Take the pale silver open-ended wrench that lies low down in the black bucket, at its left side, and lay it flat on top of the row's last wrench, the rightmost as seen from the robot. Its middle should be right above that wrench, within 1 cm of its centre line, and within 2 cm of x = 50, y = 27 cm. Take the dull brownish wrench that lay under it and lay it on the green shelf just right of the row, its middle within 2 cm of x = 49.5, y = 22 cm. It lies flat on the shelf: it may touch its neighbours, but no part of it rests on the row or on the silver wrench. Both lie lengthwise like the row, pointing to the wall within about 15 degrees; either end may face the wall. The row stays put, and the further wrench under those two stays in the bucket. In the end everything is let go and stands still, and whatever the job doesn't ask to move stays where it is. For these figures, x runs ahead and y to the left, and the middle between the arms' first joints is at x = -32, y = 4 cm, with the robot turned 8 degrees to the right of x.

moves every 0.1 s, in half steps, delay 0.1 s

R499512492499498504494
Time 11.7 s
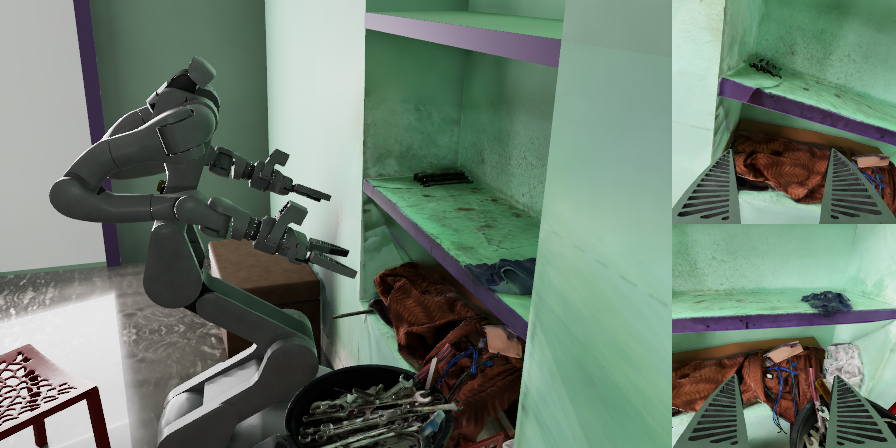C520 R509665627591540511512499401119e348619631 L493666757592539512525468409119e334619720

R496524483497494510494
R493552465493486521478
R492572453492482529482
R492590440491478537468e588604387
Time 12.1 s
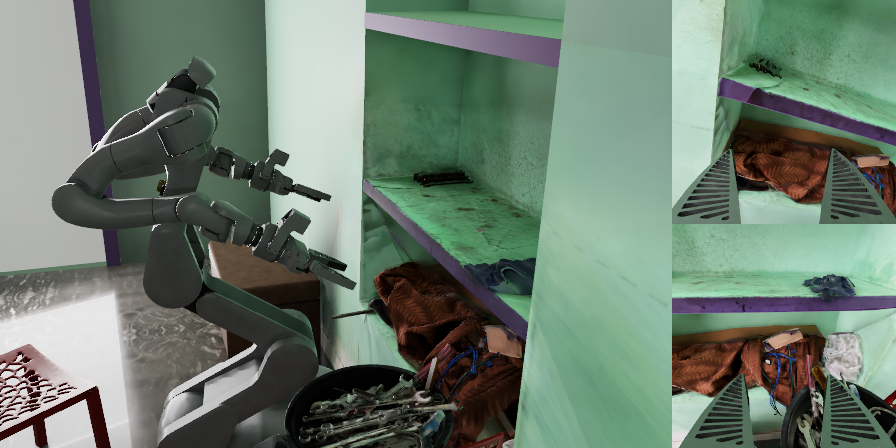C520 R507674621585550514518497402098e353626624 L493666757592539512525468409119e334619720

R493604432488474543477e611592350
R495612433485474548470
R497614435483476550483
R500612443481480550480
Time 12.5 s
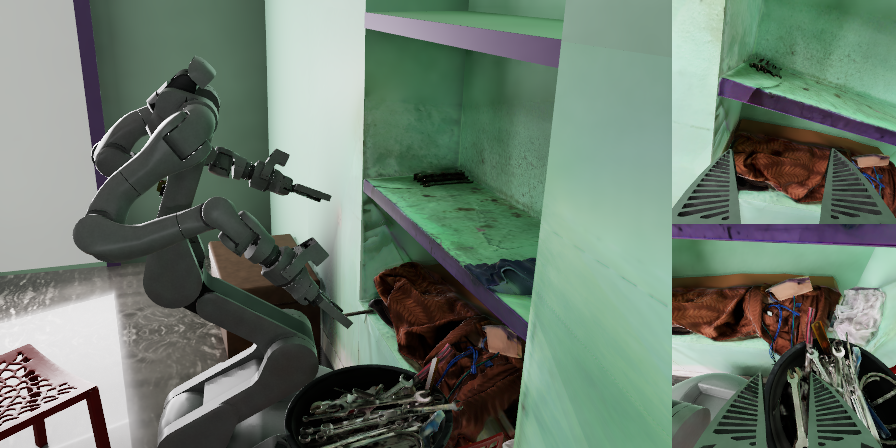C520 R504696608561576521535498406054e374641599 L493666757592539512525468409119e334619720

R501610452479484552490
R504594468480490546493
R501596464473494547500e688414368
R501578462474496541500e669426404
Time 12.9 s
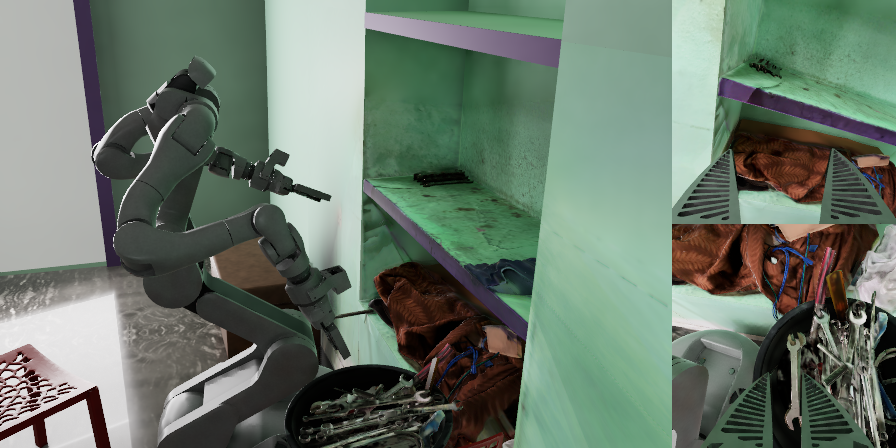C520 R503715605536591520544502410038e399639576 L493666757592539512525468409119e334619720

R506558454475500533500e648438435
R517526450479502519500e598458463
R532496460488502502500e544480486
R515492490
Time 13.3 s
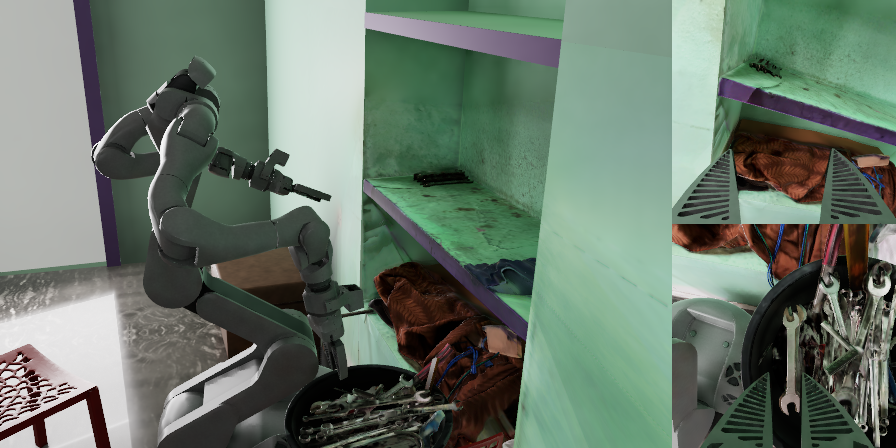C520 R502725600518598510544500410038e419631566 L493666757592539512525468409119e334619720

hold
hold
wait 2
R498510498
R495522495
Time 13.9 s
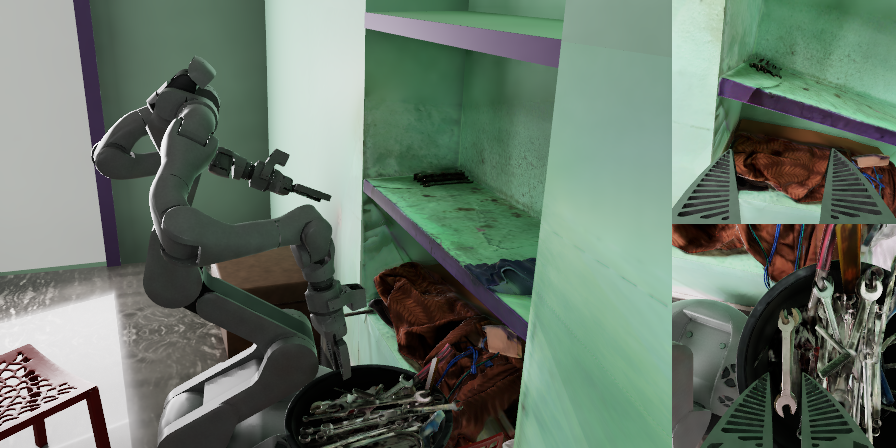C520 R503724600519598509544499410038e420631565 L493666757592539512525468409119e334619720

R489552492500500500495e491472481
R483574490500500500495e491468481
R488570484
R495558489
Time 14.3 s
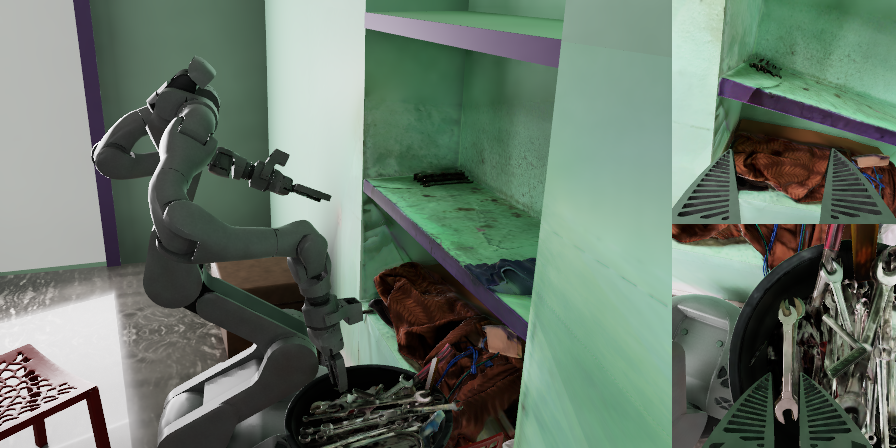C520 R501735599519598509545500410033e419628563 L493666757592539512525468409119e334619720

R505540497
R510528497
R510514499
R508504501
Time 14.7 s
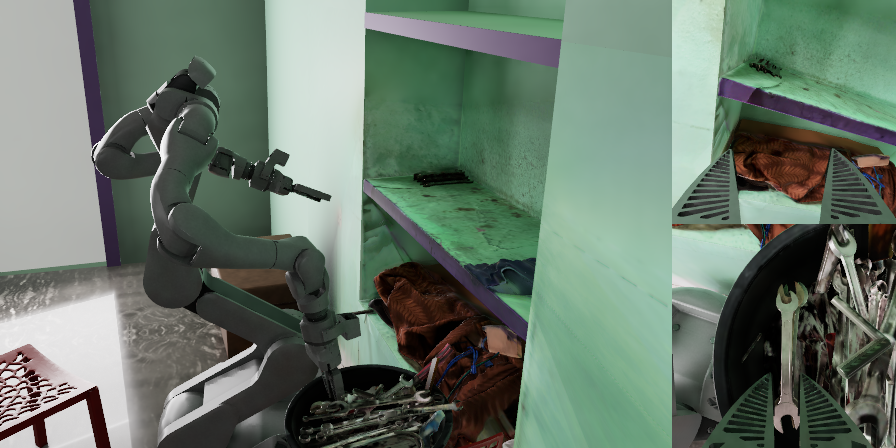C520 R500743598518598509545499411033e418629564 L493666757592539512525468409119e334619720

R506500501
Re505492495
Re505492495
R503500496
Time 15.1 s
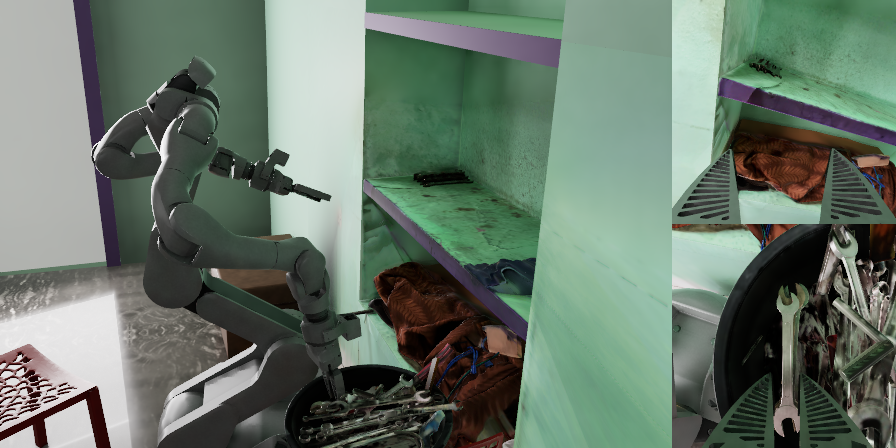C520 R501743598519598509545500410033e419628564 L493666757592539512525468409119e334619720

hold
hold
R502500498500500500467
R500500500500500500467
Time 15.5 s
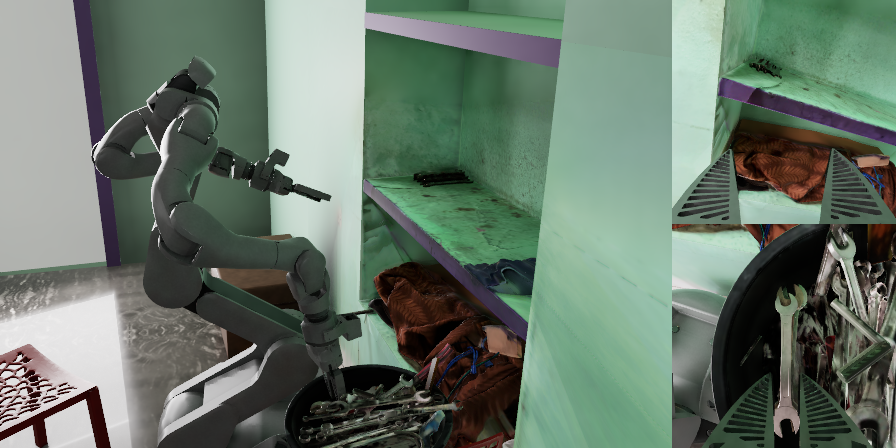C520 R501743598519598509545499410023e419628563 L493666757592539512525468409119e334619720

R498500502500500500486
R500500502502500500488
R500500502502500500488
R500500500500500500488
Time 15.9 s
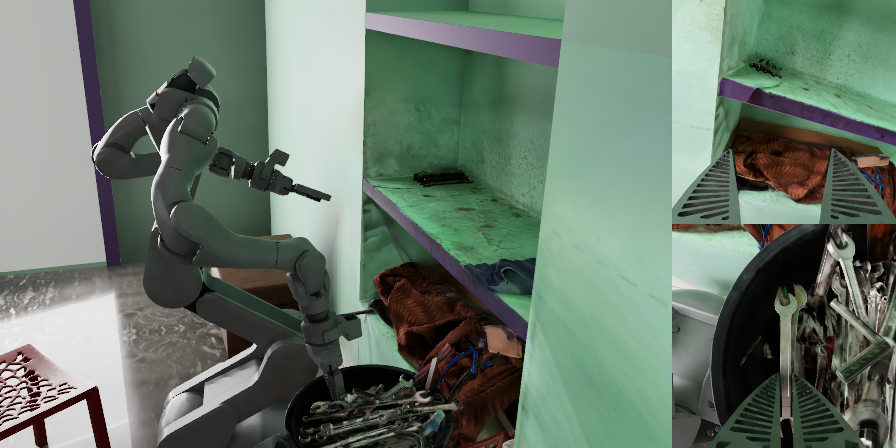C520 R501743598519598509544500410013e419628563 L493666757592539512525468409119e334619721

R500484498 L503498490504506501500
R500468498 L509498481508514501500
R494430501 L515496466514526500489e490510587
R490400501 L521492452518534500489e495514610
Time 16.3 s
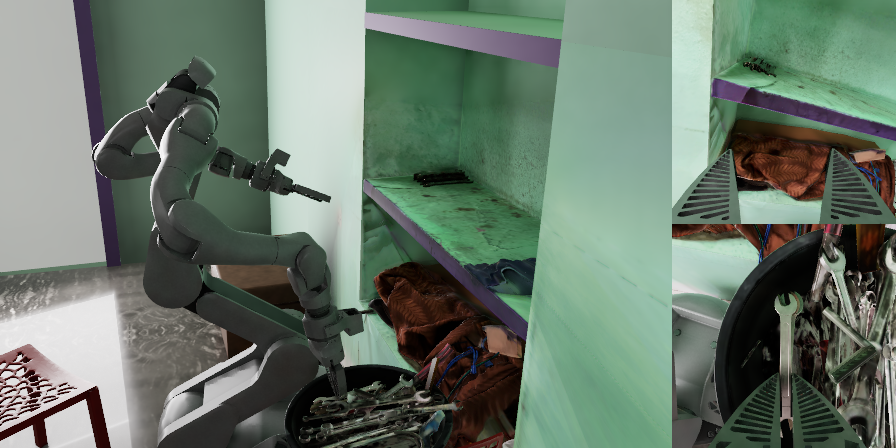C520 R503737598520597509544499410013e419626562 L494666755592539507519471406116e334620725

R492392531503484496490 L527492435524544501483
R496396562505470493490e499448478 L530490425526552502489
R505424598510454485490e501450480 L533488424530554500483
R512452617513444482490 L535486424530554500490
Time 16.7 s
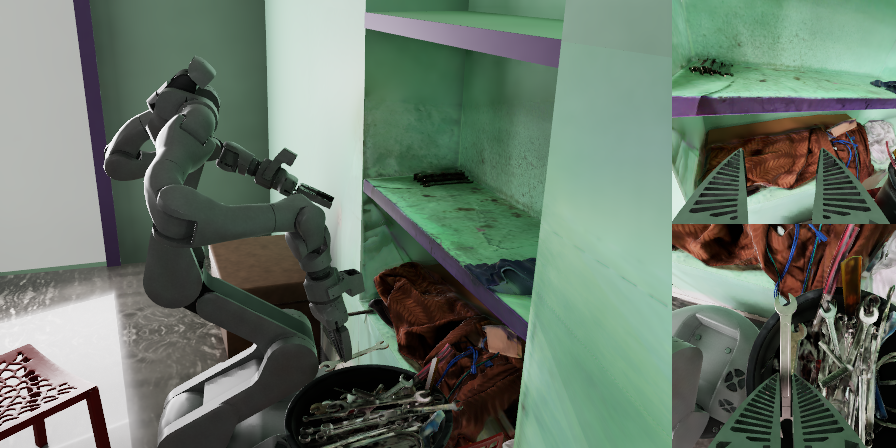C520 R506715605525596515555498417013e419618559 L499665743590540486490487401092e338625748

R517458627513442480490 L534488426530554500483
R525452627513442478490 L534486426530554500489
R527446629511440477490e537480497 L532488428530554500483
R527444627509440479490e557478500 L534488430530554500490
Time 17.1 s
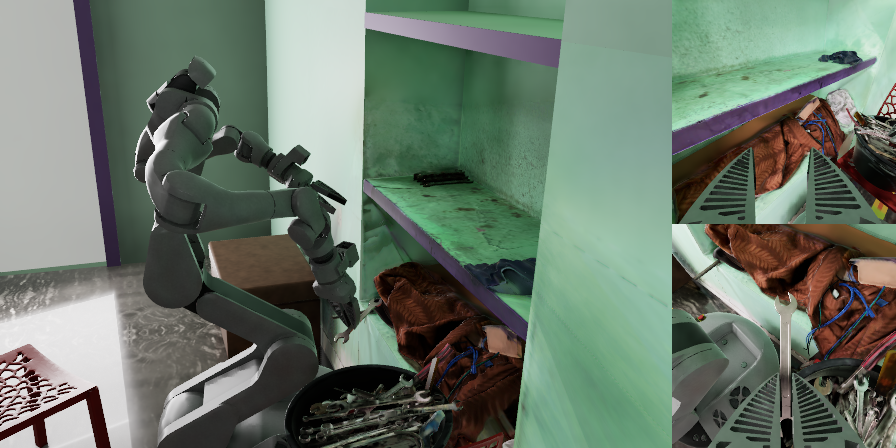C520 R510706629529589534583494444013e422611556 L504663727580546462454506411068e355631773

R539430628505438478490 L534488432530554500483
R550422624503438476490 L535486434533552498490e668452616
R567406618500438472490 L537492436533552498487e676430601
R576386636500432468490e602596554 L537500436534552499493
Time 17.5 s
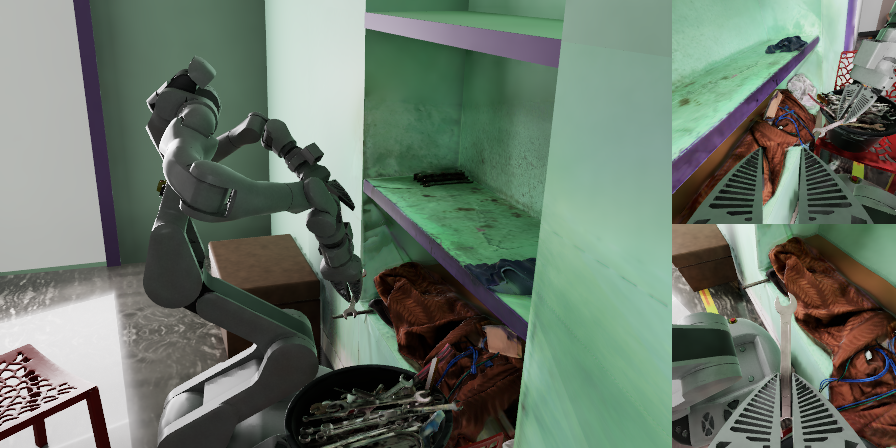C520 R512699651521586546597488478013e435608557 L509662711561556444425520437046e385628795

R580370656501426466490e621612577 L540504443531546496494
R578364668498422467490e642602596 L545500450527540494500
R567378644498436471490e633566587 L541492465519528493500
R558398611499452476490e610530569 L542480486514516490500
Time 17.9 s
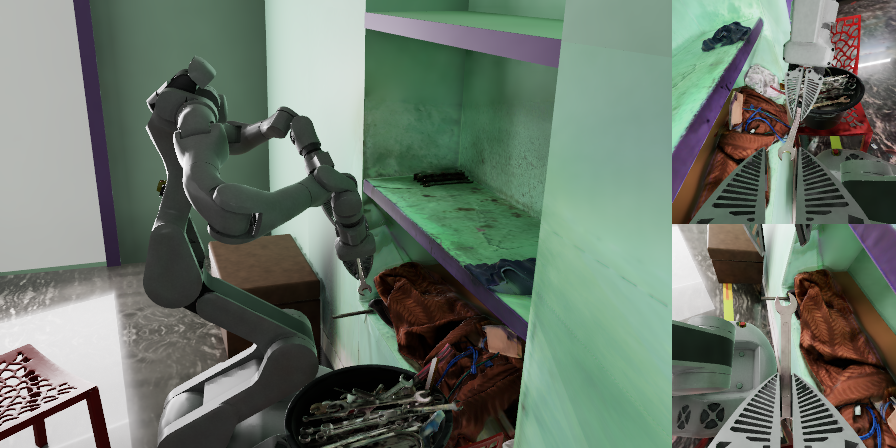C520 R518688668513584552597477512013e447621565 L512668697541568439409526468039e415616805

R542428562502476482490 L525486493505506493500
R520470519501494492490 L514488500
R504496501 L506494501
hold
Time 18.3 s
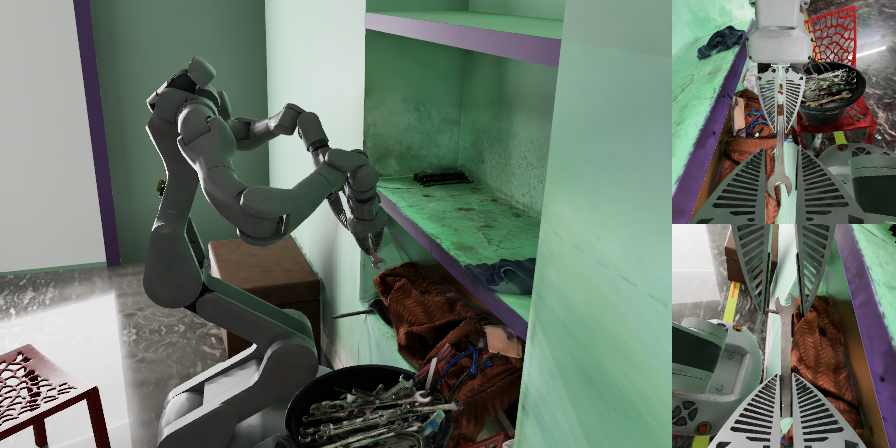C520 R524678679513583554591468526013e458624572 L516666695540569440408530474039e423613805

hold
hold
L507510495
L511518491
L518528484
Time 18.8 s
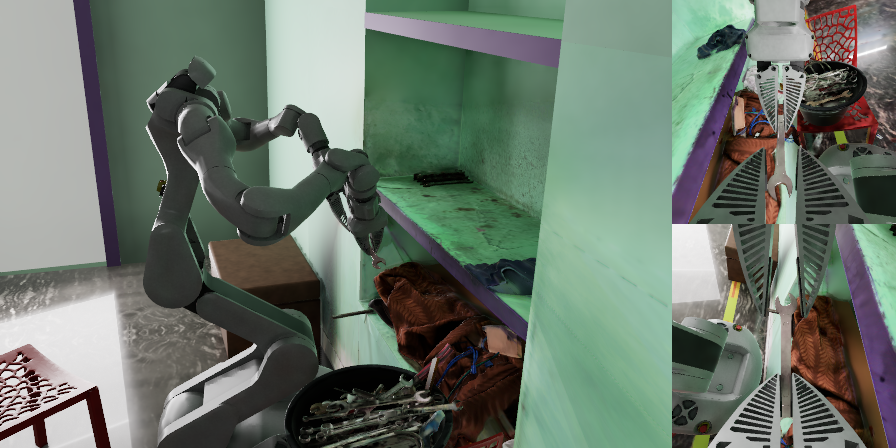C520 R524678679513583554591468527013e459624572 L516667695540569440409530474039e423613804

L525534481498500498500
L523528483
L518522486
L511510493498500498461
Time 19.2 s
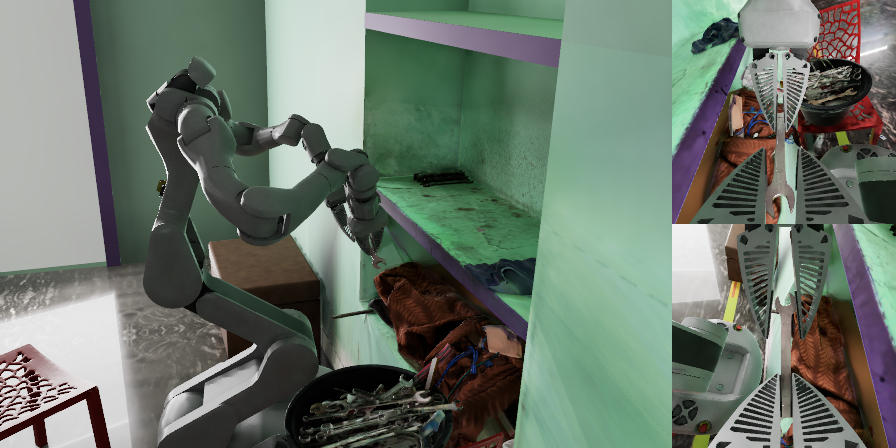C520 R524678679513583554591468527013e459624572 L519674692541568439409531473039e426617802

L506500497498500498461
L502500500500500500482
L500502502500500500488
L502502502500500500488
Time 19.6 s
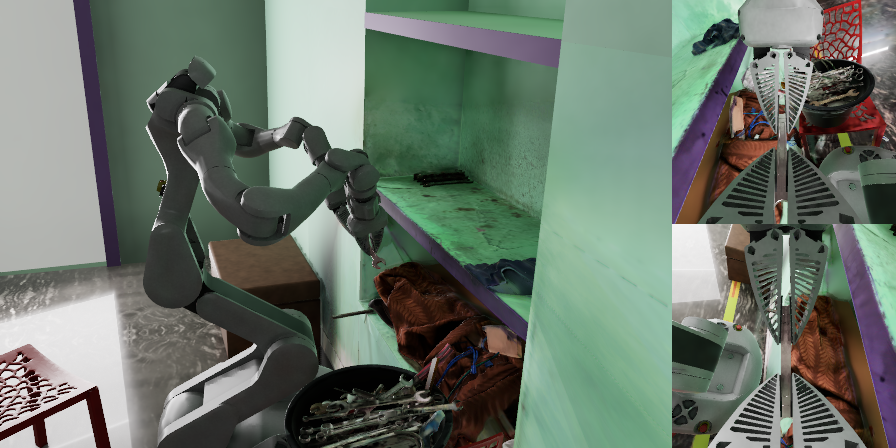C520 R524678679513583554591468527013e459624572 L521674691541568439409531473013e426618802

L500502500500500500488
hold
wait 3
R500498500500500500537
R500498500500500500537
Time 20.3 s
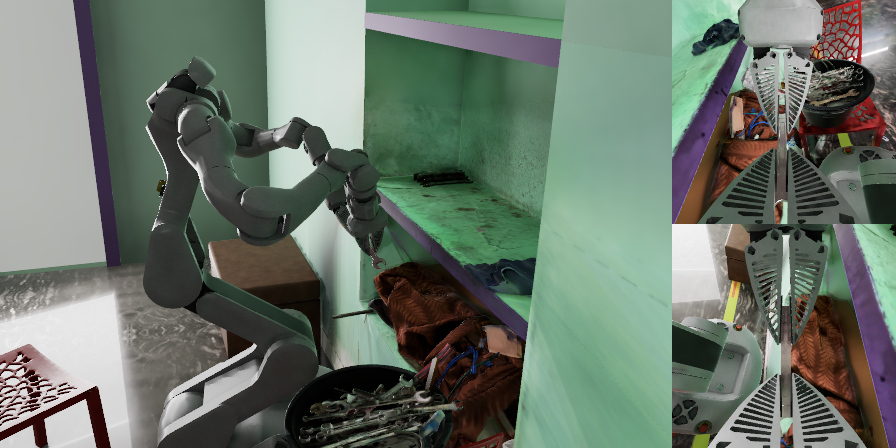C520 R524678679513583554591468527016e459624572 L521675691541567439409531473013e426618802

R500500502500500500530
R498500500500500500506
hold
hold
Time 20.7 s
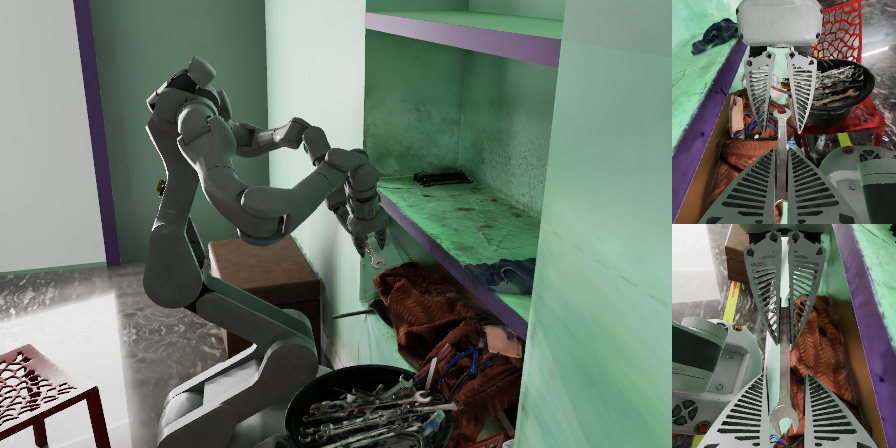C520 R524678679513583554591468527048e459623572 L520675691541568439409531473013e426618802

hold
R497490492
R496478483
R490466456499506504500 L496492516
R485460433499514506500 L490486529
R480504408494532511500 L478468556496496501490
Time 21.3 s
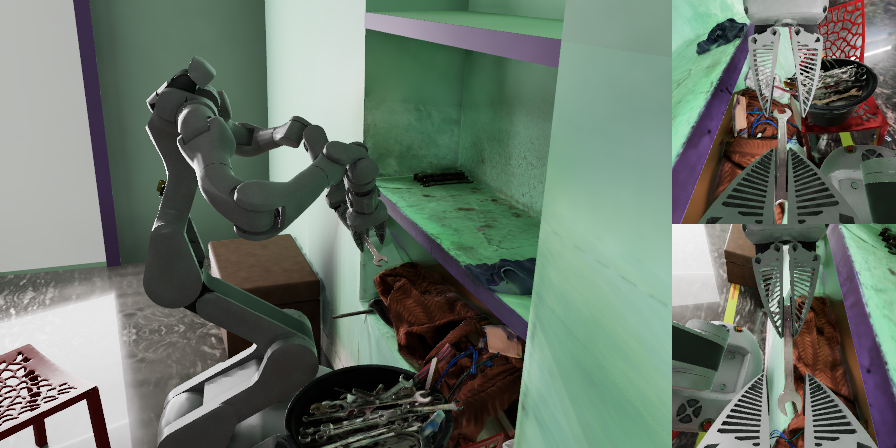C520 R524671674514583555592469523048e456619568 L521673694542567439409532472013e424616803

R474552396492548517500 L473452579494492501490
R465576388489554521500e426482468 L494434586486476498490
R459584385489556523500e427526488 L516422575478462497490
R440598391492558527500 L536428578472452498490
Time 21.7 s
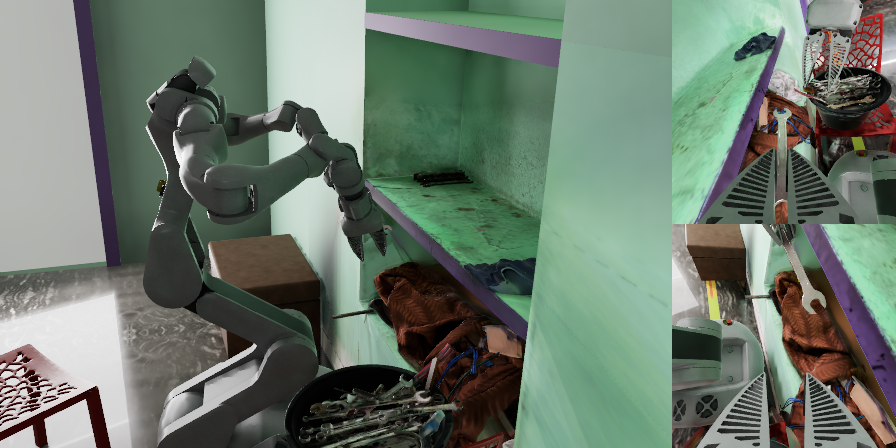C520 R524673655525585545597475493048e445611560 L524657710554560441416534458013e409610807

R433602396494556529500 L549428581468448498490
R441592401495554525496 L564442592468446498490
R451580400495556522500 L573454599468446498490
R451578400497556520495 L584474606468446500490
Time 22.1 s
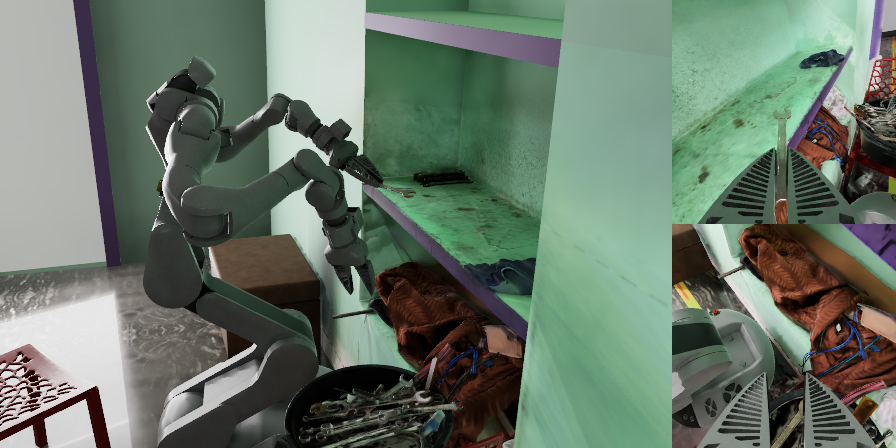C520 R515690633526591531589489457046e433620561 L536643730575548455439524424013e401624801

R453578401497556520500 L592492613467446502490
R453584389493556521495 L585510600471454502490
R456584381491558521500e465484489 L577520587473460502490e540544461
R460598392491552519500e464502499 L556518562482472502490e527520479
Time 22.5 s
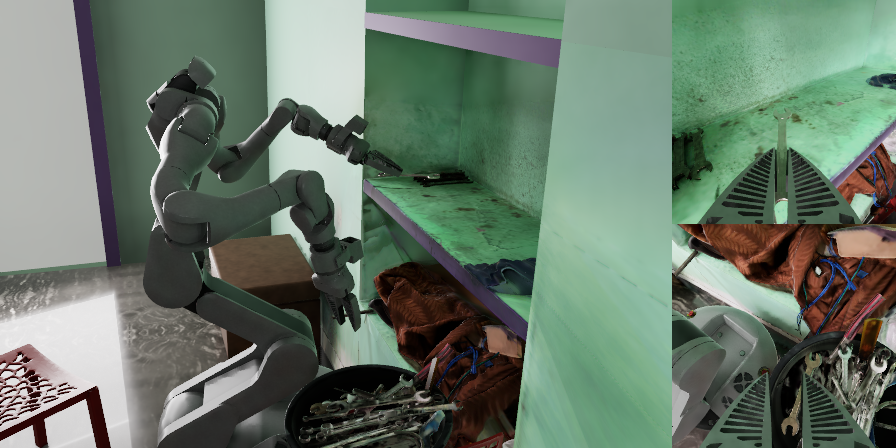C520 R507704614524595519567498426040e424623561 L553643752587542475470507405013e408638791

R468610407494546515500 L537508539488482500490
R479610445497530508500 L518498513494494499490
R494604473499516504500e492498499 L506498499e498488512
R505570491500506500500e507484491 L501498494e491480519
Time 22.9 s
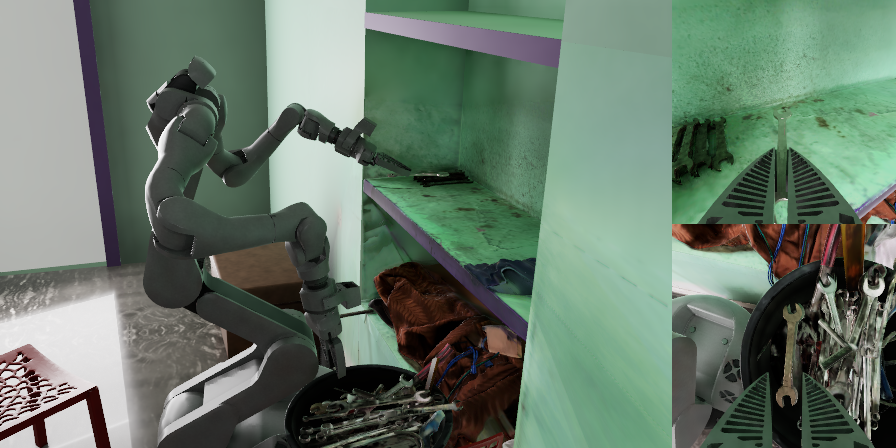C520 R500726599518598510546500411039e418625562 L559645760589542483481500402013e411641789

R516538488
R511516495
R510504497 L501500494
R508500499
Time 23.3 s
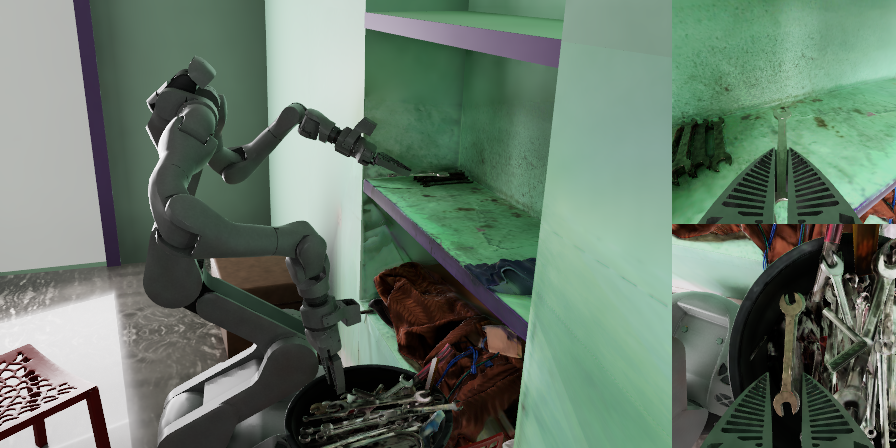C520 R500734598518598509544500410039e419624561 L559645760589542482481500402013e411639791

R506500499
R506500499
R506500499
R504500499
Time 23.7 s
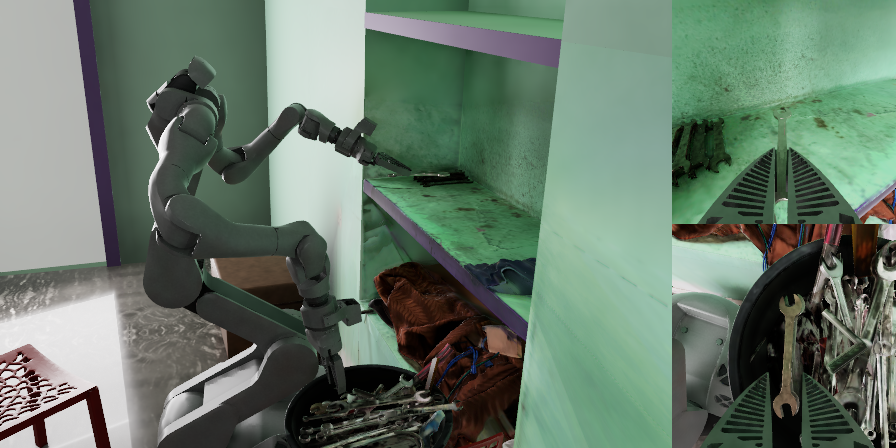C520 R500734598518598509544500410039e419624561 L559645759589541482481500402013e410639791

hold
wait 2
R506512501500504500495 L509502511500494500490
R510522503500508500495 L517504521500490502490
R515536506502510498495 L540504544499480504490
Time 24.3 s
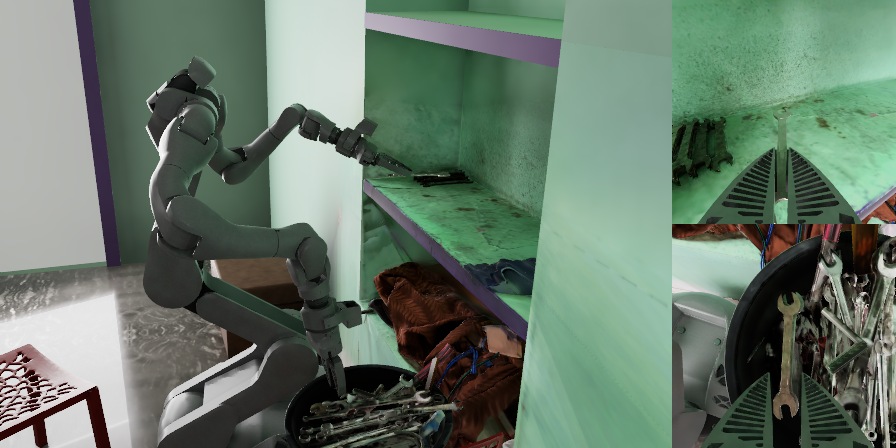C520 R501736598518598508543499410035e420625562 L560646761590542484483500401013e412639790

R517548508502508498500 L560506567499470506490e568498489
R513540506e511516510 L581504586499462506490e591494482
R513524506e510506503 L593500602501456506490
R510510501 L591506591499460506490
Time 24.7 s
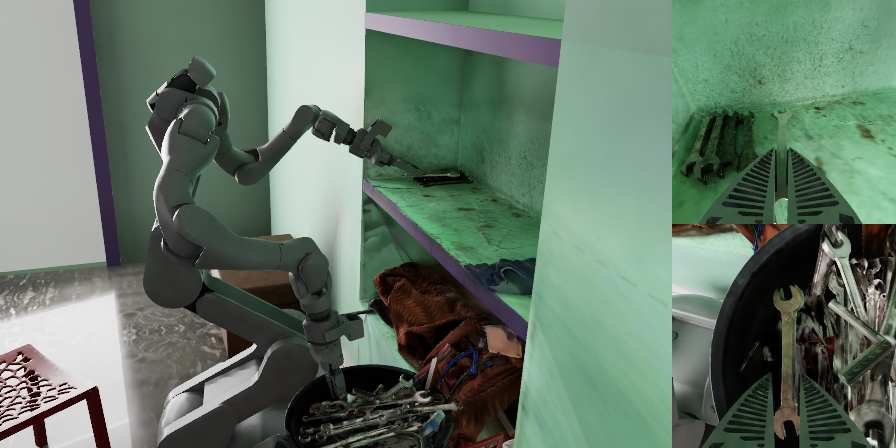C520 R502744599519598508539500408032e421630564 L572649775589546505505499400013e425640787

R504502501 L584518576499466504490
L562530547500480502490e542476500
L539536522498490500490e512480516
L516528518
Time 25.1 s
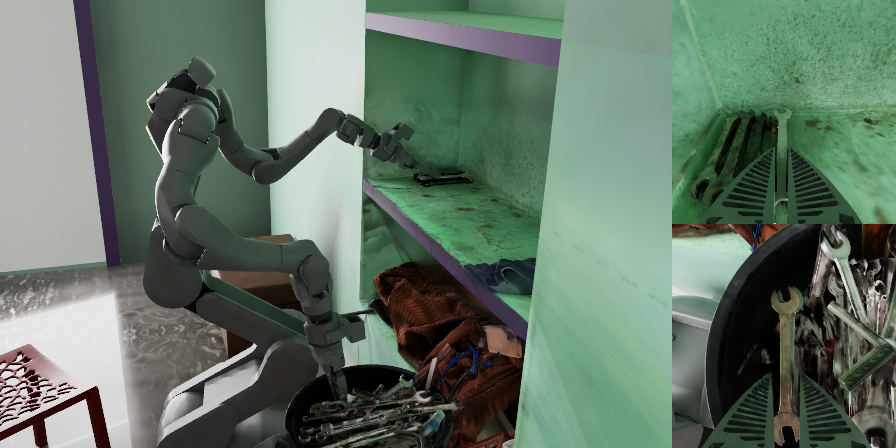C520 R503745599519598508539500408032e421630564 L586656787584549521524500403013e439638782

L504518513
L500510502
L499504504
hold
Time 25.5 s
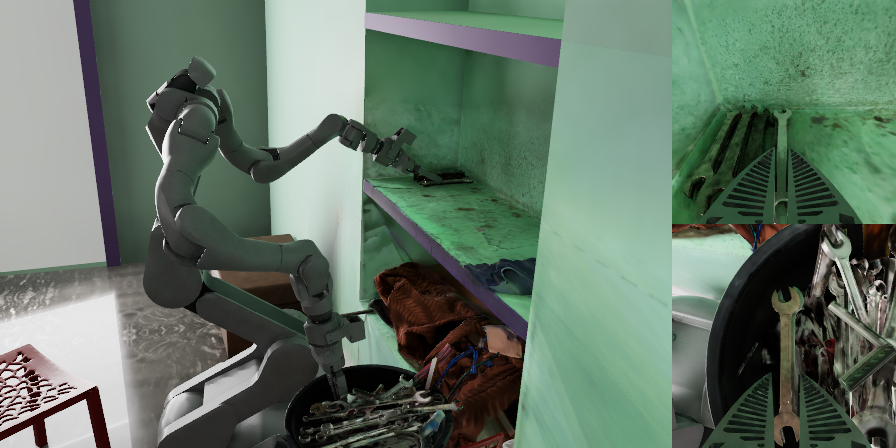C520 R503745599519598508539500408032e421630564 L587659788584549522526499403013e438637783

hold
R500500500500500500467 L500500502502500500516
R500500500500500500467 L500500502502500500516
R500500500500500500487 L500500502500500500514
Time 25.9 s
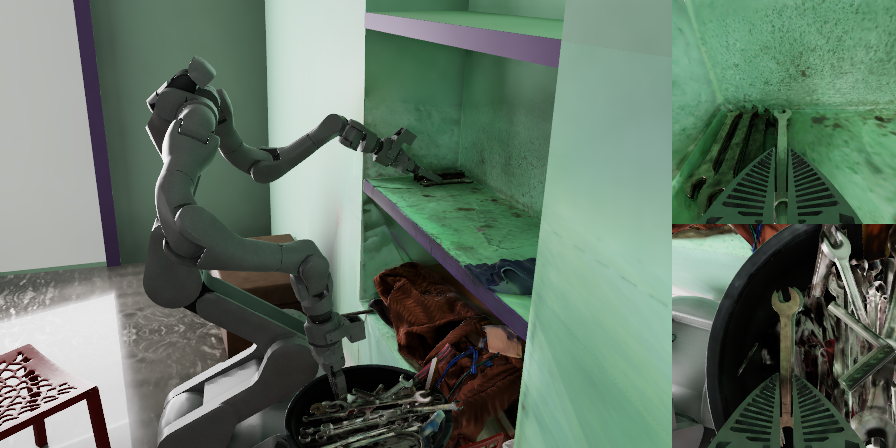C520 R503745599519598508539500408013e421630564 L587659789584549522526500403019e438637783

R500500500500500500488
R500500500500500500488
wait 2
R500486500 L494486499
R500472500 L488474496
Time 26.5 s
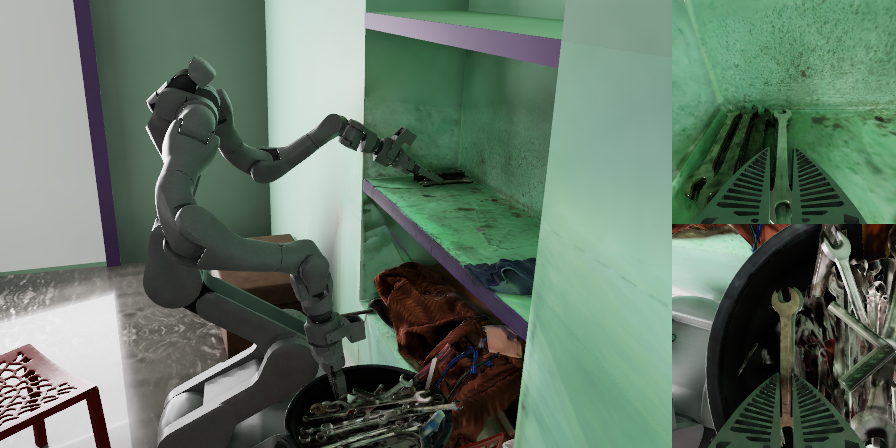C520 R503744599520598508539500408013e421629564 L587659789584549523526500403027e438637784

R494440501 L464462465500512498500
R490414501 L446454440501524496500e447494535
R489396519500488498490 L419468414503536494508e408484556
R489390539503478496490 L404476406503544492508
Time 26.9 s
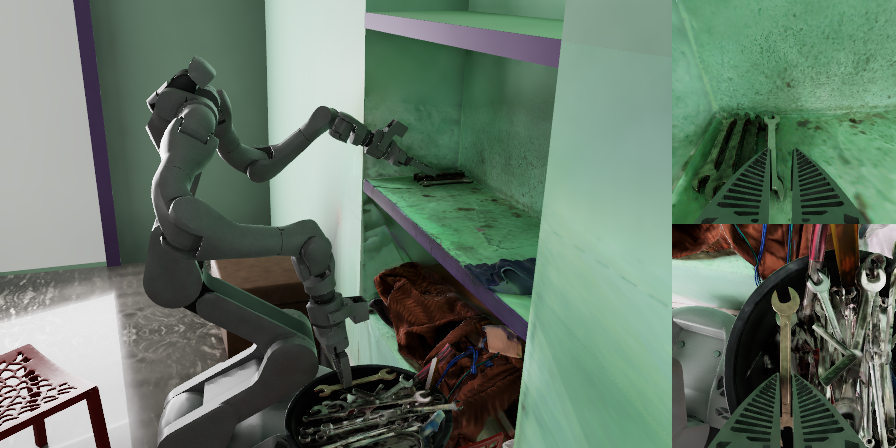C520 R506729599522597509539500408013e421624561 L580650781588546513516498401028e431636787

R494420576508462489490e496456481 L395488397505546495508
R502450601508450483490e494464485 L393498395508546499500
R507464614511446481490 L392508390514546504500e407442546
R519458614511446479490 L390512390518544504500e420434542
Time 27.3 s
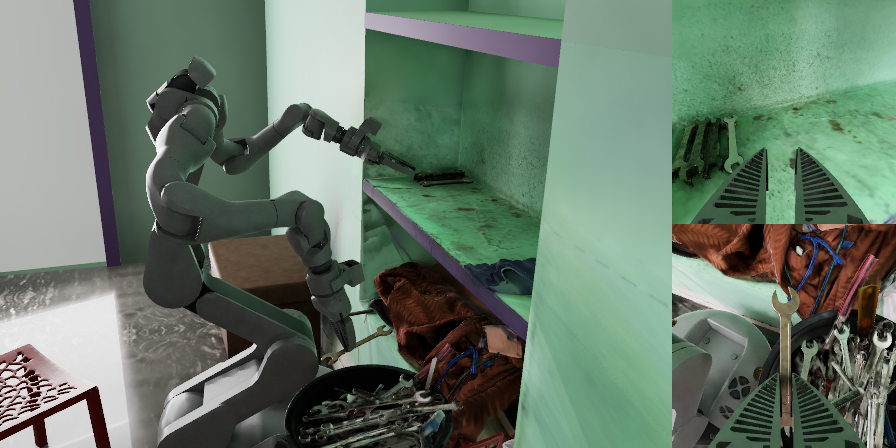C520 R508713614528594520562498422013e421617558 L560645762589543487484502401036e410630797

R521454614511446479490 L390520392521542507500
R519452614509444481490e529484498 L387528394525540509500
R523446612507444481490e546482500 L396534393527542508500
R537434614505446478490 L398540389529544508500
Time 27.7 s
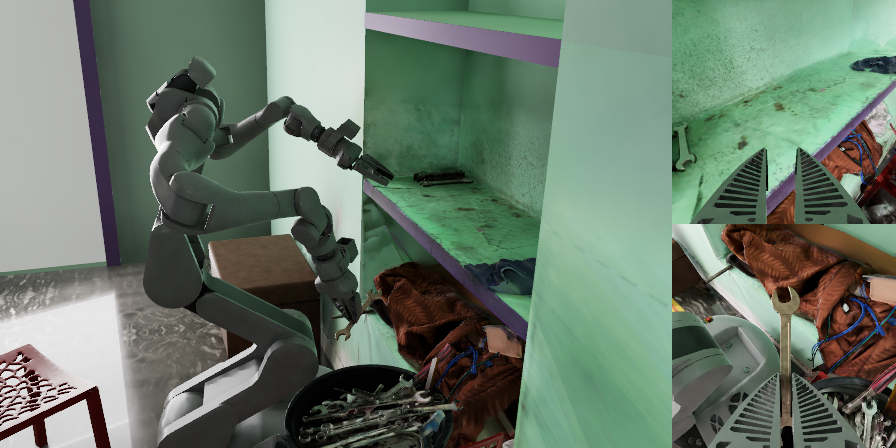C520 R512705636529588538587493451013e425612557 L540647741581549469457515411037e399618804

R541428611503444478490 L413540385527550508500e513416526
R542424605499442478490e578524519 L425540383525554505500e537412525
R565398618500438472490e583580542 L443544385524556505500
R574378641500430470490e604600565 L461540390522558503500
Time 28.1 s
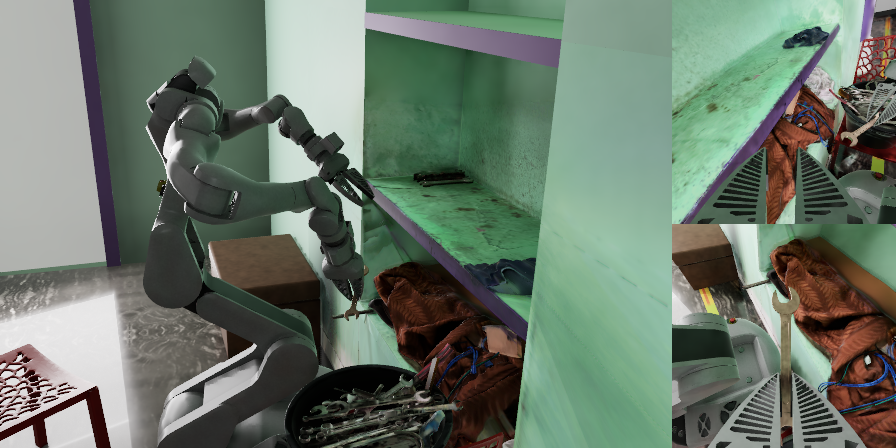C520 R513699653521586547597486481013e437610558 L522658716563561452427525436037e403605808

R569376647500430470490e619590577 L488520414521550497500e599486499
R565378642500434472490e628566582 L506504424517546492500e598532489
R556398609501452476490e602534564 L512490439509532493500
R545424567502474482490 L513484461505518495500
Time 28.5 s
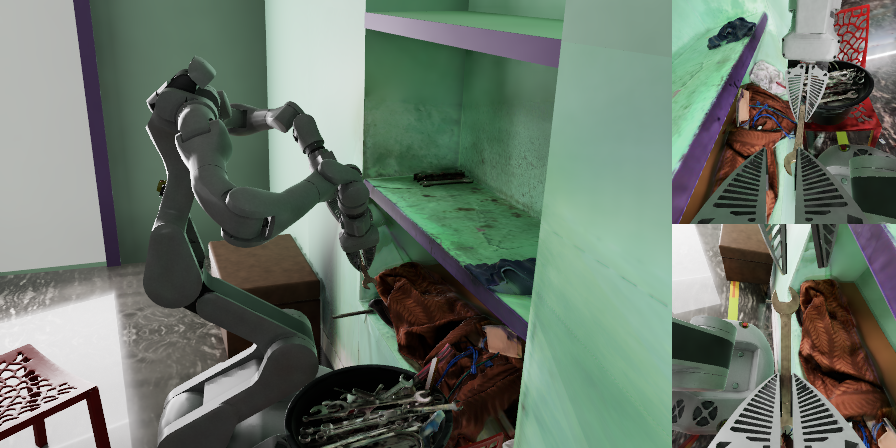C520 R520684674512584552594474520013e452623568 L515667698543569441410529468037e420601808

R519468527501492492490 L508490483502508498500
R508488513 L507492495
R503496505 L504498503
R504496503
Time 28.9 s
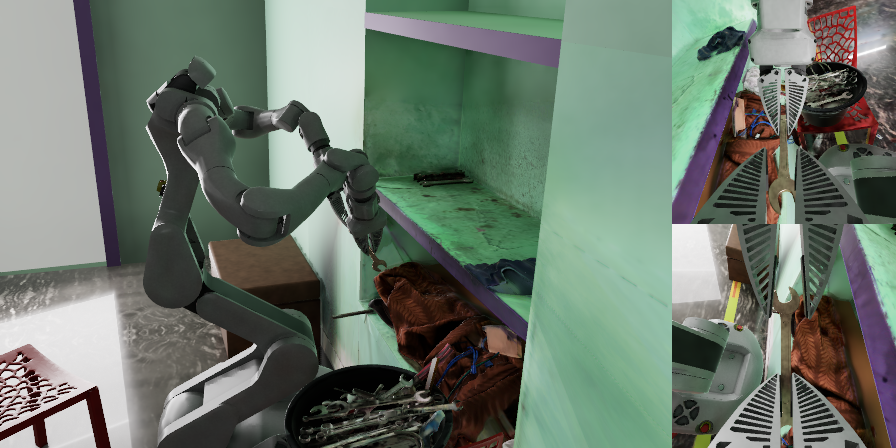C520 R524678679513583554591469527013e459624572 L517665694540569440408531474037e426603807

R504498503
R504498503
hold
hold
hold
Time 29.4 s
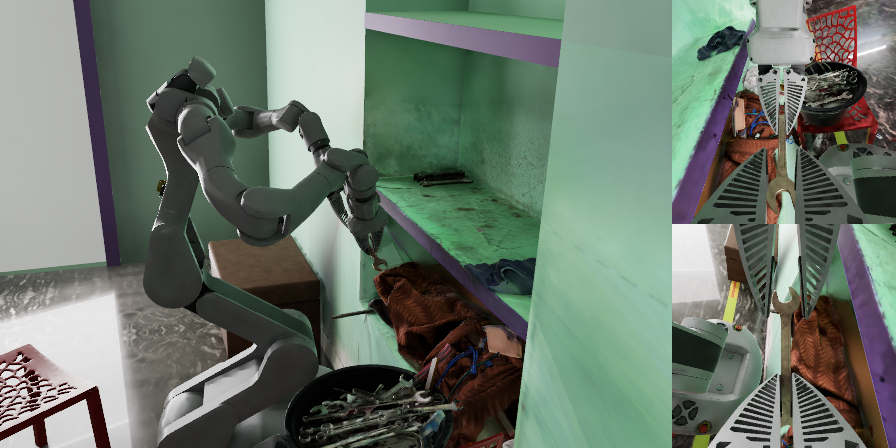C520 R524678679513583554591468526013e459624572 L516666695540569440408531474037e426603807

hold
L505510497
L509518493
L516528486
L523534481498500498500
L519526480
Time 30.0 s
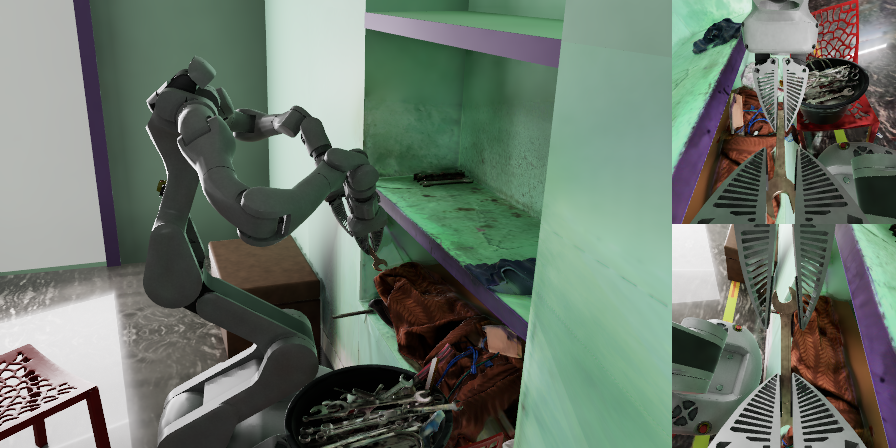C520 R524678679513583554591468526013e459624572 L518671694540570441408530474037e428606806

L515518482
L510506487496502497463
L505496493496502497463
L503496496498502498482
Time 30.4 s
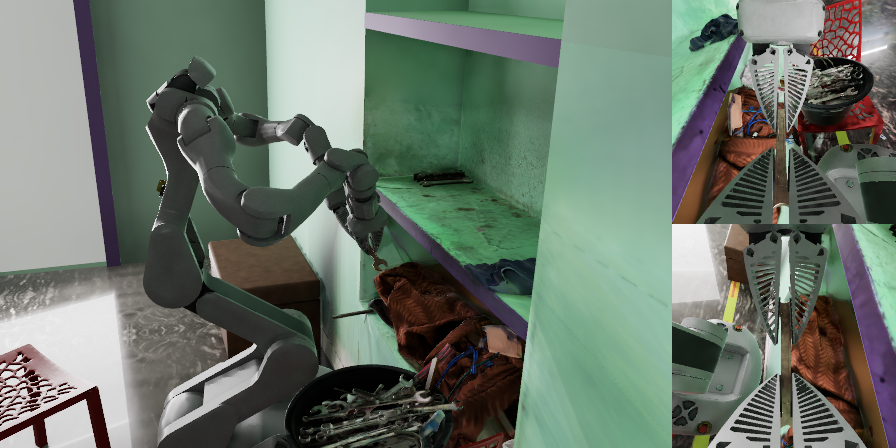C520 R524678679513583554591468526013e459624572 L520675692540569440408530473016e430609805

L501496496500502498487
L501496496500502498487
L501496496500502498487
L501496496
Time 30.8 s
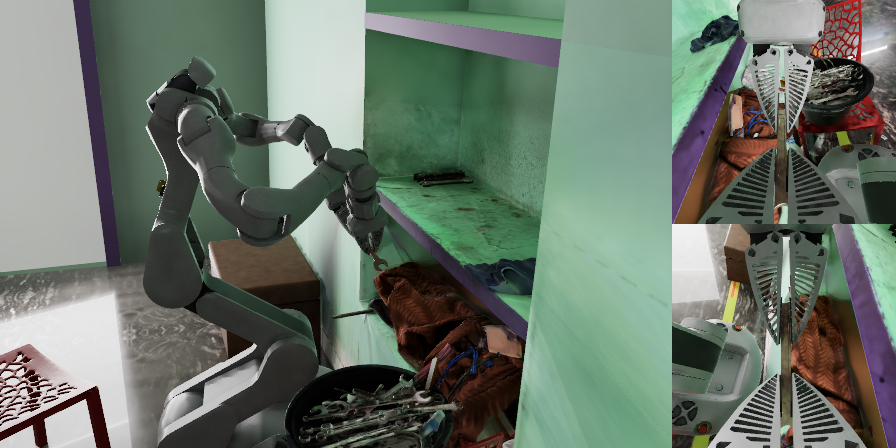C520 R524678680513583554591468526013e459624572 L521675692540568439409531474014e429609805

L501496496
L501496496
L498496498
L498498498
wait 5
R500500500500498502537
R500500500500498502537
R500500502500500500529
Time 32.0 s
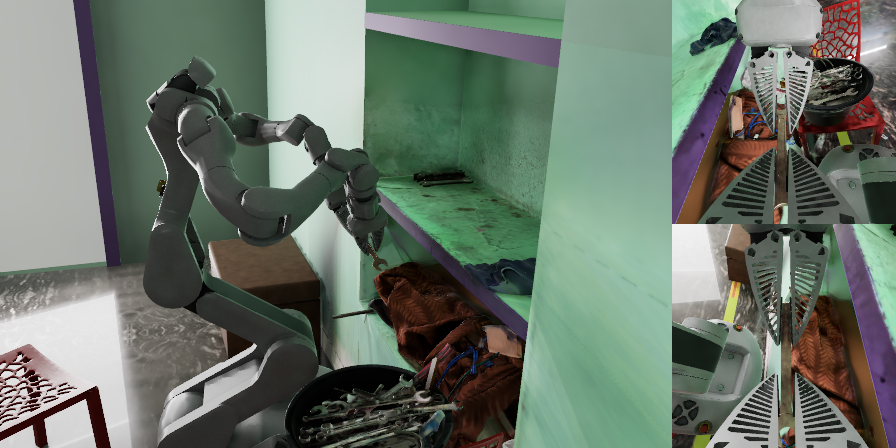C520 R524678679513583554591469527031e459624572 L521674691541568439409532475014e429609805

R500500500500500500506 L501504504
L501504504
L501504504
L501504504
R497492494 L502502502
R496482487
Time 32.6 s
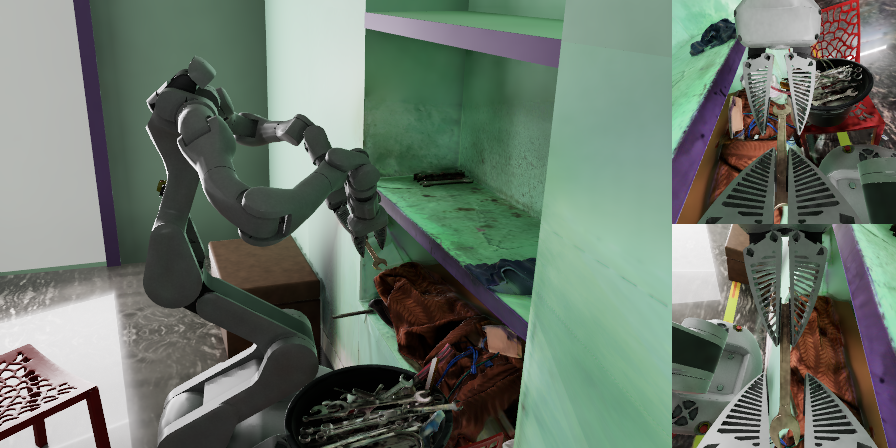C520 R524677679513583554591469527048e459624572 L521674691541568439409532474014e429608805

R494462469 L496496514
R492446455 L491490525
R510448425 L481472554498496500490
R525456405 L474458575496494499490
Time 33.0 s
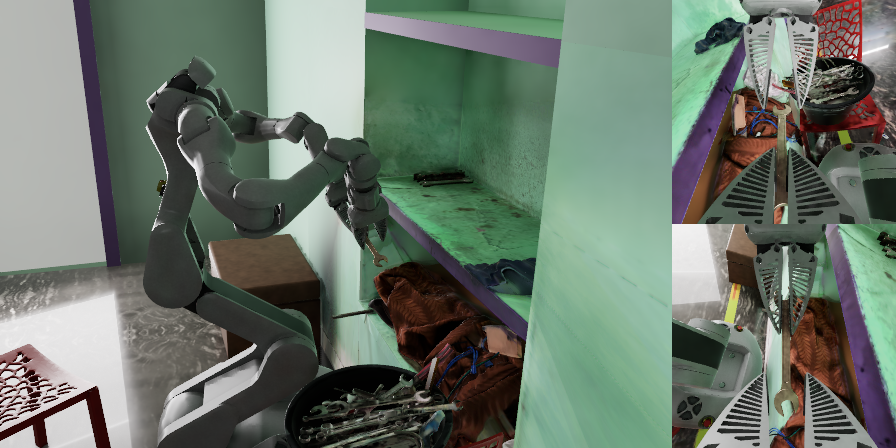C520 R525668673513583555591468527048e457618568 L521672695542568439409532473014e426605806

R533468404 L496442586490478497490e401412519
R532476416 L519426583482464496490e398452504
R522484442 L529428581474454498490e402524497
R513490463e490502497 L537428586468448500490e412572492
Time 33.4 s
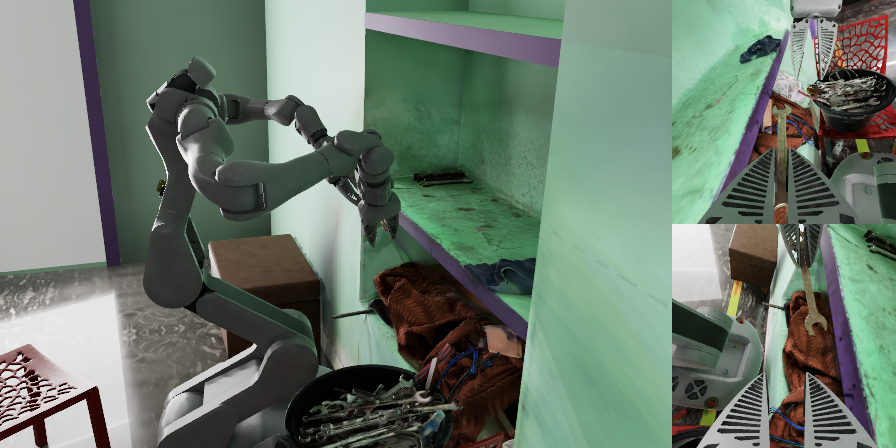C520 R531661657513583554591469527048e453608562 L525653710556559442417535456014e409594809

R504496484e495514503 L550446596466444501490e437596487
R497508495 L557458588467448502490
L575466589472448500490
L589472599472448498490
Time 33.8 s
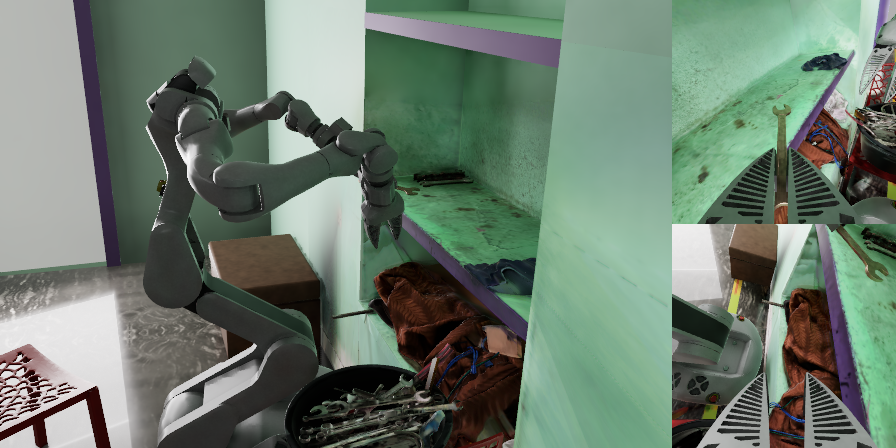C520 R532660653512583554591469527048e452609562 L536642729575548455440522423014e399608807

L595496600474448498490
L599514600476448501490
Re499514504 L602518597479450503490
Re499516504 L606512597483448504490
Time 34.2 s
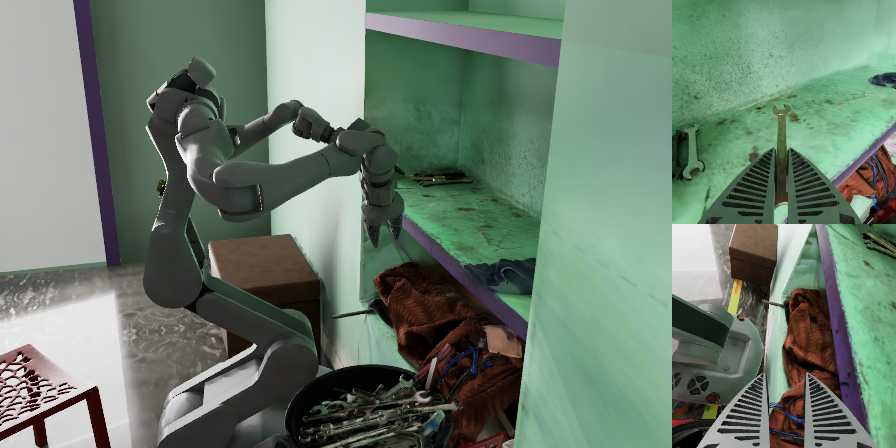C520 R532660653513583554591469527048e452609562 L555645749587543478473506404014e407622802

R498504502 L610508594489448505490
L613504588493448505490
L608506579497452504490
L602514568497456504490
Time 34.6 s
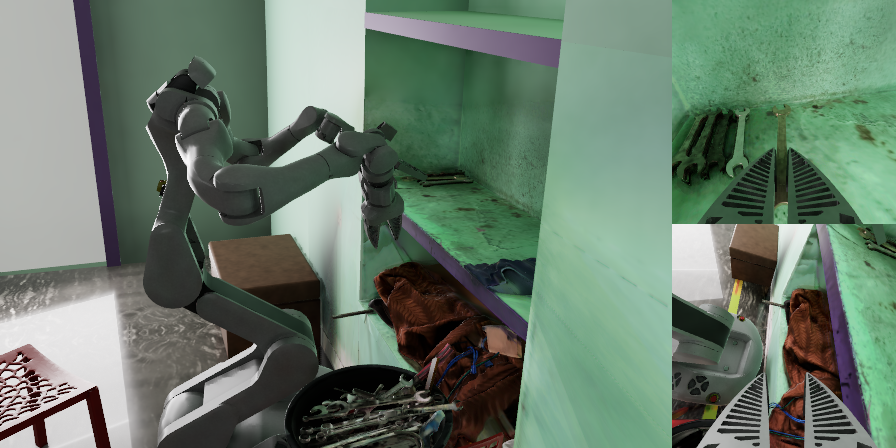C520 R531660653512583554591469527048e452610562 L575652769587548508509501400014e428631793

L573526544498472502490
L548532519496488497490
L521530507
L507522505
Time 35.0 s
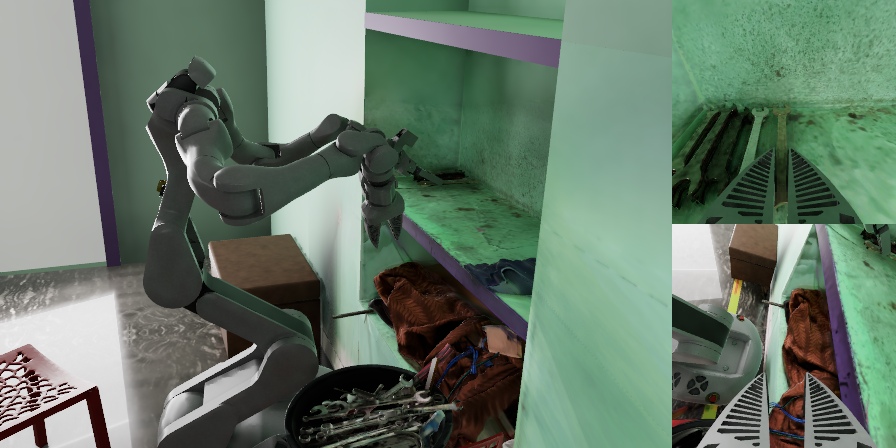C520 R532660653513583554591469527048e452611562 L587658777584550522525500403014e440633786

L502512502e498514488
L501504504e500512488
L498504498
hold
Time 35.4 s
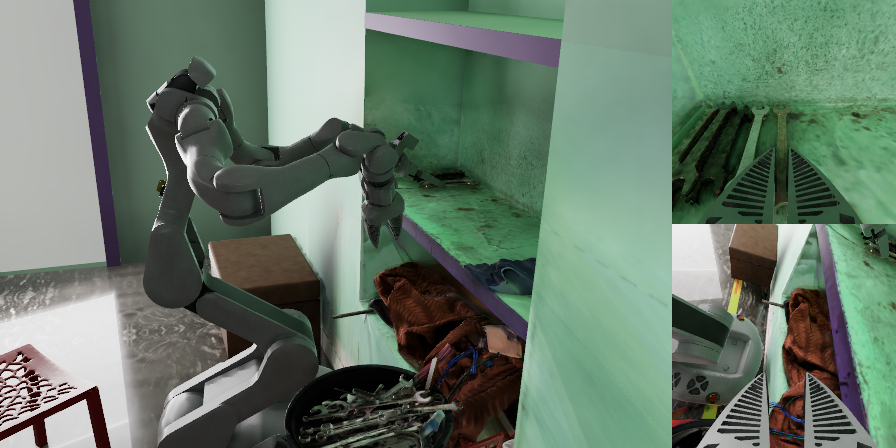C520 R532660653512583554591469527048e452611562 L588660777584549522526499403014e440635785

hold
hold
hold
hold
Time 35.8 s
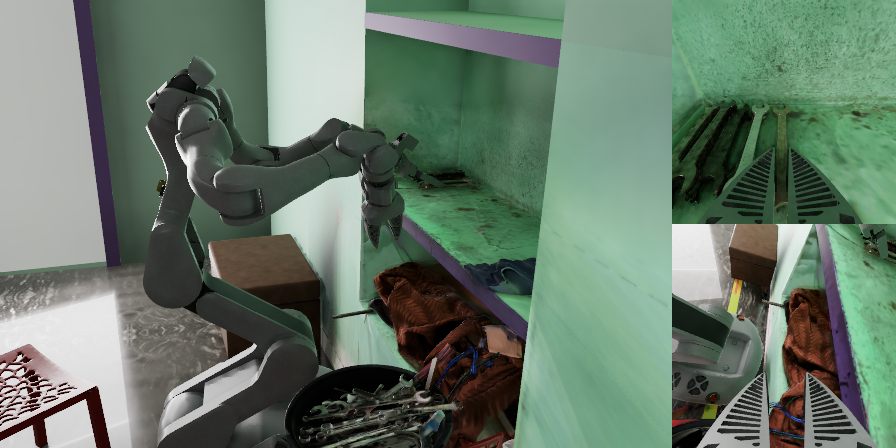C520 R532660653512583554591469527048e452611562 L588661777584549522526500403014e440635785

hold
L500498500500500500515
L500500500500500500515
L502500500500500500514
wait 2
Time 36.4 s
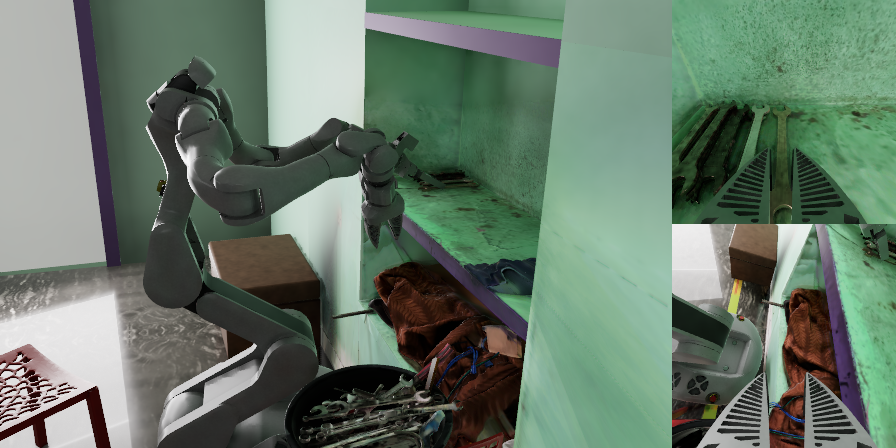C520 R532660653512583554591469527048e452611562 L588661777584549522526500403027e440635784

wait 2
L492484497
L486468496
L453452471501514494505
L424446449501526490505
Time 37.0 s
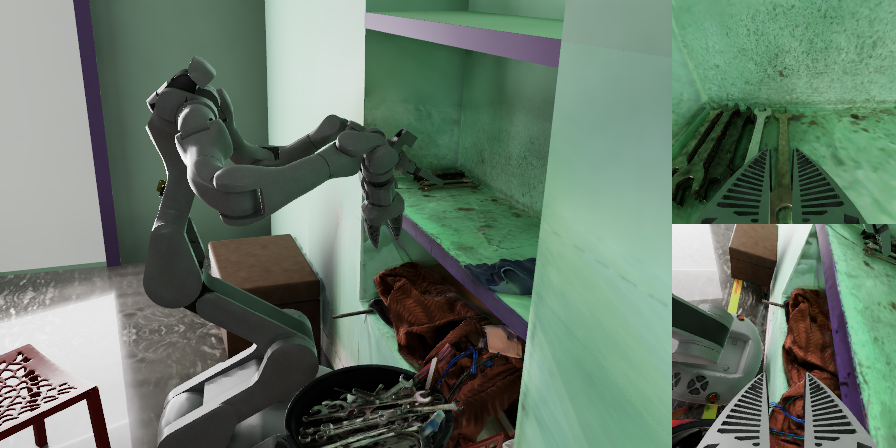C520 R532660653512583554591469527048e452611562 L586656776585548521525499403028e438635785

L399462438504532488508e387506543
L394472433504536488506e371496545
L417488446503528492506
L445500462503518496500
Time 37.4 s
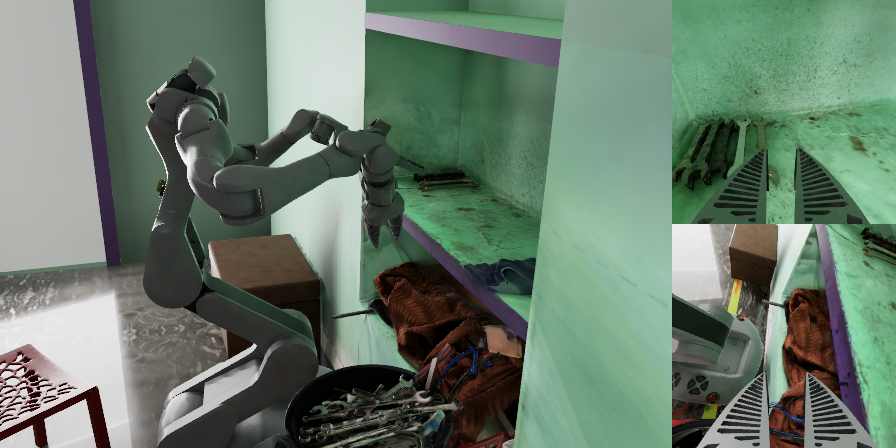C520 R532660653512583554591469527048e452611562 L569645765592540503504499400036e420635792

L472504482500508498500
L490502497
hold
hold
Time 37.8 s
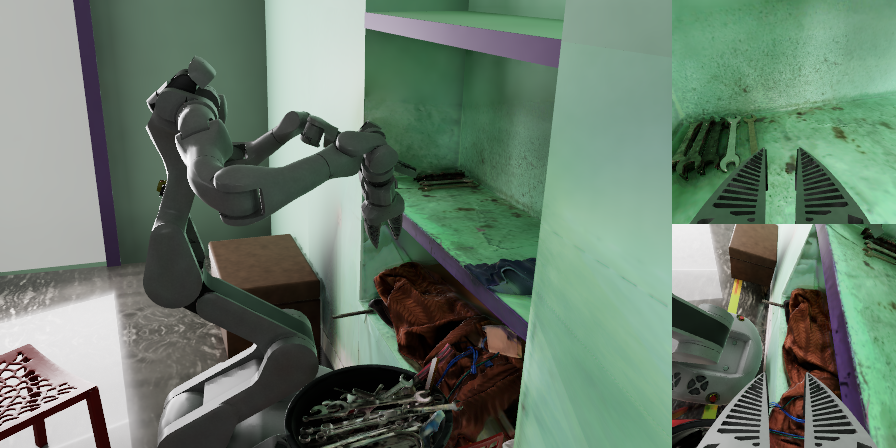C520 R532660653512583554591469527048e452611562 L564646762592539498498499400038e412634795

hold
hold
hold
hold
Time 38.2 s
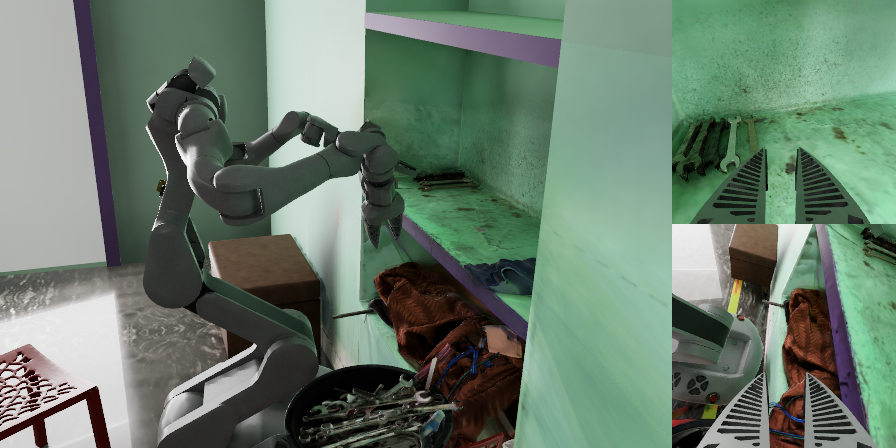C520 R532660653512583554591469527048e452611562 L564645762592538498498499400038e412634795

hold
hold
hold
hold
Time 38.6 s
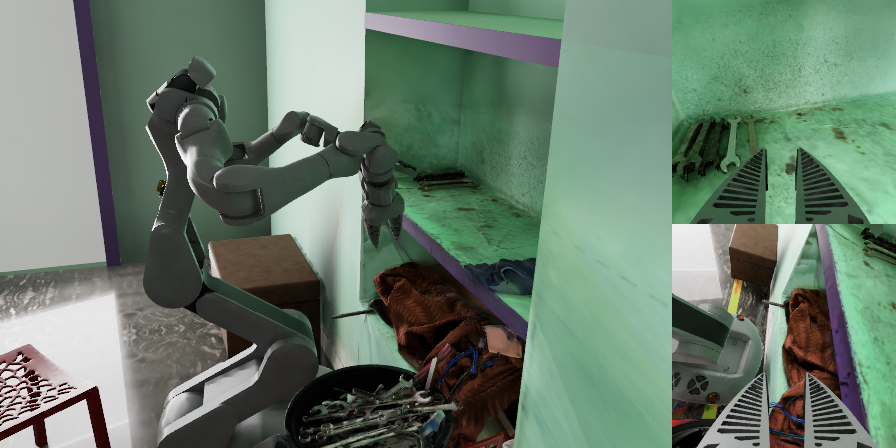C520 R532660653512583554591469527048e452611562 L564645762592538498498499400038e412634795

hold
hold
hold
hold
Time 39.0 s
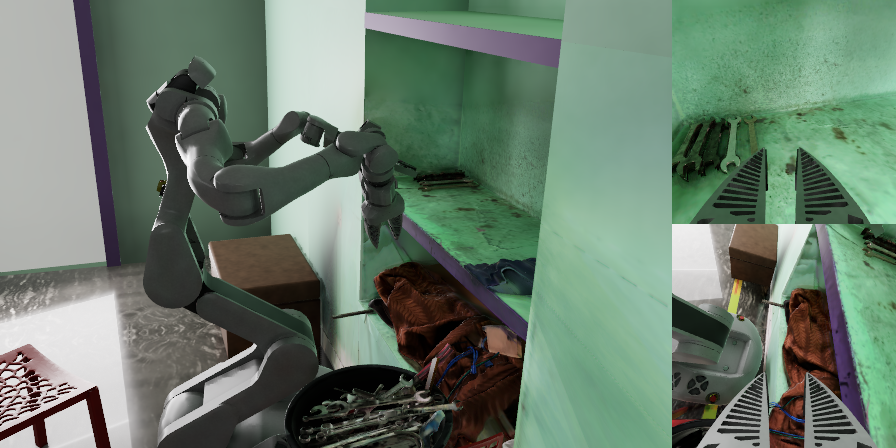C520 R532660653512583554591469527048e452611562 L564645762592538498498499400038e412634795

done
